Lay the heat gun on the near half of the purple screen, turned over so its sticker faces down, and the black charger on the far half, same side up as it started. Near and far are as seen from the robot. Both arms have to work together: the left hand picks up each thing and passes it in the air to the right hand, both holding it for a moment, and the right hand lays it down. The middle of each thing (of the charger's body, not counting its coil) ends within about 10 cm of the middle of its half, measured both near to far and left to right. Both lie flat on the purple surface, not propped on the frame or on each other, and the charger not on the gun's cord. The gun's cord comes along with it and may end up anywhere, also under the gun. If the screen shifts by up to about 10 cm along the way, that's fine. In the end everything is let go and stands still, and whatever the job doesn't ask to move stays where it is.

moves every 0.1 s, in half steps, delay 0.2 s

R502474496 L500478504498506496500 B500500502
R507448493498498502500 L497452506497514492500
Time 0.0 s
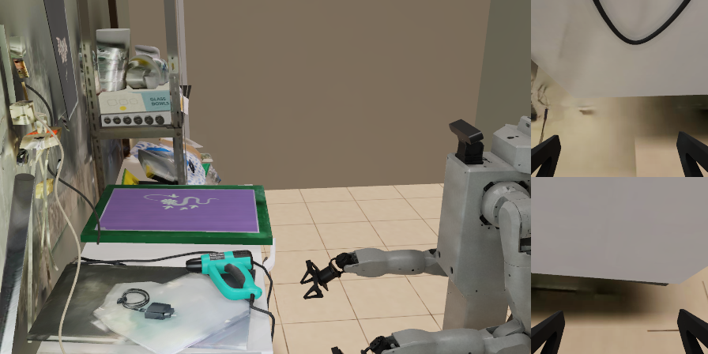C520 R539819782421561503492484598089e690790784 L552822633423562485490513599089e702790656 E500522

R507414489496496504500 L497422508495522490500
R511400489496496504500 L498406502491524487500
R511390489496496504492 L492388499489526487500
R511386487496494504492 L494388499491530493500
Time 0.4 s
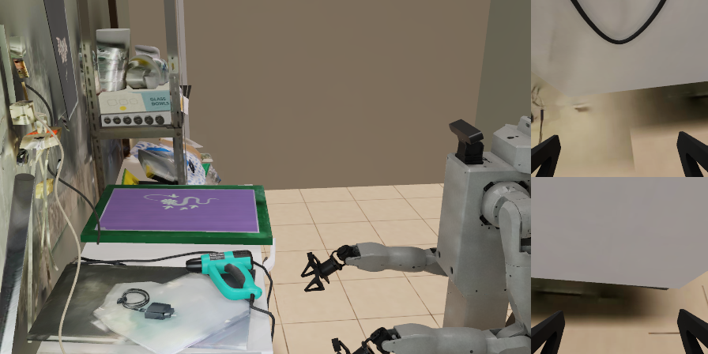C520 R540807779420560501491486599089e690789784 L554814637427567493502513599089e701788648 E500522

R509428493 L494420497493516489500
R508418495498496504500e489496513 L497414494489516485500e422318180
R511406491e490488527 L504402502488524477500e397270170
R503414490497496508493 L512374501485534469500e370212153
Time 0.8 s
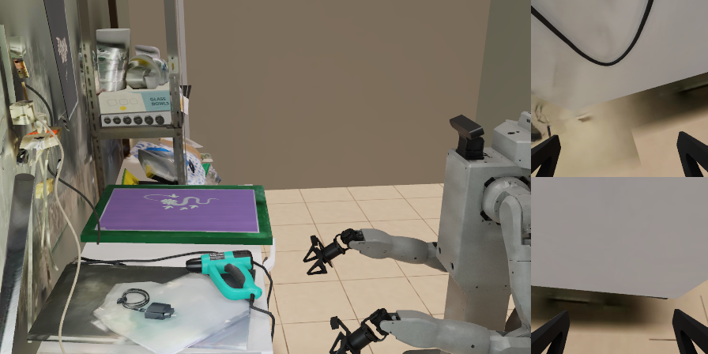C520 R542788777419558497488488599081e690785787 L552797639427568501517516597089e697780629 E500522

R502422496502496504493e462444673 L513378485485528471500e378216184
R510412497500498500500 L521354472479534466500e363174185
R517382487500494500500e431412715 L531340465476540458500e353122192
R514392495e435414689 L540366455478534458500e372140226
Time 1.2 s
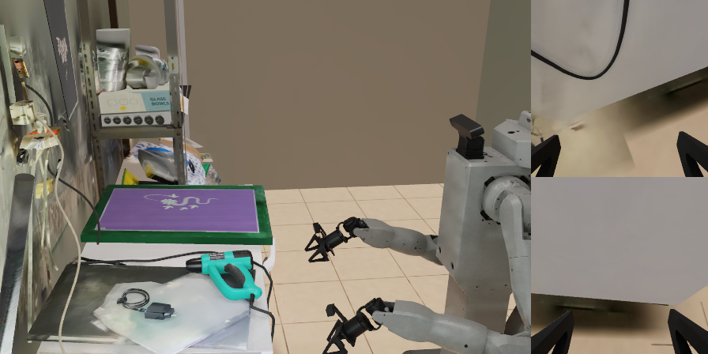C520 R542775775417555494487491599074e687783798 L549789647428569510527515595089e690769610 E500522

R512414499e443420662 L546386436477524460500e395160256
R516394497502494500500e437418645 L551362424474528456500e394130270
R514418495500494500494e449426620 L554380408476522458500e414150294
R508438499502496500494e459436595 L555396399475514460500e432172315
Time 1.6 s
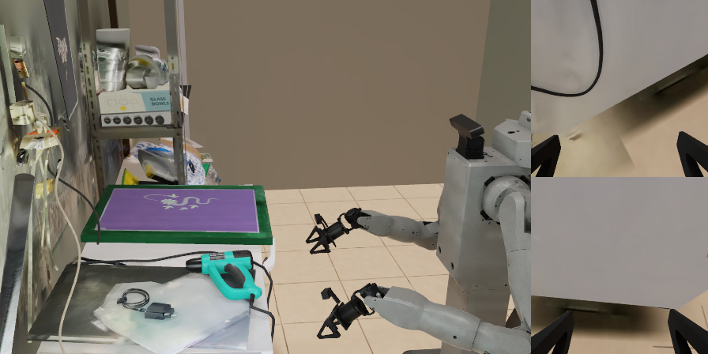C520 R543764774416554492486493599074e681775817 L547779655432571518540516590089e678756595 E500522

R504466504e472448570 L556410391477508462500e448194335
R499486506 L555422382479504466500e465214352
R499498506 L553432378481500468500e478236367
R502504496e489466537 L549440378482496472500e488258384
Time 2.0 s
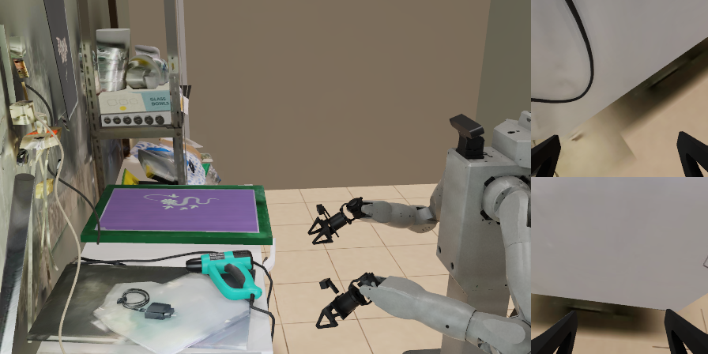C520 R545754773416554491484492598069e674766833 L547773659437575521549517586089e670742585 E500522

R505456490498498502500e472460542 L546404388483504468500e481250394
R502450500 L540410393484502473500e488272409
R498406504499500508500 L537374405483512468500e473230415
R503446494e471464530 L534384411484510473500e481250426
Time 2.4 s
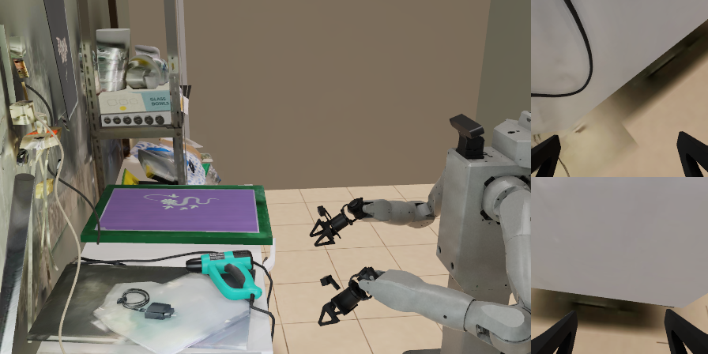C520 R547756771418557488482494598069e673762837 L549771657442579520553518583089e666730578 E500522

R505480486e478454544 L534394415488508475500e486268432
R507452493500498502500 L531360422487518469500e477230442
R501448508 L529368420486514473500e485250446
R498462496e477456534 L525376420488512475500e490270453
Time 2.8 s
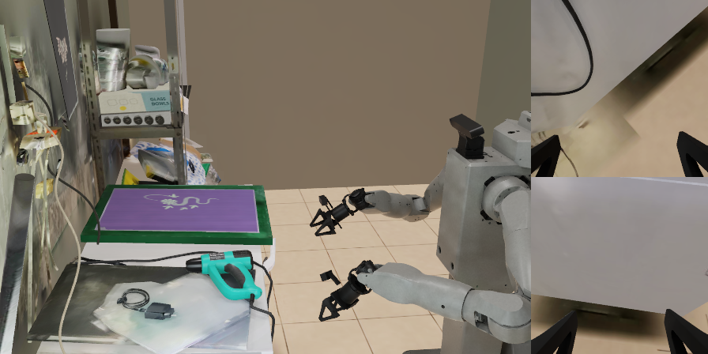C520 R547743770417554487481494598069e667757842 L550766656446582520558518580089e661717574 E500522

R501498492e484446547 L525386422490508477500e496290455
R508460497500498498500 L523352428486518473500e487242465
R499444510500502502493 L522362430488516475500e491264469
R496458502497500506492e479452532 L518370431490512477500e496284474
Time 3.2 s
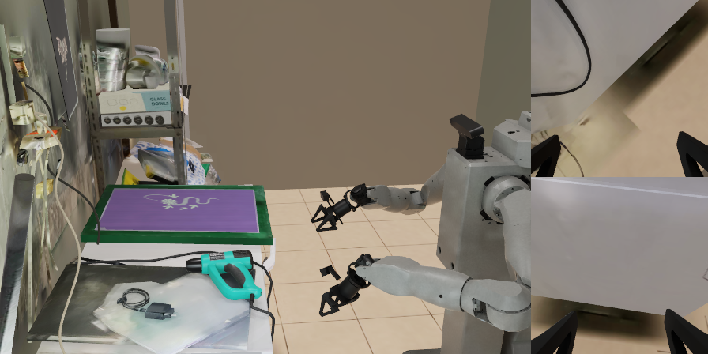C520 R548738769417553486480495598069e664751847 L551761656450584521562518576089e658707572 E500522

R503502494e488442543 L518380431490510479500e502302476
R509464495500498498500 L510348437488518475500e493282483
R499444506 L508358438488516477500e497300486
R498454504e483434531 L503370440490514481500e501324488
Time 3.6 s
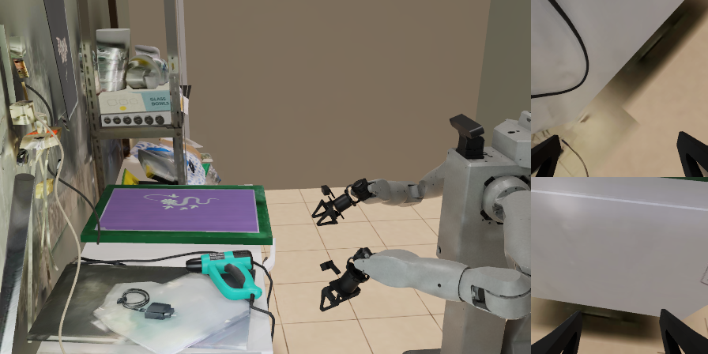C520 R548732769416552485479495598061e661743852 L552756656455587522567516573089e656697571 E500522

R509444493498498500500e479416536 L491350447492524481500e492326495
R508454499e485420531 L495378449488518479500e490346499
R498402504499500508500 L480360458490528479487e473338512
R502440500 L479376464488522479487e471350513
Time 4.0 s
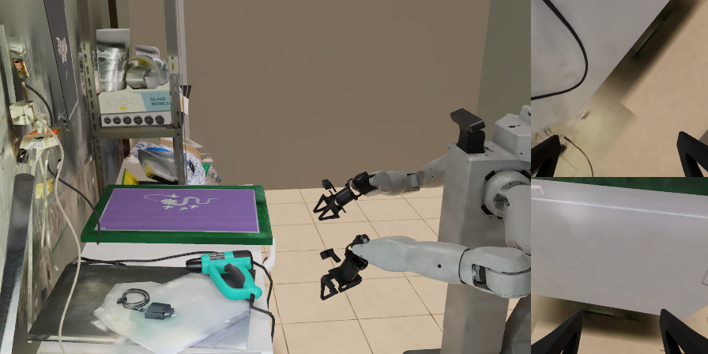C520 R549724767416552483478496598061e659731856 L553745654461589524572513568089e654682570 E500522

R509426491498498500500 L460356474486526481494e452350526
R511396491496498502493e476414518 L445346485484530480490e434366538
R513376485494496503493e460416521 L434346494484532480490e425390550
R509362491497498508493e452424518 L432356500485530483484e423414555
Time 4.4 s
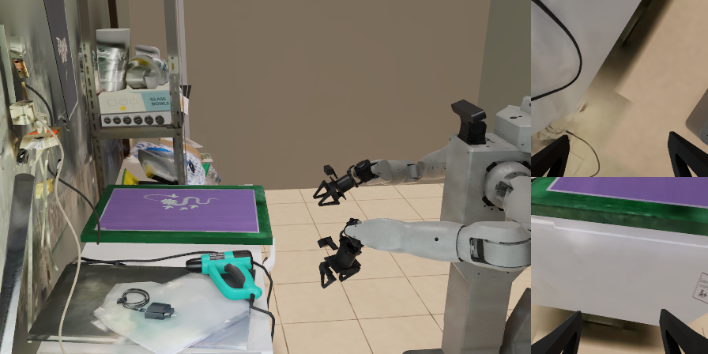C520 R549710766415549481477497597060e656720858 L552732652474593525582507557073e650665572 E500522

R507368493497498508500 L435366504487528483490e426426560
R509388489495498506500 L443386505491524487490e437442555
R507410489496498504500e473388534 L451402506493520491500e448454548
R506448499e487406533 L468442503496508498500
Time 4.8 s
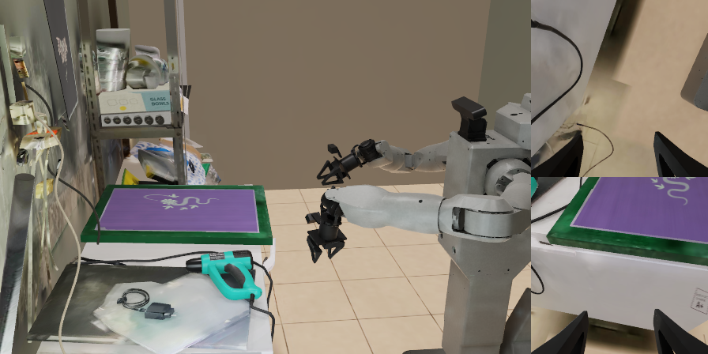C520 R551687764414546478474499597051e649708860 L543711652491597522591500541053e639652580 E500522

R501460508e496432524 L488476499
R499468510e499458514 L499494490
R499484508 L499500488
R502502502 L499496490
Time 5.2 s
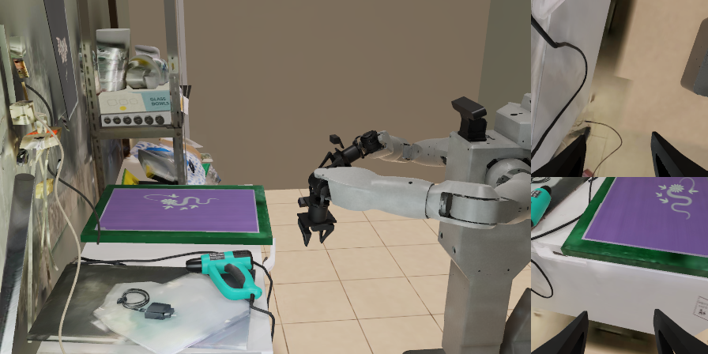C520 R552679763414545476473499596051e646698863 L537701654494598520594499534050e633647586 E500522

R502506500 L499494492
L499494492
R500496502 L499494494
R500496502 L500496498
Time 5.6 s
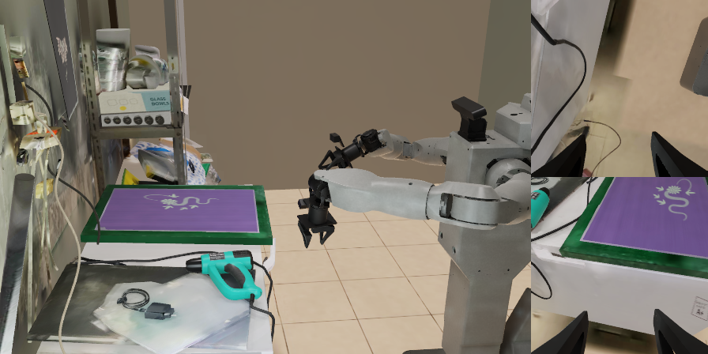C520 R552679763414545476473500596051e646696864 L538702653494598520594499534050e633647585 E500522

hold
hold
E500612
E500612
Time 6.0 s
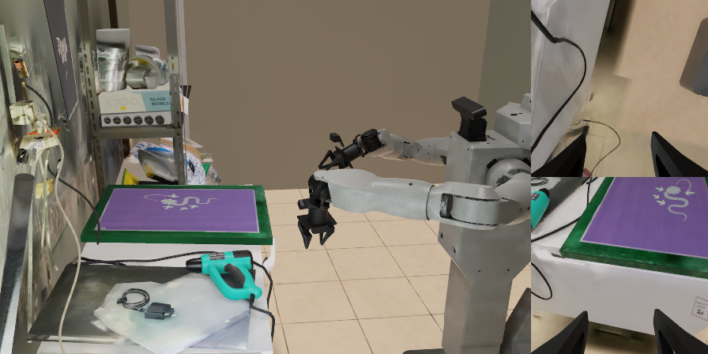C520 R552679763414545476474500596051e646696864 L537702652494598520594499535050e633647585 E500525

E501567
E500513
hold
hold
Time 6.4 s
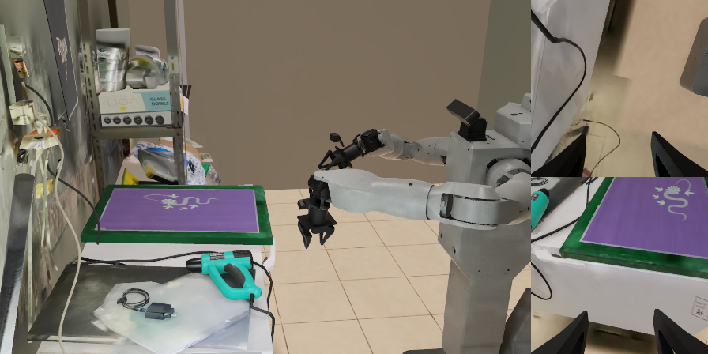C520 R552679763414545477474500596051e646696864 L537702652494598520594499535050e633647585 E500545

B505501500
B510501500
B515502500
B518502500
B520503500
B520503500
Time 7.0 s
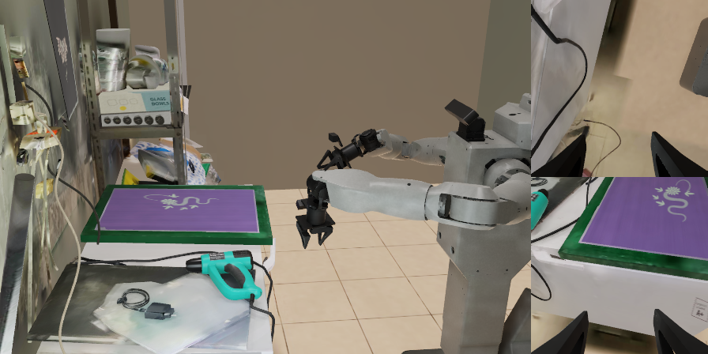C520 R551679763414545477474500596051e644696864 L536702652494598520594499535050e631647585 E500545

B520504500
B520504500
B520504500
B520503500
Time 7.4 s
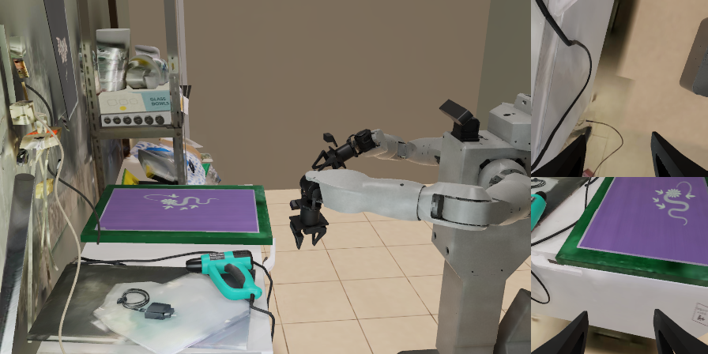C520 R546679762414545477474500596051e639696863 L531702651494598520594499535050e626647584 E500545

B520503500
B520503500
B519503500
B519504500
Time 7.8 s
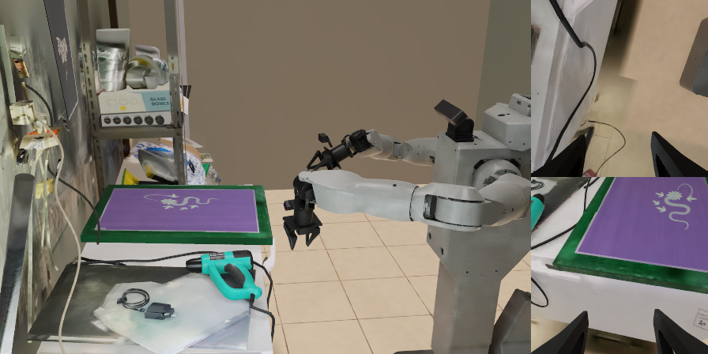C520 R541679761414545477474500596051e634696862 L526702650494598520594499535050e621647583 E500545

B519504500
B520504500
B520504500
B520503500
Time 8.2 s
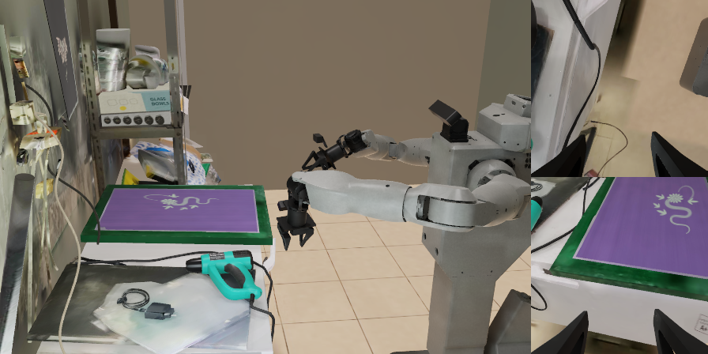C520 R536679760414545477474500596051e630696861 L521702649494598520594499535050e617647582 E500545

B520503500
B520503501
B520504500
B520504500
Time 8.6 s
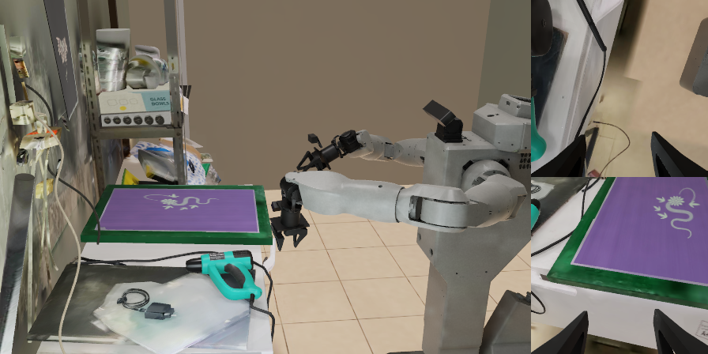C520 R531679759414545477474500596051e625696860 L516702648494598520594499535050e612647581 E500545

B520504500
B519503500
B519503500
B519503500
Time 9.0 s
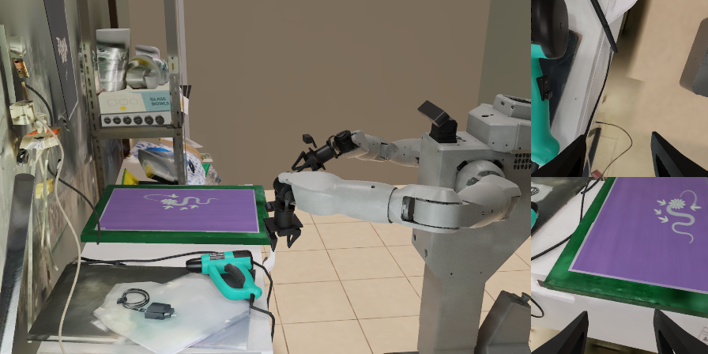C520 R526679758414545477474500596051e620696859 L511702647494598520594499535050e607647580 E500545

B520504500
B520504500
B520504500
B520504500
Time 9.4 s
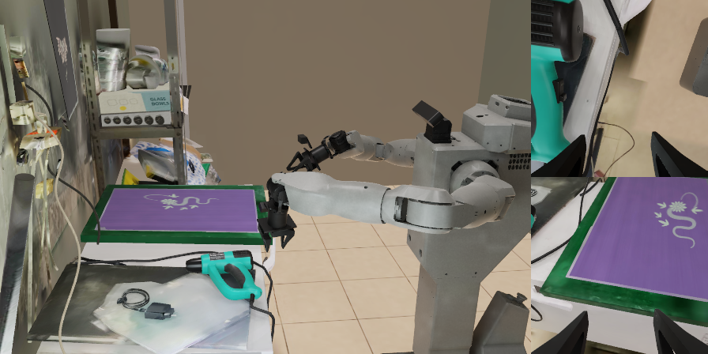C520 R522679757414545477474500596051e615696858 L507702647494598520594499535050e602647579 E500545

B520503500
B520503500
B520503500
B520503500
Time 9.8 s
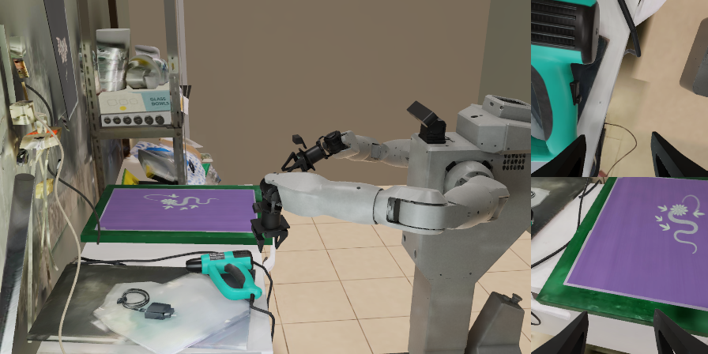C520 R517679756414545477474500596051e610696857 L502702646494598520594499535050e597647578 E500545

B520504500
B519504500
B519504500
B519504500
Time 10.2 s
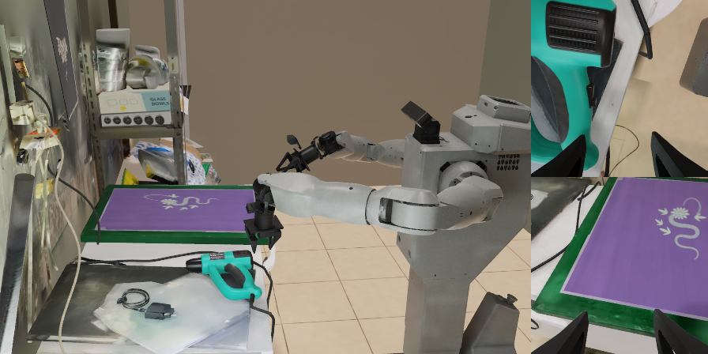C520 R512679756414545477474500596051e605696856 L497702645494598520594499535050e593647578 E500545

B520503500
B520503500
B520503500
B520504500
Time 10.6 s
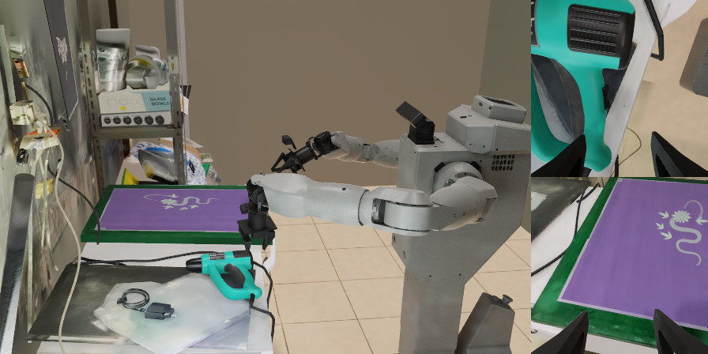C520 R507679755414545477474500596051e601696855 L492702644494598520594499535050e588647576 E500545

B520504500
B520504500
B520503500
B520503500
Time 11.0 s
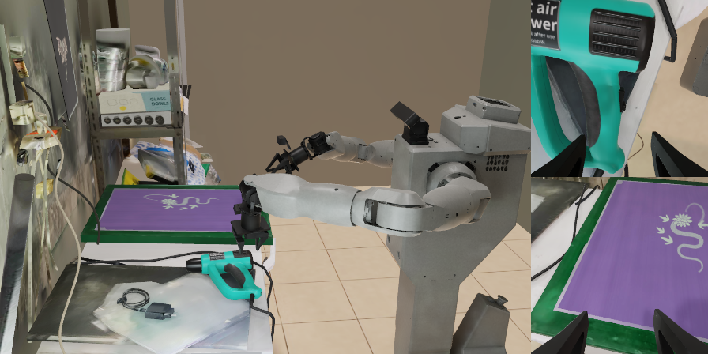C520 R502679754414545477474500596051e596696855 L487702643494598520594499535050e583647576 E500545

B520503500
B520504500
B519504500
B519504500
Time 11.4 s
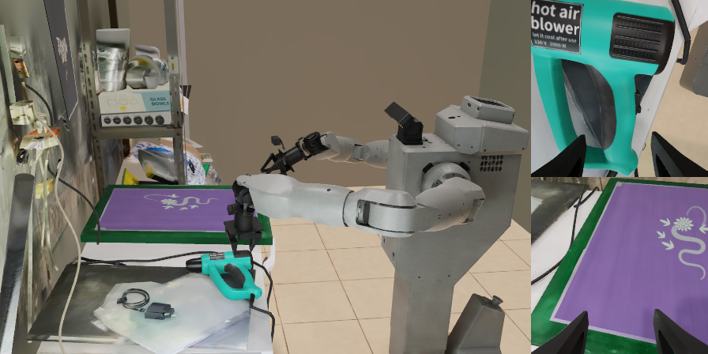C520 R497679753414545477474500596051e591696854 L483702642494598520594499535050e578647575 E500545

B519503500
B520503500
B520503500
B520504500
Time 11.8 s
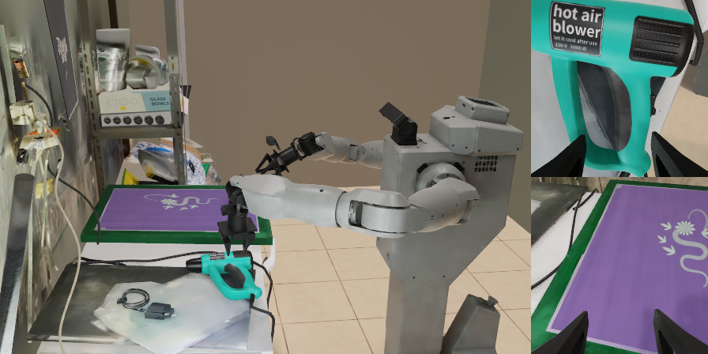C520 R493679752414545477474500596051e586696853 L478702641494598520594499535050e573647574 E500545

B520504500
B520504500
B520504500
B520503500
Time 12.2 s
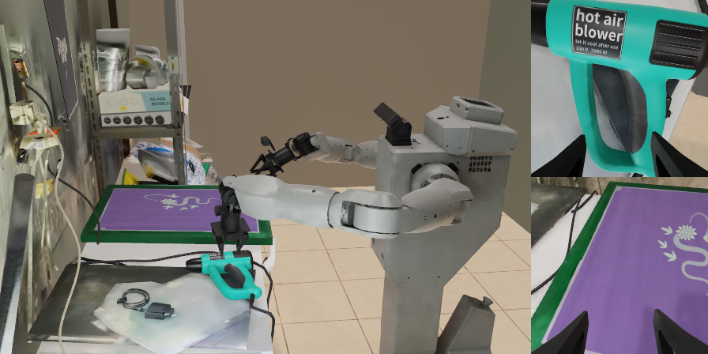C520 R488679751414545477474500596051e581696852 L473702640494598520594499535050e568647573 E500545

B520503500
B520503500
B519503500
B519504500
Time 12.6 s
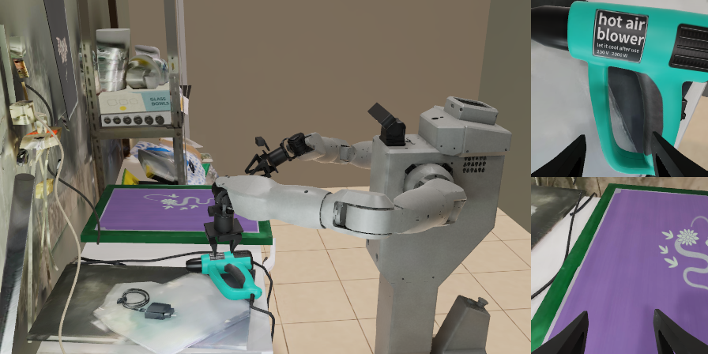C520 R483679750414545477474500596051e577696851 L468702639494598520594499535050e564647572 E500545

B519504500
B520504500
B520504500
B515503500
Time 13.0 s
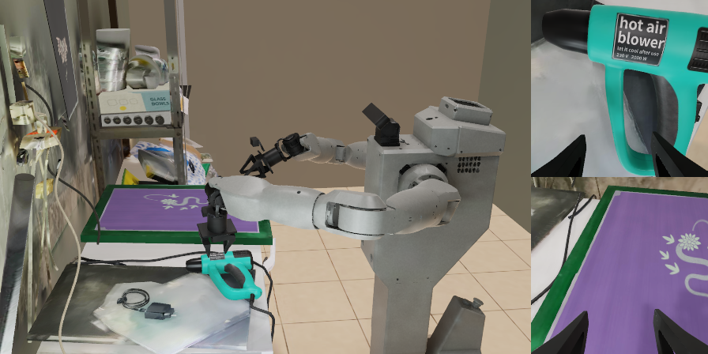C520 R478679749414545477474500596051e572696850 L463702638494598520594499535050e559647571 E500545

B510502500
B505502500
hold
hold
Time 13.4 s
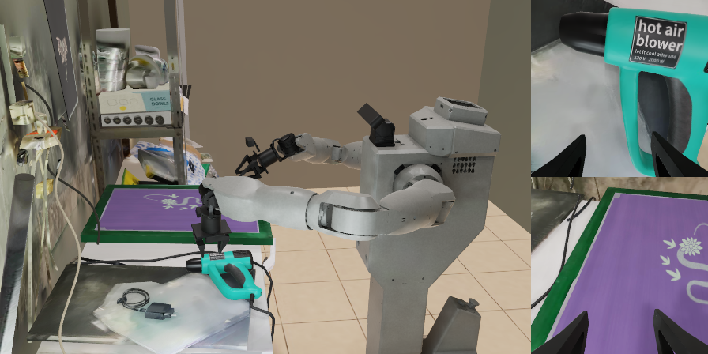C520 R475679748414545477474500596051e568696849 L460702637494598520594499535050e555647570 E500545

hold
L503522510
L506546523500502502500
L512564527e490562497
L514568523e490572499
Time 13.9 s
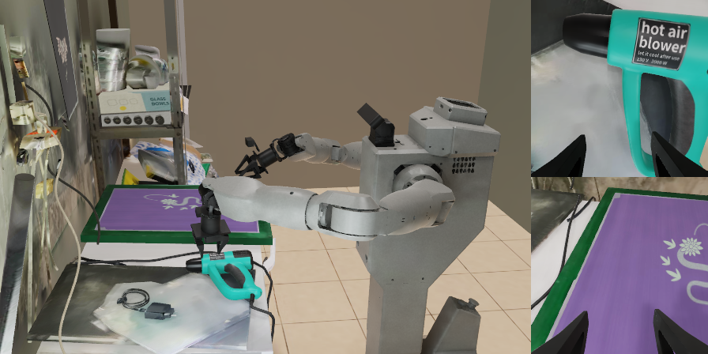C520 R474679748414545477474500596051e568696849 L459703638492598520594500534050e555649570 E500545

L507562515e492566499
L509558509
L508540505
L504524502
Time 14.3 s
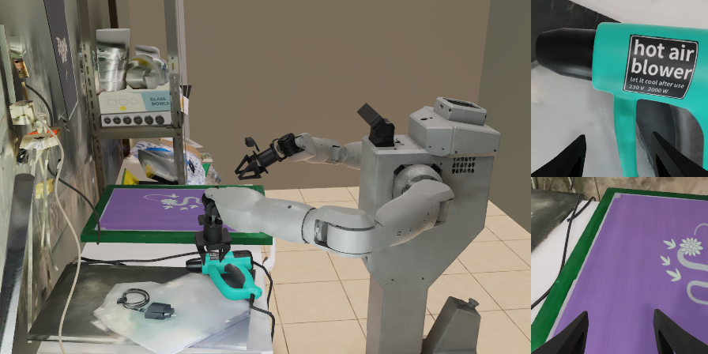C520 R474679748414545477474500596051e568696849 L460713643492598521594500533050e553658570 E500545

L498512504e498528502
L498510504e498532502
L504524502
L508534501
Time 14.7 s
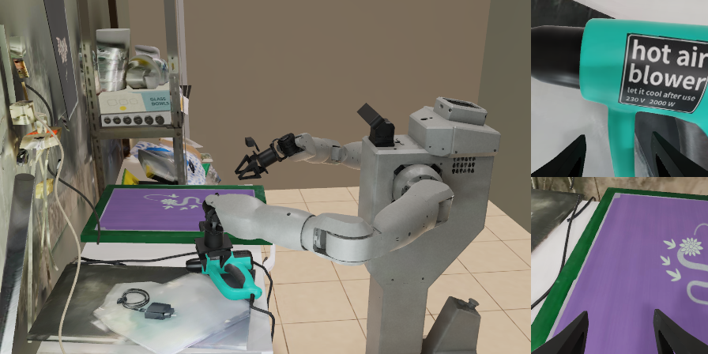C520 R474679748414545477474500596051e568696849 L460717644492598520594500534050e553663570 E500545

L502520502
L500512502
L500506502
hold
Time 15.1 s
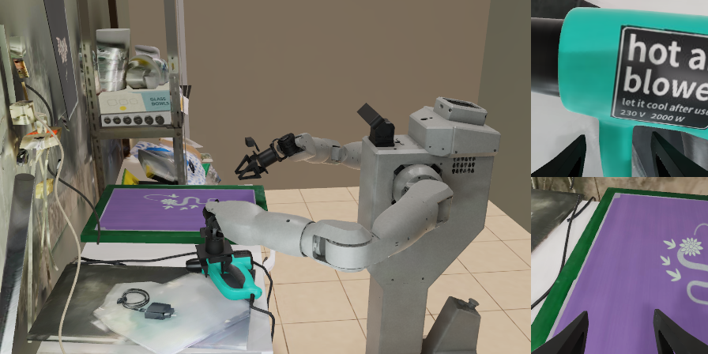C520 R474679748414545477474500596051e568696849 L461722644494598520594499534050e552667570 E500545

Le498508502
Le498508502
hold
L502504500
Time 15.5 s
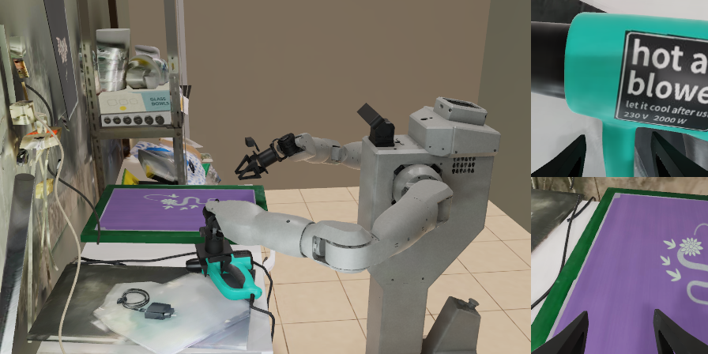C520 R474679748414545477474500596051e568696849 L460721644493598521594500534050e552668571 E500545

hold
L500496500
L500496500
L500496500
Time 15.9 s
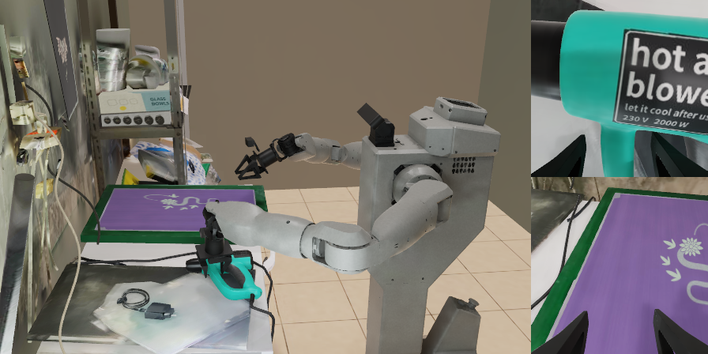C520 R474679748414545477474500596051e568696849 L461722645493598520594499534050e552668571 E500545

hold
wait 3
L500496498500500500460
L500496498500500500460
L500498500500500500466
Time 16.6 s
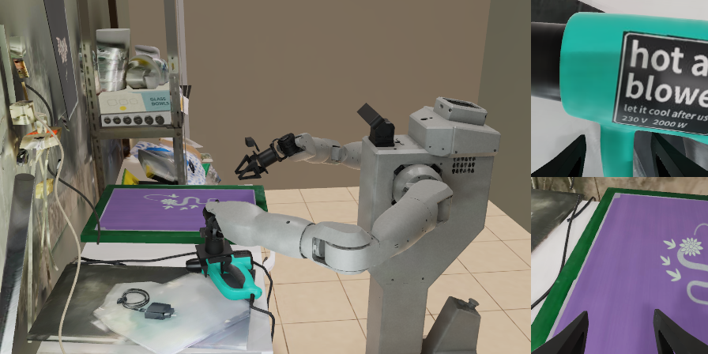C520 R474679748414545477474500596051e568696849 L461722645493598521594499534042e552669571 E500545

L500498500500502500480
L500498500500502500480
L500496500500500500480
R497496492496494502500 L500472502
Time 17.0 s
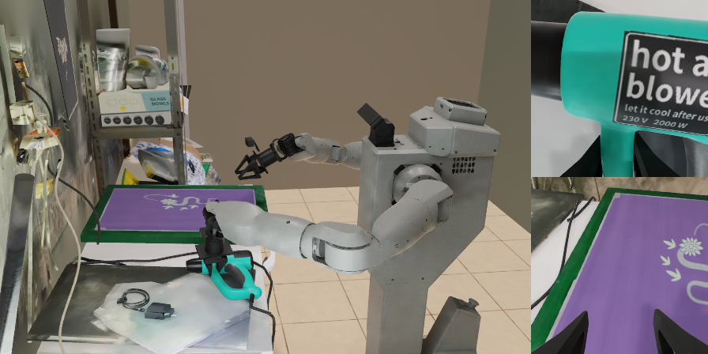C520 R474679748414545477474500596051e568696849 L461722645493598521594499534022e552669571 E500545

R491496483494488501500 L500450502
R486498477490482501500 L499428512510500501490
R484498474488478501500e511478511 L492406521518500506490
R483498470486474503500e509480511 L491402535530502507490
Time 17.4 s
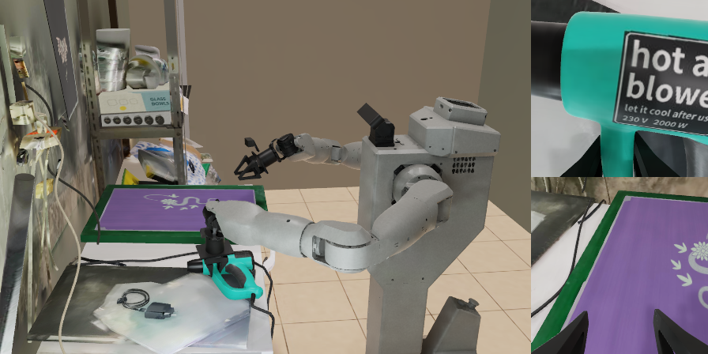C520 R474678745416543469467504594051e568695849 L462721644495598520594498534022e552668571 E500545

R480492474486474505500 L489412537534502507490
R476486474484476505500 L490434539538502505490
R481500468484474501500 L492450541538502503490
R481500464484474501500 L496454544540502504490
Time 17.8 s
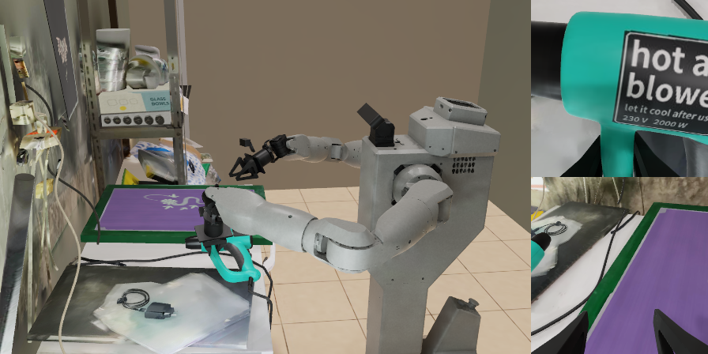C520 R471677738423537448449512585051e569694850 L460706651491592538595496532022e553668570 E500545

R481500464484474501500 L496448546542502504490
R479500462484472501500 L496442546542502506490e506514497
R481500462484472503500 L496442544542504506490e504510496
R479498462484474503500 L494436542542504506490
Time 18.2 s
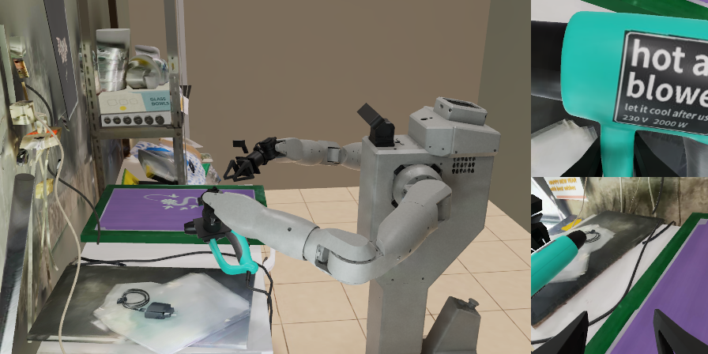C520 R467676731435529430433520571051e567698848 L458700660490579560595489530022e554675570 E500545

R481494462482472502500 L494432546544502506490
R479490462482472502500 L494434548544502506490
R479492462484474503500 L498440550542504506490
R479492462484472503500 L497440552542506506490
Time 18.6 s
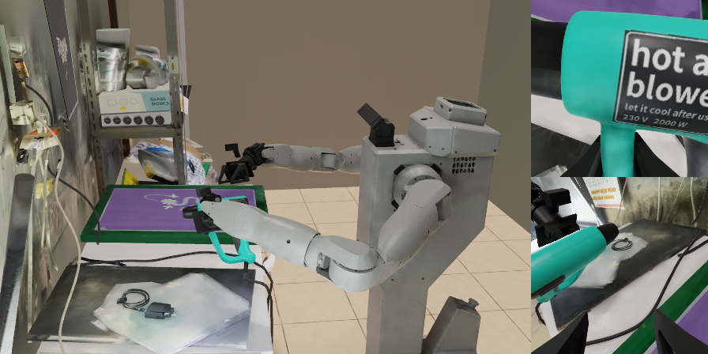C520 R464676723451519415419527552051e562704842 L457691667487560579595485527022e555680570 E500545

R481490460482472502500 L497434552543504508490
R477490462482474502500 L497428552545504508490
R481492460484472503500 L498430548545504508490
R480492458484472503500 L498432548544506506490
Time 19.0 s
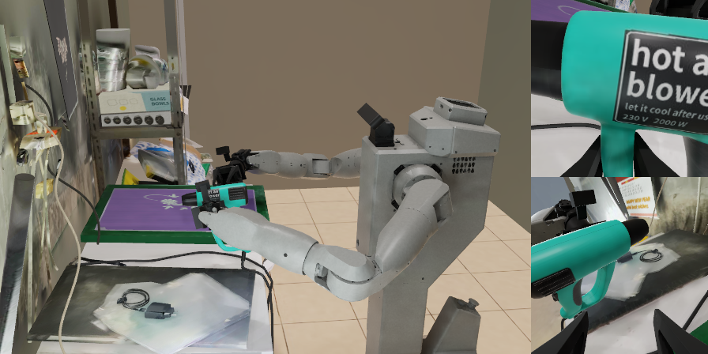C520 R461676716470507405410531531051e554709834 L455684676486537592596482522022e554687573 E500545

R481490462484474503500 L498434546540504506490
R486490473490484501500 L499444532530504507490
R490492479492488501495 L500446524526504506490
R494492481492486501495e477512466 L500442520526502506490
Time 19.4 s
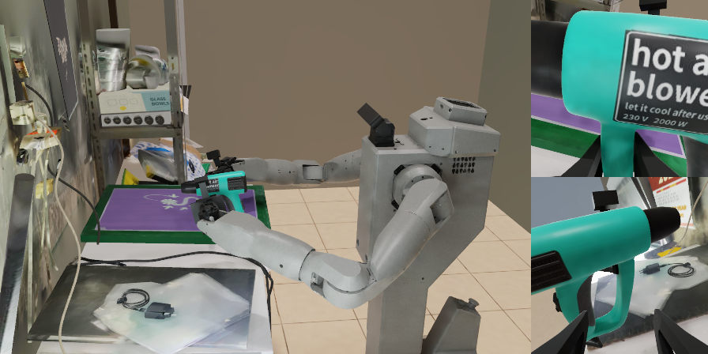C520 R458675709487497401406532511051e547712826 L454678683487515598596479516022e552694576 E500545

R487494485492488501500e479510466 L498440520528502506490
R492496481494490501500 L500446518524502506490
R497496486498494502500 L503454514516502503490
R497494490498494502500 L501452510516502503490
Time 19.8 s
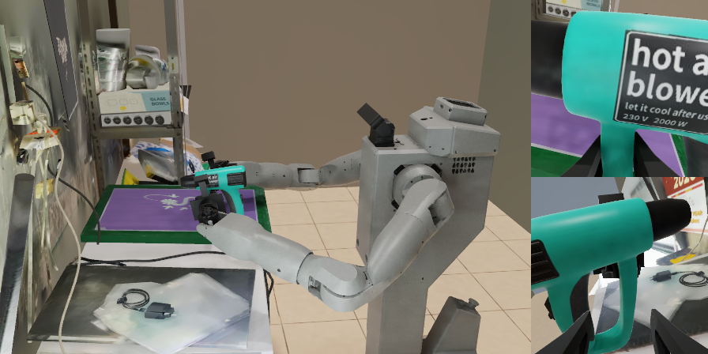C520 R456675706497491400405531500047e542714819 L453674688487501599597479513022e551698579 E500545

R497494492496494500500 L501446508518502506490
R495496490496494500500 L501444510520502506490
R499498486496492500500 L503448512518502506490
R497498490496494502500 L501452510516500505490
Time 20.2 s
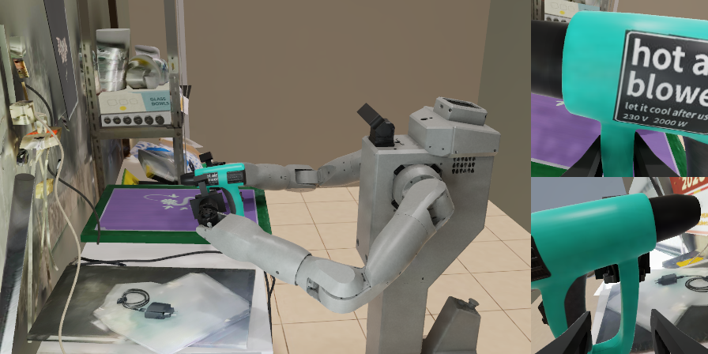C520 R455674704501489401405531496047e540714816 L453672690488495599597479511022e550700581 E500545

R497496494 L502456504512500505490
L502456500510500505490
L502454498510502505490
L504454498510502505490
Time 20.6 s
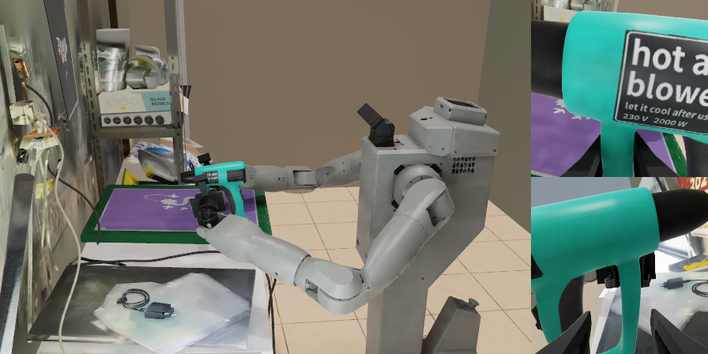C520 R455674703504486401405530492047e538715814 L453672692488492599597479510022e550701583 E500545

L502454498510500505490
L502456498510500505490
L504466498506500505490
L504480500
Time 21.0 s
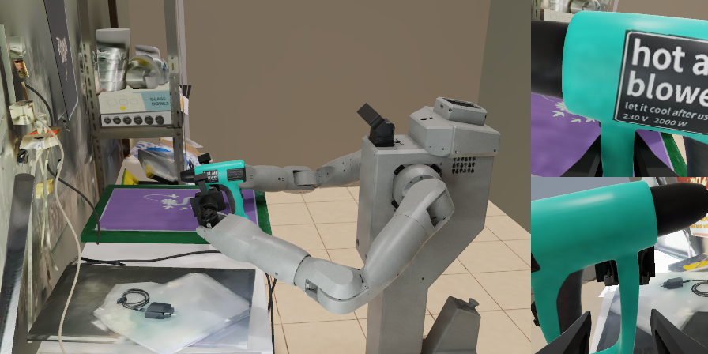C520 R455674703504486401405530492047e538715814 L453669691488489599597479510022e549701583 E500545

L502490500
L498494500
L498494498
L500494500
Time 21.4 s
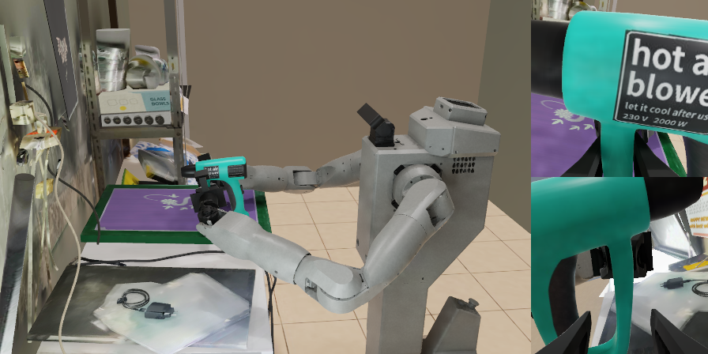C520 R455674703504486401405530492047e538715814 L453667692488488599598481509022e549701583 E500545

L500496500
L500496500
L500496500
hold
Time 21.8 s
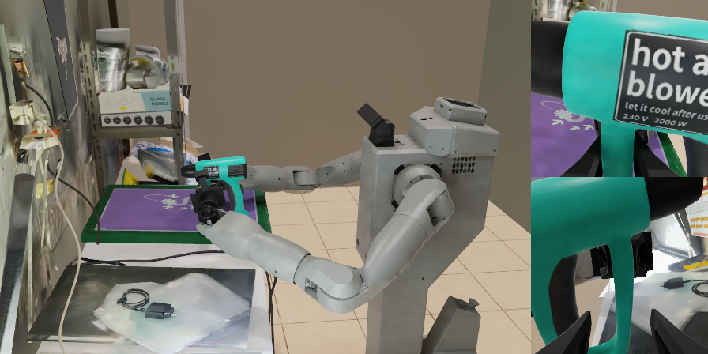C520 R455674703504486401405530492047e538715814 L453666692488487599598481509022e549701583 E500545

hold
hold
hold
hold
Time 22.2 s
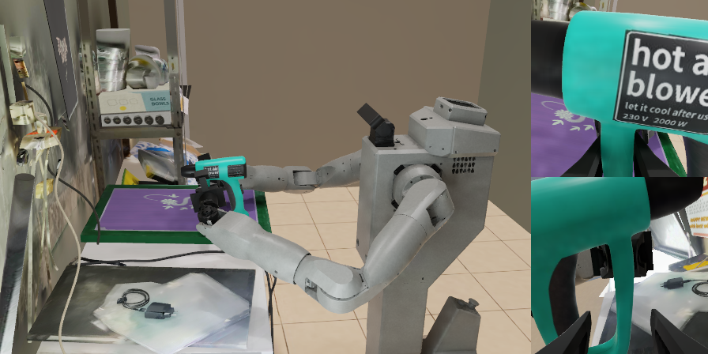C520 R455674703504486401405530492047e538715814 L453666692488487598598481509022e549701583 E500545

R502504478
R504510460
R506514450
R505508466
R502498476
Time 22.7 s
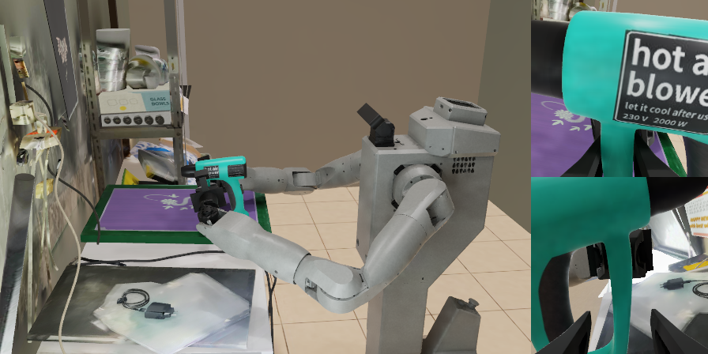C520 R455675700504486401405530492047e538716812 L453666692488487598598481509022e549701583 E500545

R500496478
R500494478
R500492482
R502494482
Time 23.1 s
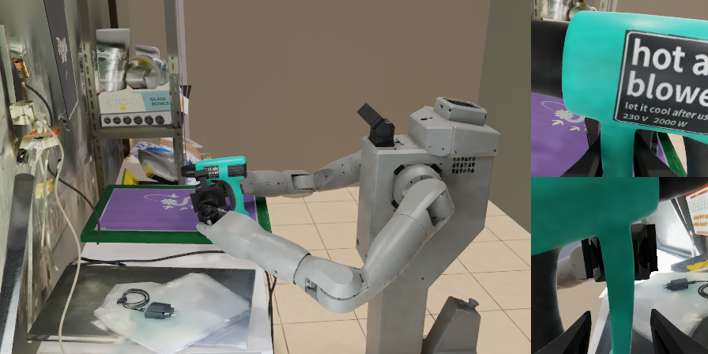C520 R456677693505486401405530491047e536717809 L453666692488487598598481509022e549701583 E500545

R501496484
R499496484
R499496484
R501496490
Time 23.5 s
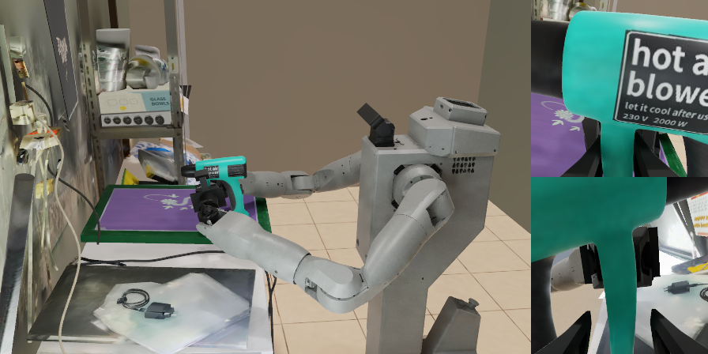C520 R456676690505486401405530491047e535718807 L453666692488487598598481509022e549701583 E500545

R500496496500502498460
R498498500502502498460
R500498500500500498469
R500498502500500498482e503504494
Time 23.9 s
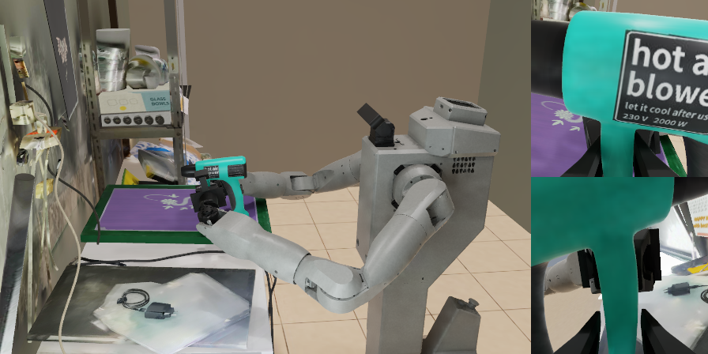C520 R456676688504486401405530492032e534718805 L453666692488487598598481509022e549701583 E500545

R500498502500500498482
R500498500500500498482
hold
hold
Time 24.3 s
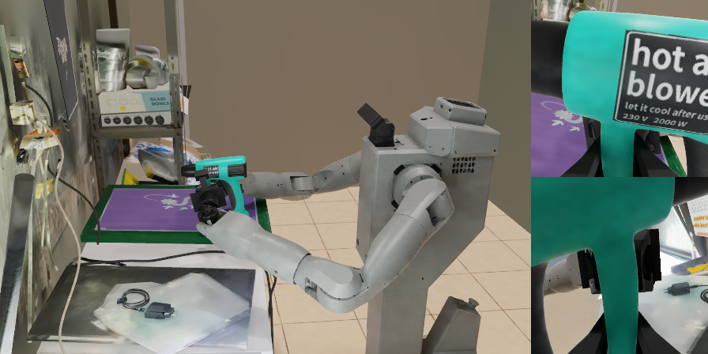C520 R456676688504486401405530492019e535718805 L453666692488487598598480509022e549701583 E500545

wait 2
L500498498500500500525
L500498500500500500525
L500500500500500500521
R496494502 L504502502500504498505
R494494501 L506502505
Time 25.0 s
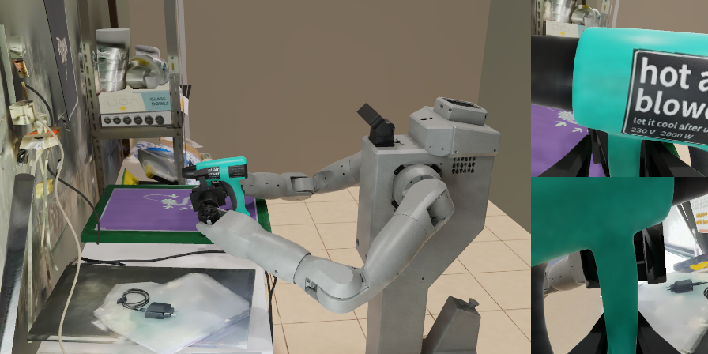C520 R457677687505487401405531491019e535719805 L453665691487487598598481511042e549701583 E500545

R494494501 L504502504
R496494502 L504502504
R494500524504502502490 L506506478
R494506548506502501490 L508508453
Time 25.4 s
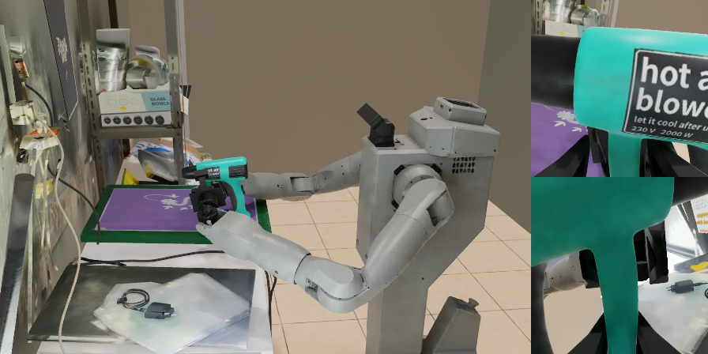C520 R457677687505487401405531491019e535719805 L453665690488487598598481510044e550701582 E500545

R494510562514502501490 L504516430496494498500
R495508572518502502490 L490524413492486497500
R503486558512498503490 L487538426488486495500
R509466551512496505490 L482552432487484491500e539506469
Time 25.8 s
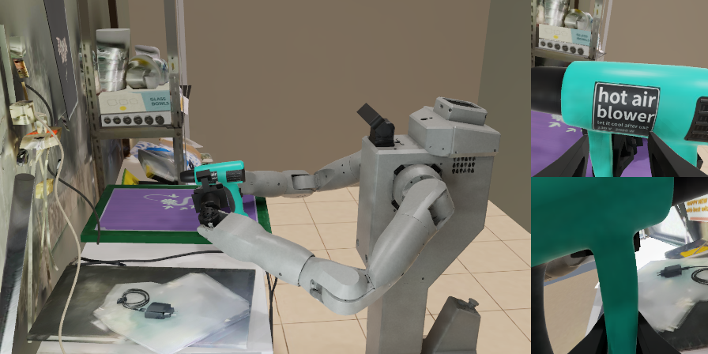C520 R454683694501497400406533498019e537717810 L456663683490485598598482507045e553700579 E500545

R510466549520498506490 L480560430483480490500e543508468
R510470545518498506490 L484564438483480488500
R510472549518498506490 L480566432481476488506
R505476555522498504490 L479566428479472488506
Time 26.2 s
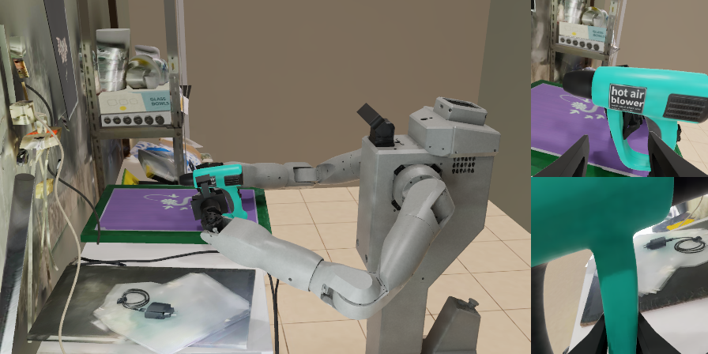C520 R453687704499513401406533505019e539711818 L455665671481490598597481517045e559699572 E500545

R508476545520496504490 L482558436479476488500
R508468545518498506490 L480560432479476488500
R508472549522498504490 L479564428479474488500
R508474543520496504490 L482560438481478488500
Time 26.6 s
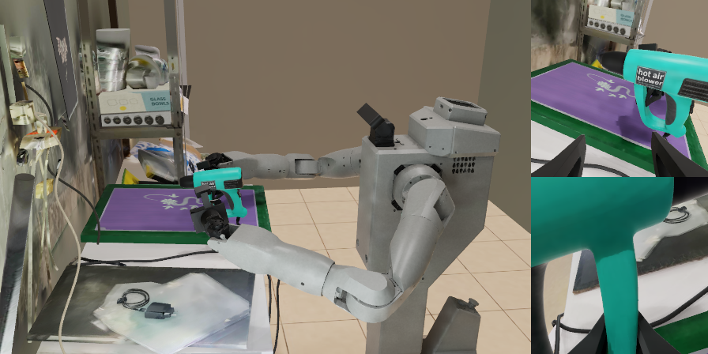C520 R452690713498529404406531512019e540704824 L452671661469500595593478531050e566697566 E500545

R506472547518498504490 L482564432479476488506
R506472549520498504490e507436533 L481566426477472488506
R506474543518498502490e505436531 L486562434479476488500e532504485
R504470549522498504490 L484564428479476488500e531504487
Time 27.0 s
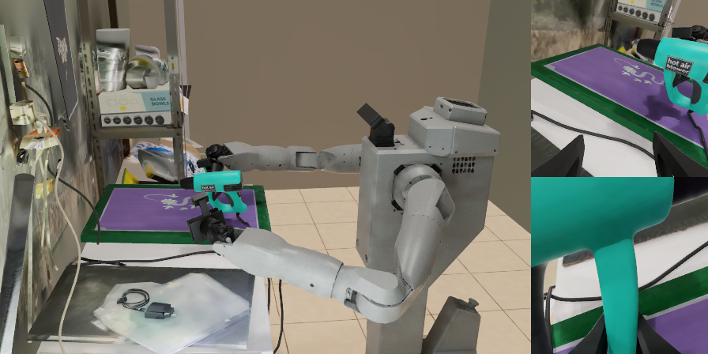C520 R452693724496547412406527519019e541696829 L449677649454512588585478548053e572695562 E500545

R503464553524500506490 L481570426479474486500
R504464543518500504490 L486570438481478486500
R506472541518498502490 L487562428481476488507
R508480543522498500490e505442516 L485564422479472488507
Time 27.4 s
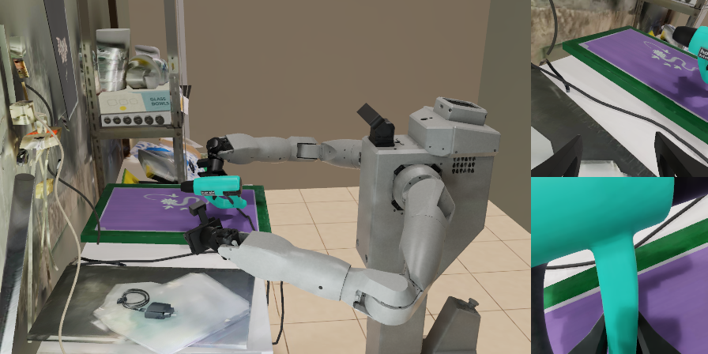C520 R451696734493564423406522527019e542687834 L446684638443523579576479561055e577694559 E500545

R504478539518500502490e505444516 L488562431479476488500
R502468544520500504490 L488562429479476488500
R501464550524500504490 L487564422479474486500
R502466538518498502490 L488560431481478488500
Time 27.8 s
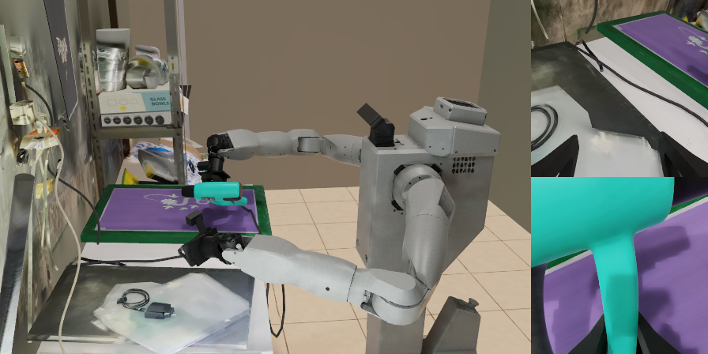C520 R451700743492576436407517531019e543680836 L443690626433534567565483574061e581692557 E500545

R503474536518500500490 L489560427479476488506
R504482543522500500490 L487564419477472488506
R502480540520500502490e505452509 L491560427481476488500
R502476540520502502490e507450509 L491560423481476488500
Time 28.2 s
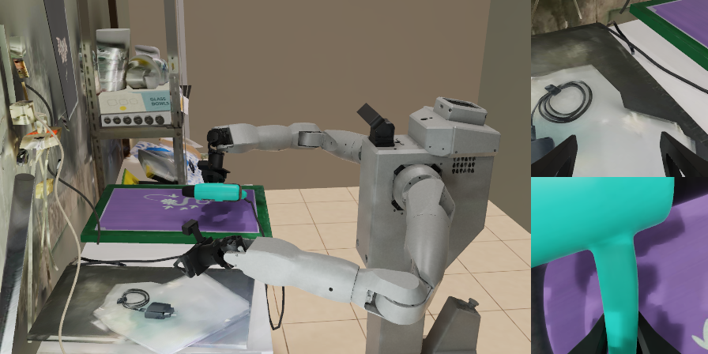C520 R450701753491587451407510535019e544673838 L441696616427543553553487584064e583692556 E500545

R500474548524502502490 L490564417477474486500
R499466534518502504490 L494556431481480488500
R502482526514500501490 L496550439485482491505
R499492528516500501490 L496548439483480490505
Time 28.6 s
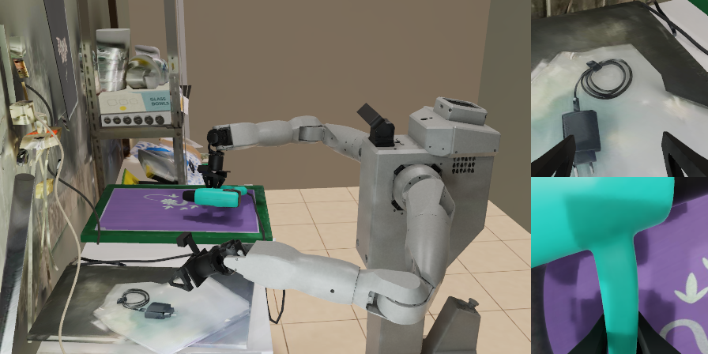C520 R449705762490594467407503538019e544667839 L439702606423551539541493591066e583691555 E500545

R500490518510500501490 L499542450487484491500
R502496504504500500490 L503534470491492493500
R502498498 L504530478493496493500
R502502498500500502490 L504530480495496493500e505484494
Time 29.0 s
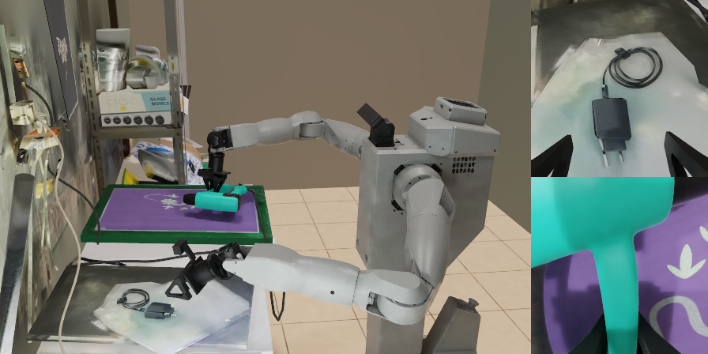C520 R449708769489597479408498539019e545663840 L437705598421555528532498595070e583691555 E500545

R507504495 L504528480494496495500e505482494
R507502495 L502516478494496497500
R507498495 L501502472492494499500
R505494492 L504516480494496497500
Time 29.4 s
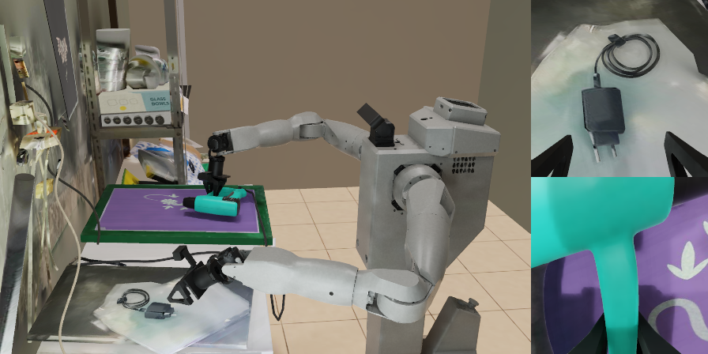C520 R448712770487597481408496539019e545663840 L438711600424558529533496594070e583691555 E500545

R503492492e498514498 L505520494
R503492490e498514498 L502512498
R507498491
R509496495498498496527 Le500482496
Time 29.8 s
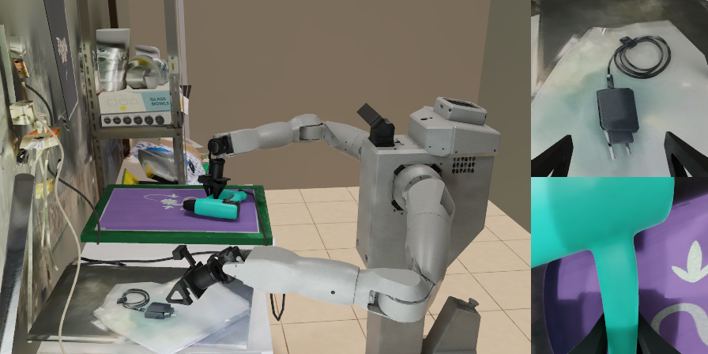C520 R448715770487597481408495540019e546666840 L437710596423558525531500595070e584690555 E500545

R505486494498498498527 Le500482496
R505486494498498498522 L498488496
R504496496500500498505 L496482498
R506500499
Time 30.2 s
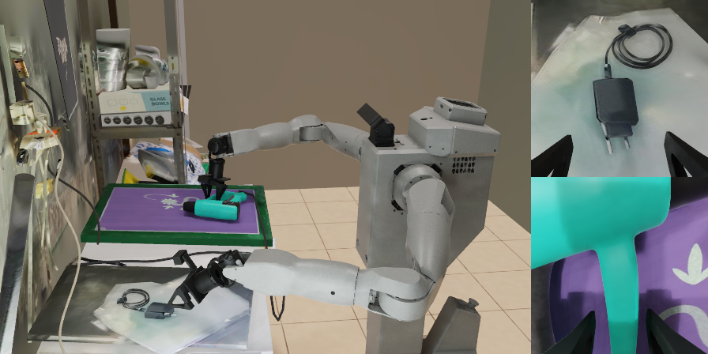C520 R448714770487597480408496539042e546666840 L438712596423559525531500595070e584689554 E500545

R504498498 L502508502
R502496498 L502506502
hold
hold
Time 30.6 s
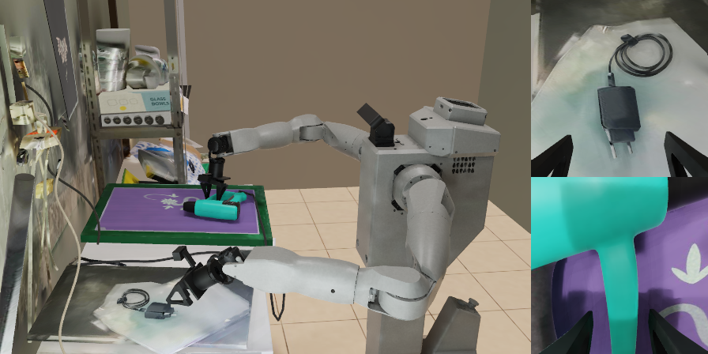C520 R449714770488597480408497539044e546666840 L438710596423559525531501595070e584688554 E500545

hold
hold
hold
hold
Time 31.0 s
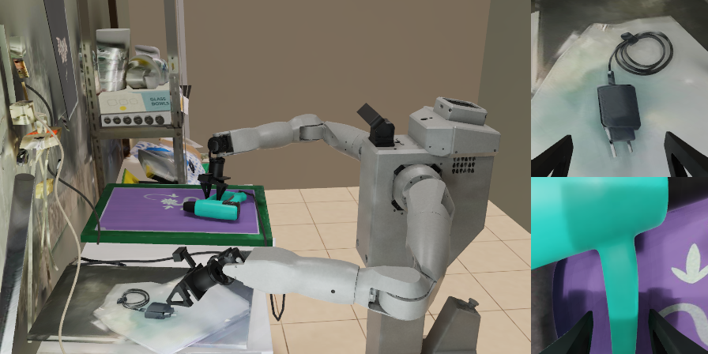C520 R449713770488597480408497539044e546665840 L438711596423559525531500595070e584688554 E500545

hold
R504478504 L486514505500494498500
R505456509 L473532510502488498500
R503428510 L464548521502490498500
R501410510e509456507 L463558531502494498500
R499428510 L476544524
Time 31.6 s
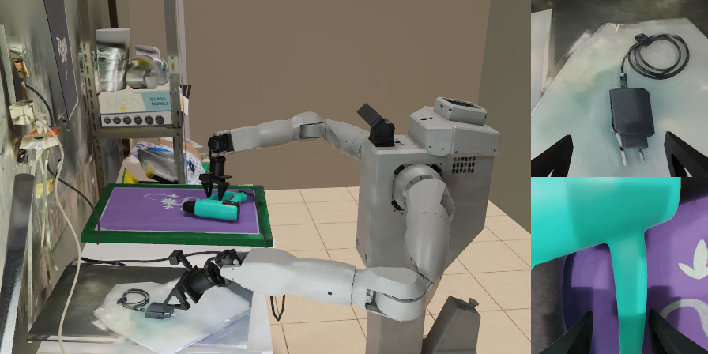C520 R451711770490598481408499539044e546662840 L434713594421558519524501597070e582690556 E500545

R500438504500500504517e508470503 L485530515
R504452502500500502517e506472501 L488516503
R504458502500500500510 L488512499
R502454498 L490512503
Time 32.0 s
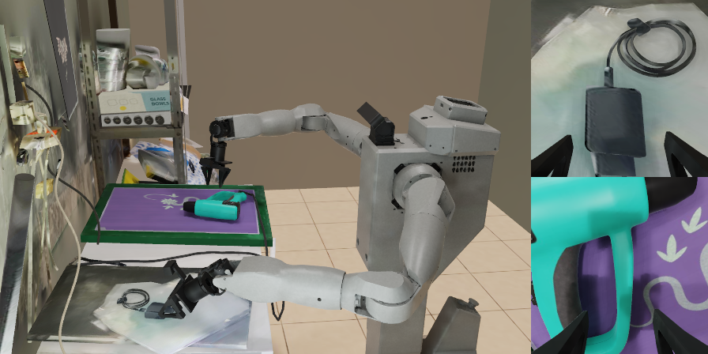C520 R451698771488597480408496539051e547655841 L430723599422560519523499597070e577693559 E500545

R498466498 L493508509
R498472500500500502510 L497504510
R498482498500500502510 L499498508
R500482498500500500506 L500498504
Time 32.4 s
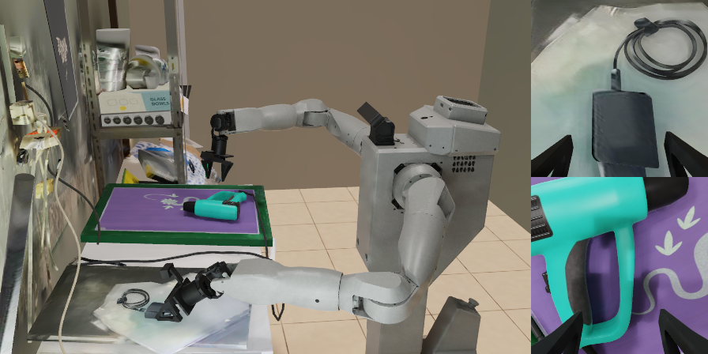C520 R452691772488597480408497539062e549650841 L428724598421559518522499598070e576694560 E500545

R500480498 L498496504
R498476496 L498496502
R498478496 L500496504
R498482498 Le498486496
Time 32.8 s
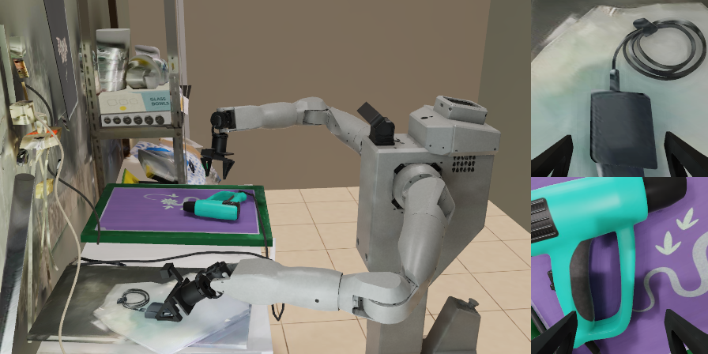C520 R452690772489597479408498539069e549648841 L428724598421559518522499598070e576694560 E500545

R498488498 Le499486494
R498494500 L500494498
L498488496
hold
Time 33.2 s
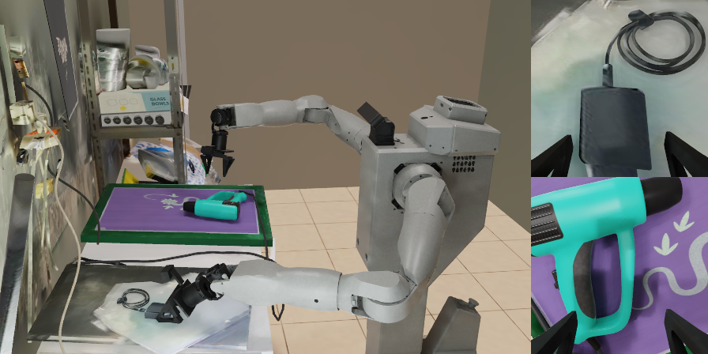C520 R453687771488597479408497539069e549646841 L428726599422559518523500597070e575694560 E500545

hold
hold
hold
hold
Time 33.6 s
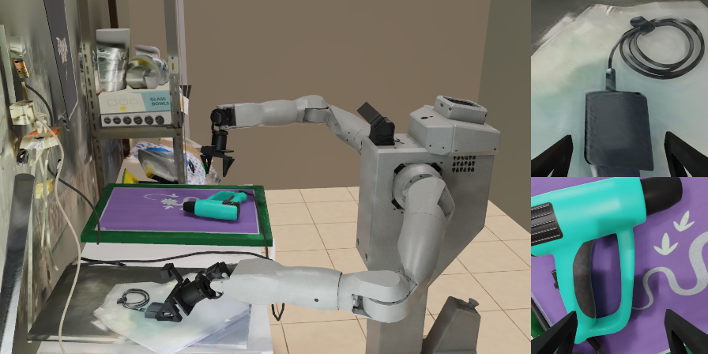C520 R452687771489597479408497539069e549646841 L428725599421559518522500597070e575693560 E500545

hold
hold
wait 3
L500498500500498500460
L500498502500498500460
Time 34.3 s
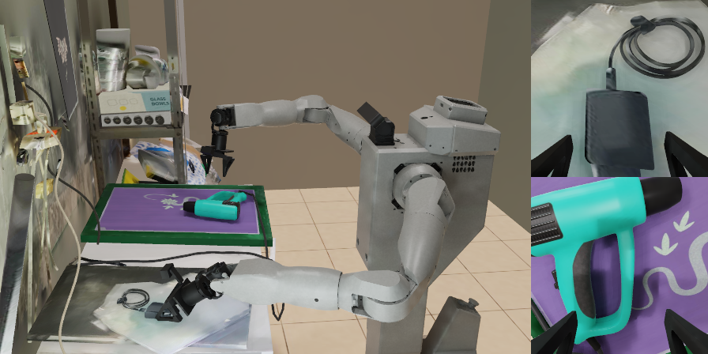C520 R452687771489597479408497539069e549646841 L428725599421559518522500597070e576693560 E500545

L500498500500500500460
L500498500500500500460
L500498500500500500460
L500498500500500500460
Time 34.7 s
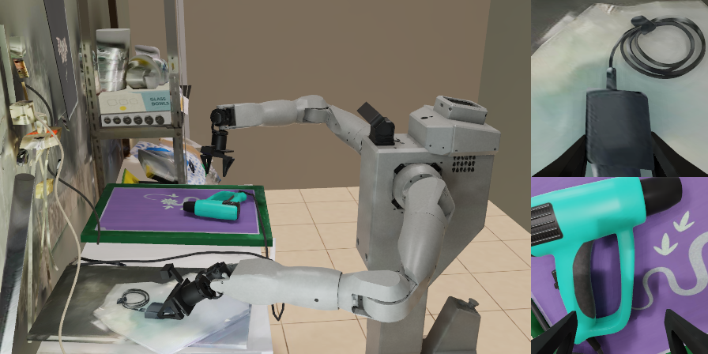C520 R452687771489597479408497539069e549646841 L428725599421559518522499598046e576693560 E500545

R499494488498498502500 L500472504
R496490476496494504500 L499448508500502500490
R494488457491490505500 L500430526498510504490
R491486443489488507500e477532488 L499416538497516508490
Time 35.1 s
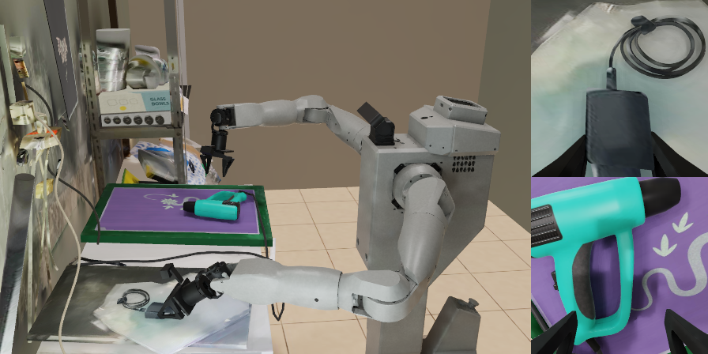C520 R452686770488597479408497539069e548646841 L429724599422560518522499598046e575693560 E500545

R496492457494490503500e479536490 L499438530499512506490
R496502455492490503500e479536488 L500454540498516504490
R494508451490488503500 L505462555496524504490
R496506455492488503500 L505464557497522506490
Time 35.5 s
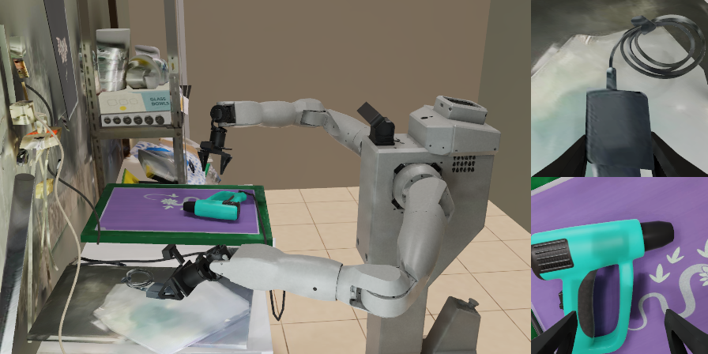C520 R450681761484594472406494533069e545649839 L429713606423558525531501595046e574689559 E500545

R494494451492488503500 L502460564497524508490
R491484447489488507500 L503460573497528508490
R491482449491488507500e480512482 L504462571497526506490
R493488449491488505500 L504462571497524506490
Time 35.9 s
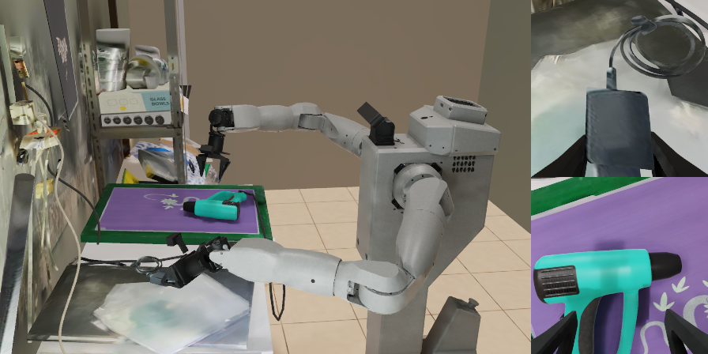C520 R449682752484592464404493525069e542653836 L431708616426557536546504589046e572687560 E500545

R493498449490488503500 L501458572495526508490
R492498451490490503500 L502460568497526508490
R492494451491490505500 L502458570497526508490
R491484447489488507500 L504460571497528508490
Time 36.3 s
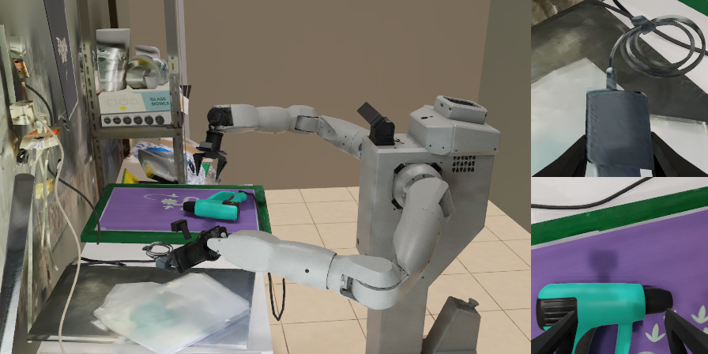C520 R447679742483588457402490518069e538655832 L432703629432557547561508579046e568685562 E500545

R493484449489488507500 L504462569497526508490
R493486449491488505500 L502462568497524506490
R491490447491488505500e480494478 L504462571495526506490
R491488449489488505500 L502460566495526508490
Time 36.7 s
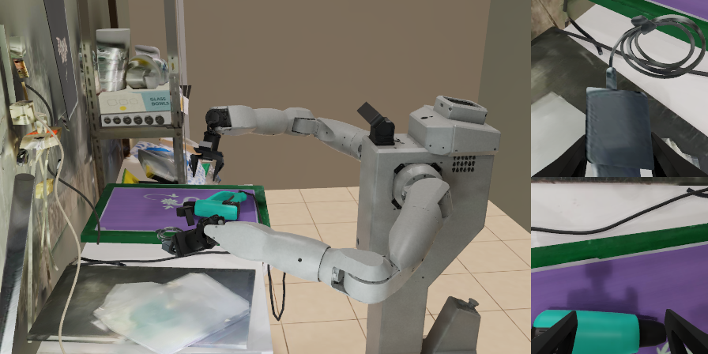C520 R445676732482584449402487512069e534656829 L434698643440555558575512565046e563683565 E500545

R493484449489488507500 L502458570497526508490
R491486449489488507500 L504460571497526508490
R493488449491488505500 L504462567497524506490
R493492449491488505500 L504462571497526506490
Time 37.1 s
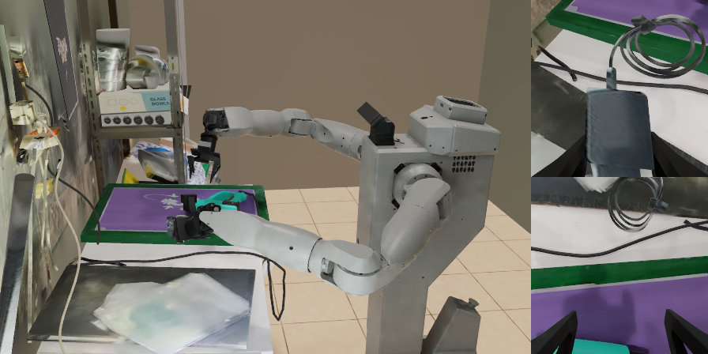C520 R443674722483580442402483505069e530656824 L435692656450555567585516550046e557680569 E500545

R493488445489488507500 L503462573497528508490
R492486451489490505500 L504462569497526508490
R494488455491490505500 L504464565497524506490
R493490461491490505500 L503466556497520506490e465492535
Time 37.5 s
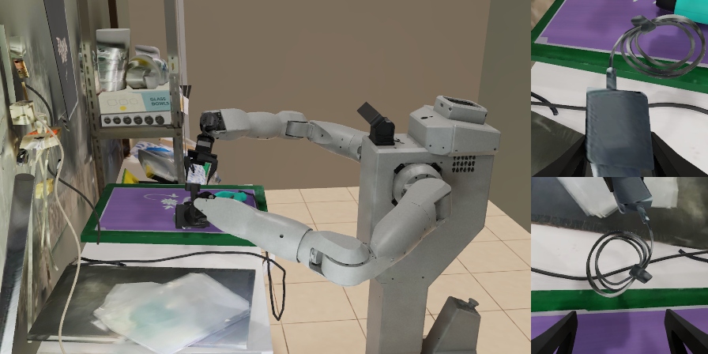C520 R442672713484575436402479499069e527657820 L436688667460555573591520536046e551677573 E500545

R495490465494492503500 L502470548497518506490e469496533
R496492474496494502500 L502478542500516504490
R498492482 L500490526498508500490
R499492488496498502500 L500490520498506502490
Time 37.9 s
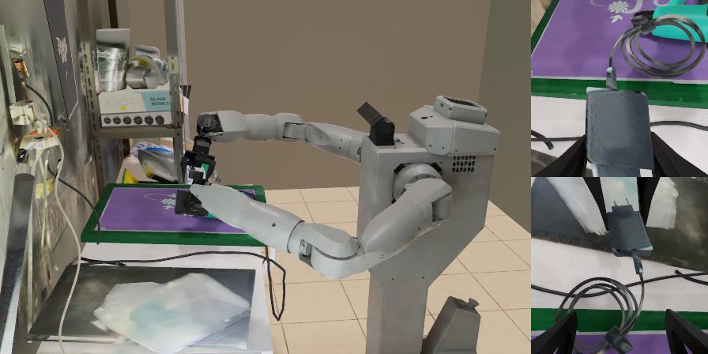C520 R440670705486571431403475493069e524659815 L438682679470556577595524520046e544675580 E500545

R499494490 L502484520500508502490
R499496492498498502500 L500482518500508502490
R499496490 L500484518500506502490
R499494490498496502500 L500486518500506504490
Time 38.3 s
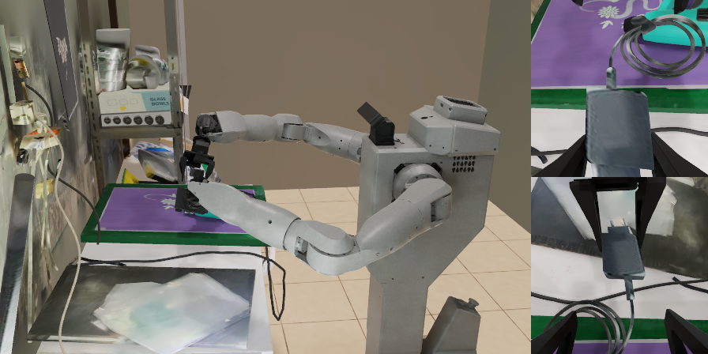C520 R440670702487570430404474493069e523659813 L438682683474556578596524515046e541675583 E500545

R499494492 L500486518500506502490
R499494492 L500486518500506502490
R500496496498498500500 L501488514
R500496498 L501490508
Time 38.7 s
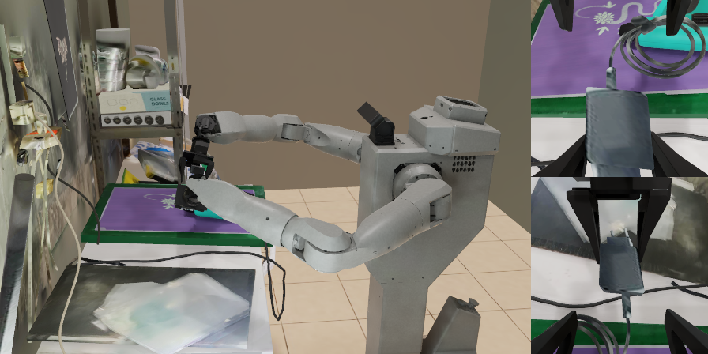C520 R439669701487569429404473492069e522659812 L438680685476556579596525511046e540674585 E500545

L500492502
L500494500
R502496498 L500494500
R502496498 L500494500
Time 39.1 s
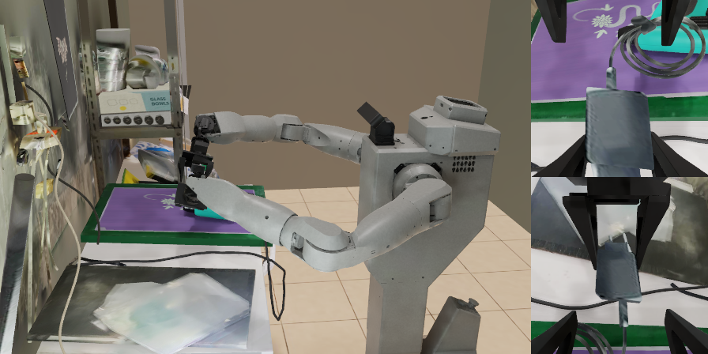C520 R439669700487569428404473491069e522659812 L438680687477556579596525510046e539673585 E500545

L500496500
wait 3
R499514488
R496530478
R494536473
R498528482
R495520488
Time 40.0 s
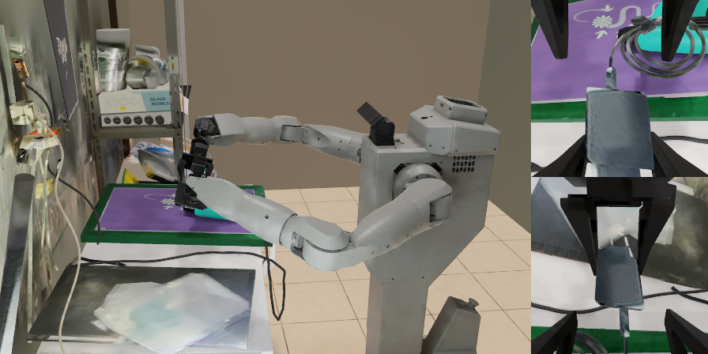C520 R439670698487568428404473491069e521660811 L438680687477556579596526510046e539673585 E500545

R493514489
R493512489
R497510488
R497512490
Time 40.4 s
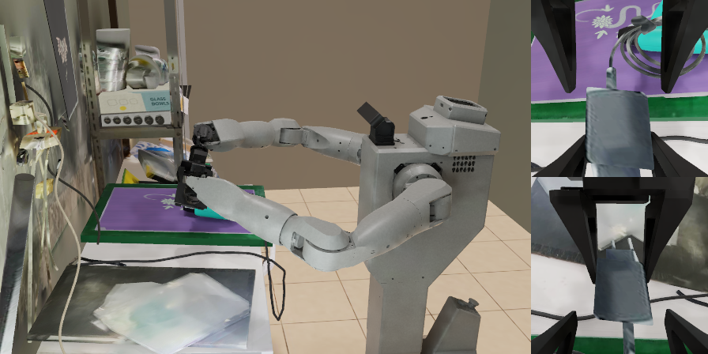C520 R439675695488568428404474491069e520662809 L438680687477556579596526510046e539673585 E500545

R495512491
R493512491
R495510493
R496504498500500502460
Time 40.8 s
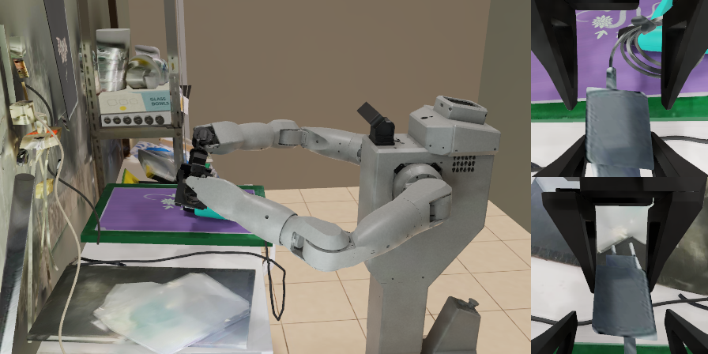C520 R438677692488568428404474491069e519663807 L438680687477556579596526510046e539673585 E500545

R496502502500500502460
R496500504500500500460
R498500504500500500460
R498500504502500500460
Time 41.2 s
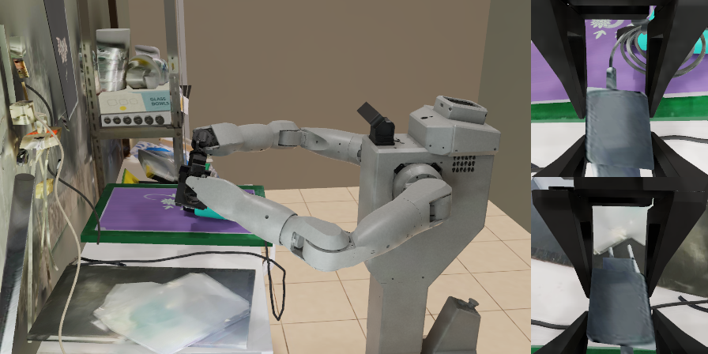C520 R438678691488568427404473490049e519664807 L439680687478556580596525509046e539673585 E500545

R498500502502500500460
hold
hold
L500496500
L500496500
L500496500
L500496500
L500496500
L500496500
L500496500
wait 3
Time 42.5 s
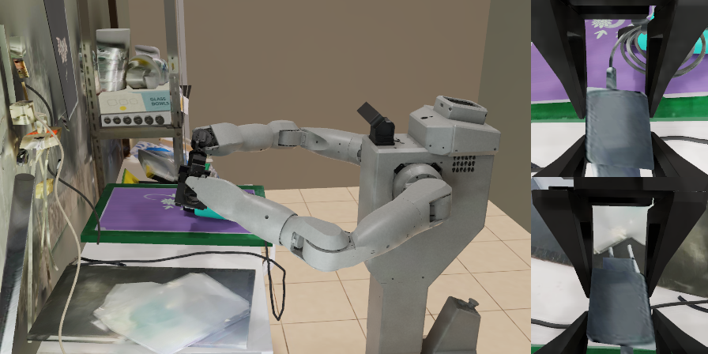C520 R438678691488568427404473490049e519663807 L438680687477556579596526510046e539673585 E500545

hold
L500496500500500500520
L500496500500500500520
L500496500500500500519
R502488498
R502488498
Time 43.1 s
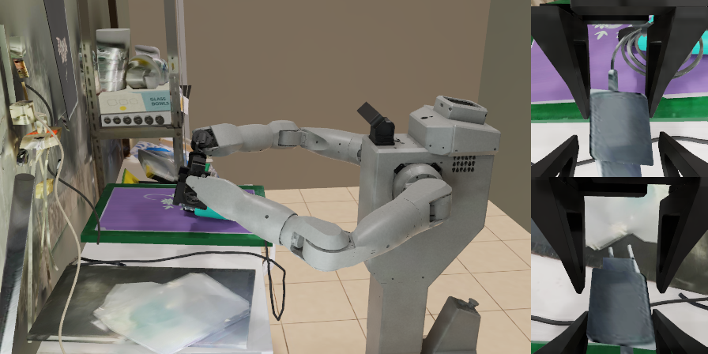C520 R438680692488569429404473489048e519664807 L438679687477556580596526510062e539673585 E500545

R500488498
R500492496
R492496521498502500490 L503490484
R484498547498504500490 L509476469
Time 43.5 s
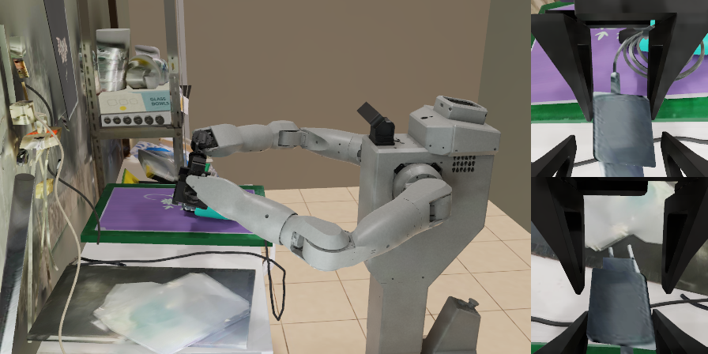C520 R438680692489569428404473489048e519664807 L438679687477556580596526510064e539673585 E500545

R474502566498508498490 L515470451
R463506579498514496490 L516464439
R466508567498514496490 L517468445
R466514559498514496490 L519476447
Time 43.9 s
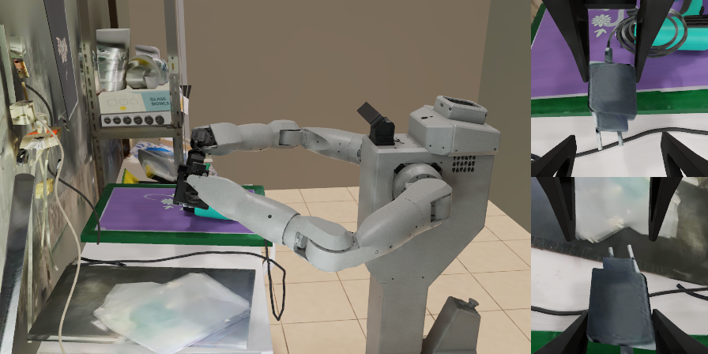C520 R435680699487568428404474493048e520664810 L440676681477557579596526509064e542672582 E500545

R462514559497516494490 L527482448
R458516564497518494490e509522513 L529482446
R472510542498512498490e505518509 L516484461
R472518546500512496490 L515488463e522506482
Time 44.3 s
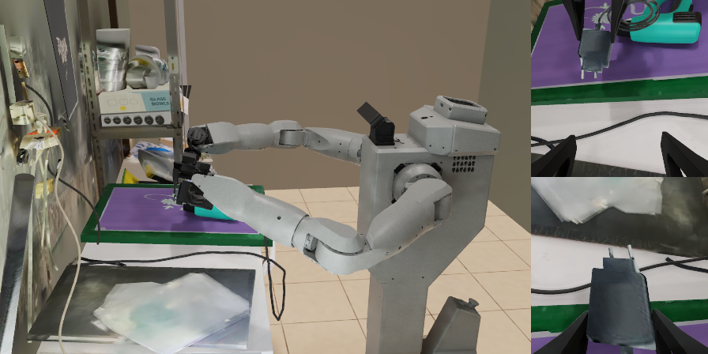C520 R428682711482567428403477503048e523666814 L445673671477557579596526509064e547670576 E500545

R467522551501516494490 L524492462e526508478
R456518562499520494490 L532498455
R474510538498512496490 L518510461
R472510544498514496490 L511506467
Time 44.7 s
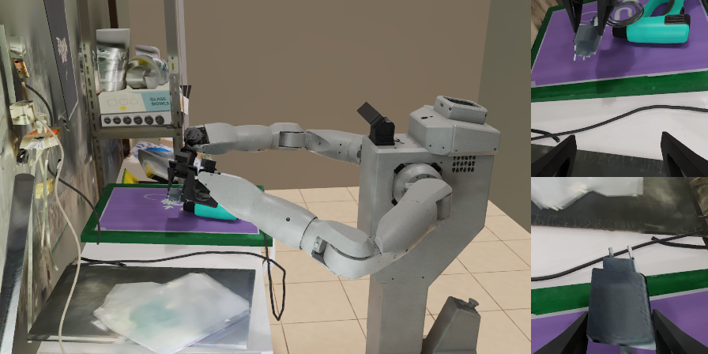C520 R421685720477567430403480513048e524668815 L449668664477556580596527509064e552671571 E500545

R465512551496516496490 L514500477
R456514564496520496490 L520500476
R472510544498512496490 L512500481
R472512544498512496490e500512498 L503498488
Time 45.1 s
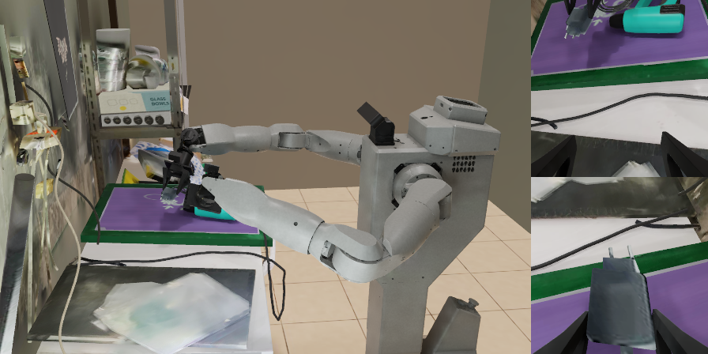C520 R416687728472567431404483522048e524669816 L451670658476556579596527510064e556671568 E500545

R465514549499516494490 L502498498
R458520560499520494490
R474520538500512496490
R475518534500510496490
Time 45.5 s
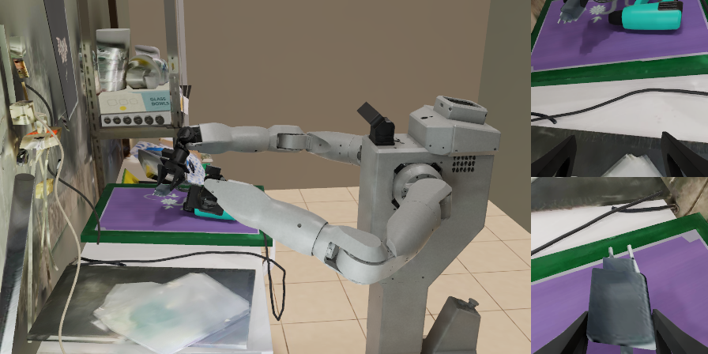C520 R408688740466566433407486534048e525671817 L453670655476556579596526510064e559671566 E500545

R468516543499514494490
R458516558499520494490
R474510538498512496490
R473512536498512496490
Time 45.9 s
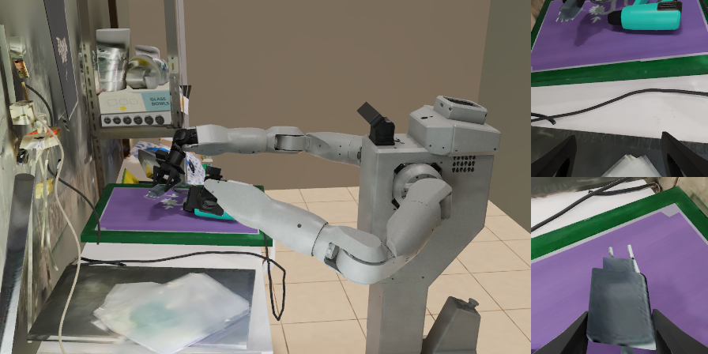C520 R401692749462567437410490543048e524672816 L453670655476556579596526510065e559671566 E500545

R466518543496514496490
R466520541496514496490
R469534535498512496490
R472542526498510496490
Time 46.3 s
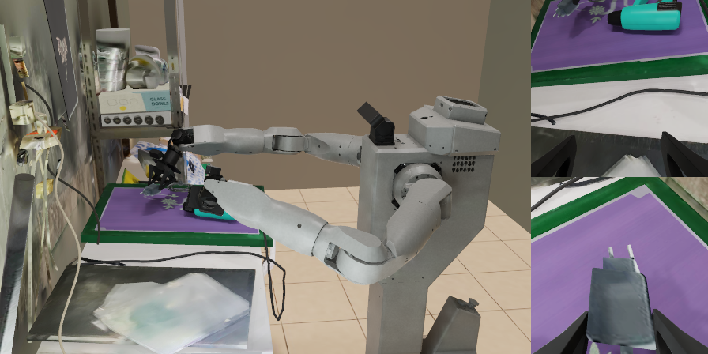C520 R395695759457568440415493552048e523673814 L453670655476556579596526510065e559671566 E500545

R481532510500506498490e490520479
R490532497e493522483
R495536489
R495536491
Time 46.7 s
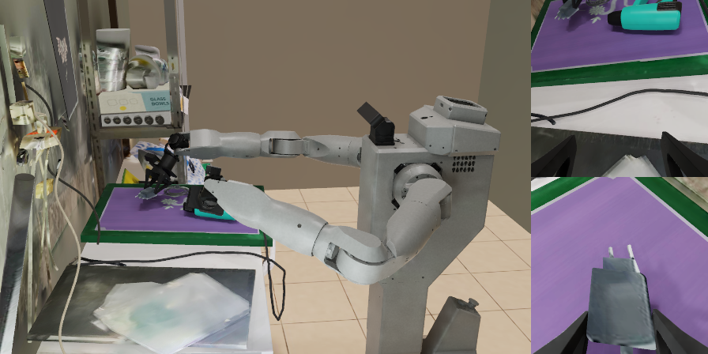C520 R390701764455568442419495558048e522675811 L453670655476556579596526510065e559671566 E500545

R495530493
R496518496
R498512496
R496510496
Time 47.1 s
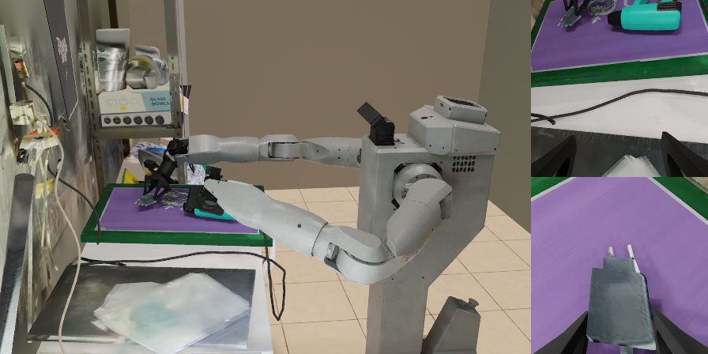C520 R389707763455568442419496558048e521679809 L453670655476556579596526510065e559671566 E500545

R496514496
R497516494
R499518494
R499514494
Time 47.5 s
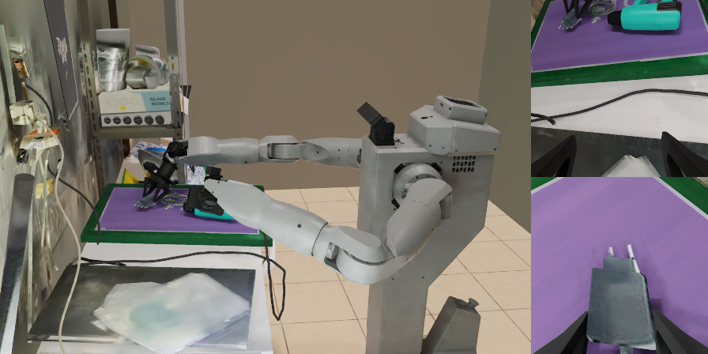C520 R389709763455568442419495558048e521679808 L453670655476556579596526510065e559671566 E500545

R498506496
hold
hold
hold
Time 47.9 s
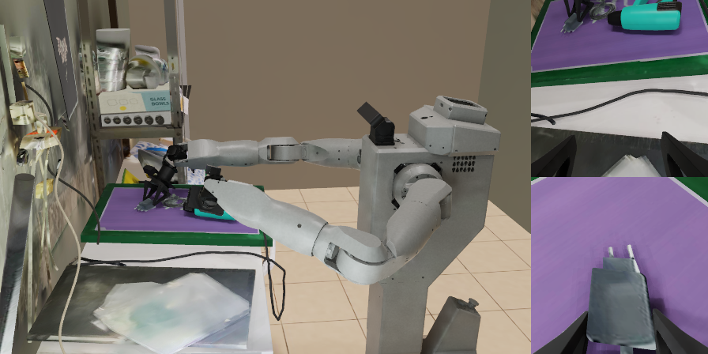C520 R389712762455568442419496558048e520681807 L453670655476556579596526510065e559671566 E500545

hold
hold
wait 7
R500496500500502500520
R500496500500502500520
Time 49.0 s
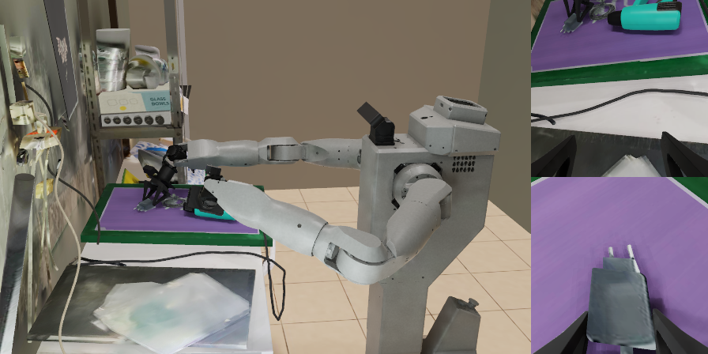C520 R388712762455568442418495558048e520681807 L453670655476556579596526510065e559671566 E500545

R502500500498500498518
hold
hold
hold
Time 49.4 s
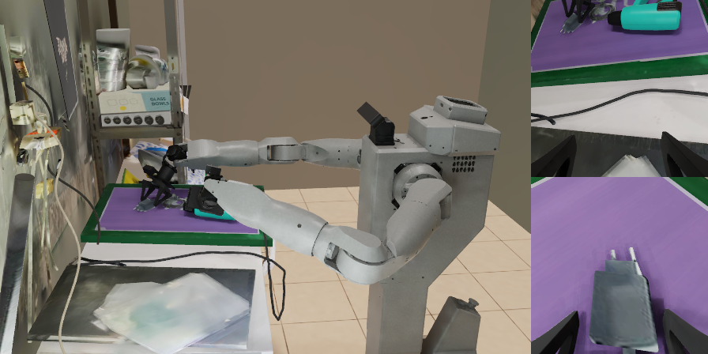C520 R388712762455568442419495558066e520681807 L453670655476556579596526510065e559671566 E500545

R502496498
R506474505
R511454513
R520426522
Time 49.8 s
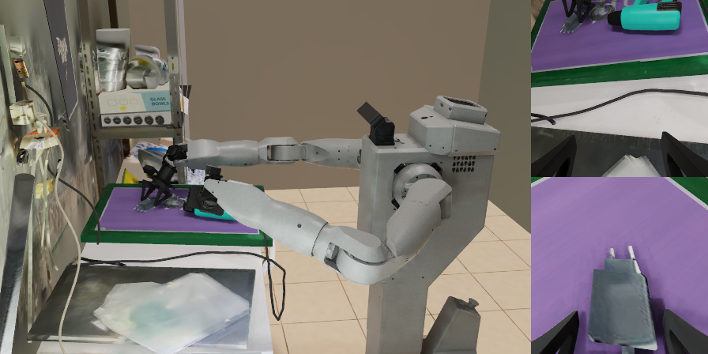C520 R388712762455568442419495558066e520681807 L453670655476556579596526510065e559671566 E500545

R527408539
R538402546
R548404547
R554412543
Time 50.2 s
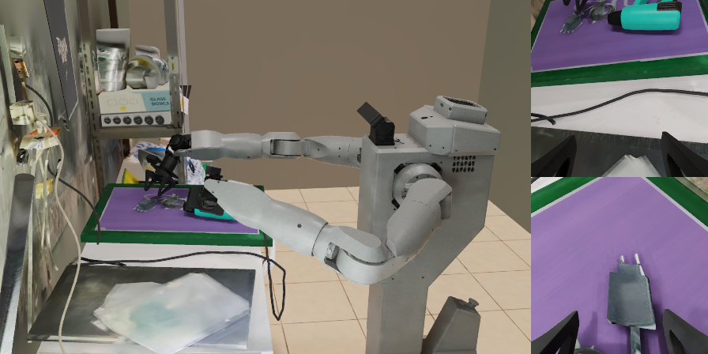C520 R393699764456568442418496557066e523676813 L453670655476556579596526510065e559671566 E500545

R554420543
R547434534
R537444530
R520470518
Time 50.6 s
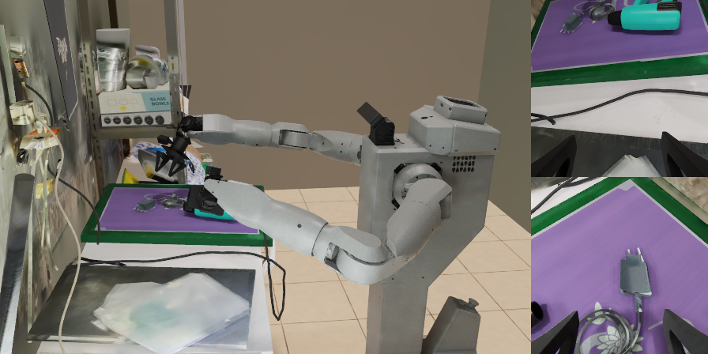C520 R403683771455568442418496558066e530671824 L453670655476556579596526510065e559671566 E500545

R507488509
hold
hold
hold
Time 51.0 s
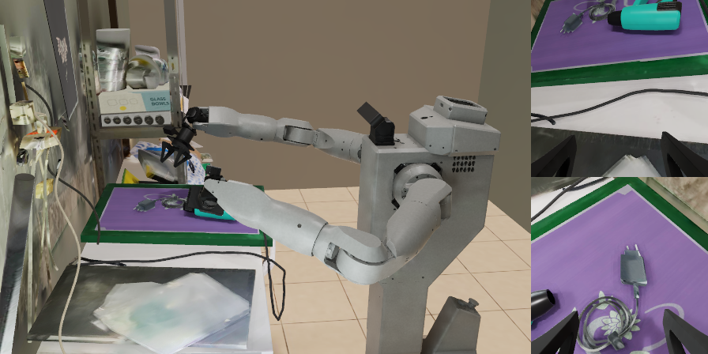C520 R407677775454567442419495558066e534669829 L453670655476556579596526510065e559671566 E500545

hold
hold
hold
hold
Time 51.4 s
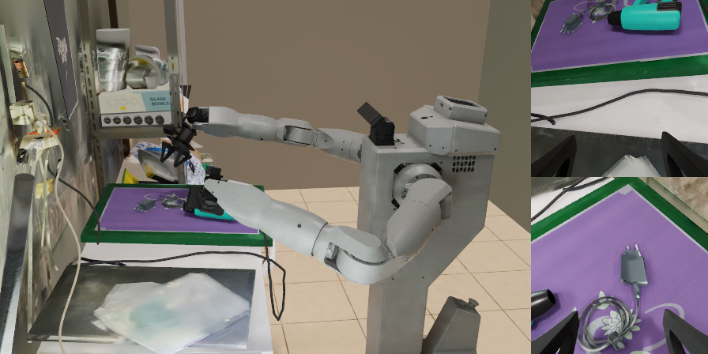C520 R407677775454567442419495558066e534669829 L453670655476556579596526510065e559671566 E500545

hold
hold
hold
hold
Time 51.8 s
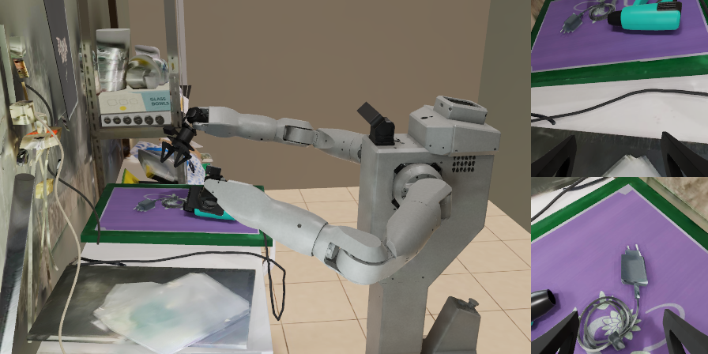C520 R407677775454568442419495558066e534669829 L453670655476556579596526510065e559671566 E500545

hold
hold
hold
hold
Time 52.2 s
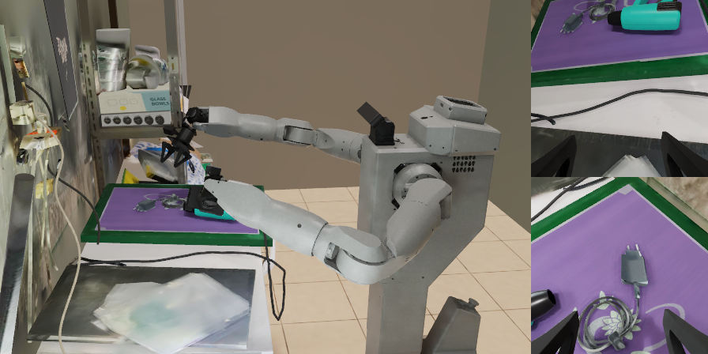C520 R407677775455568442419495558066e534669829 L453670655476556579596526510065e559671566 E500545

done
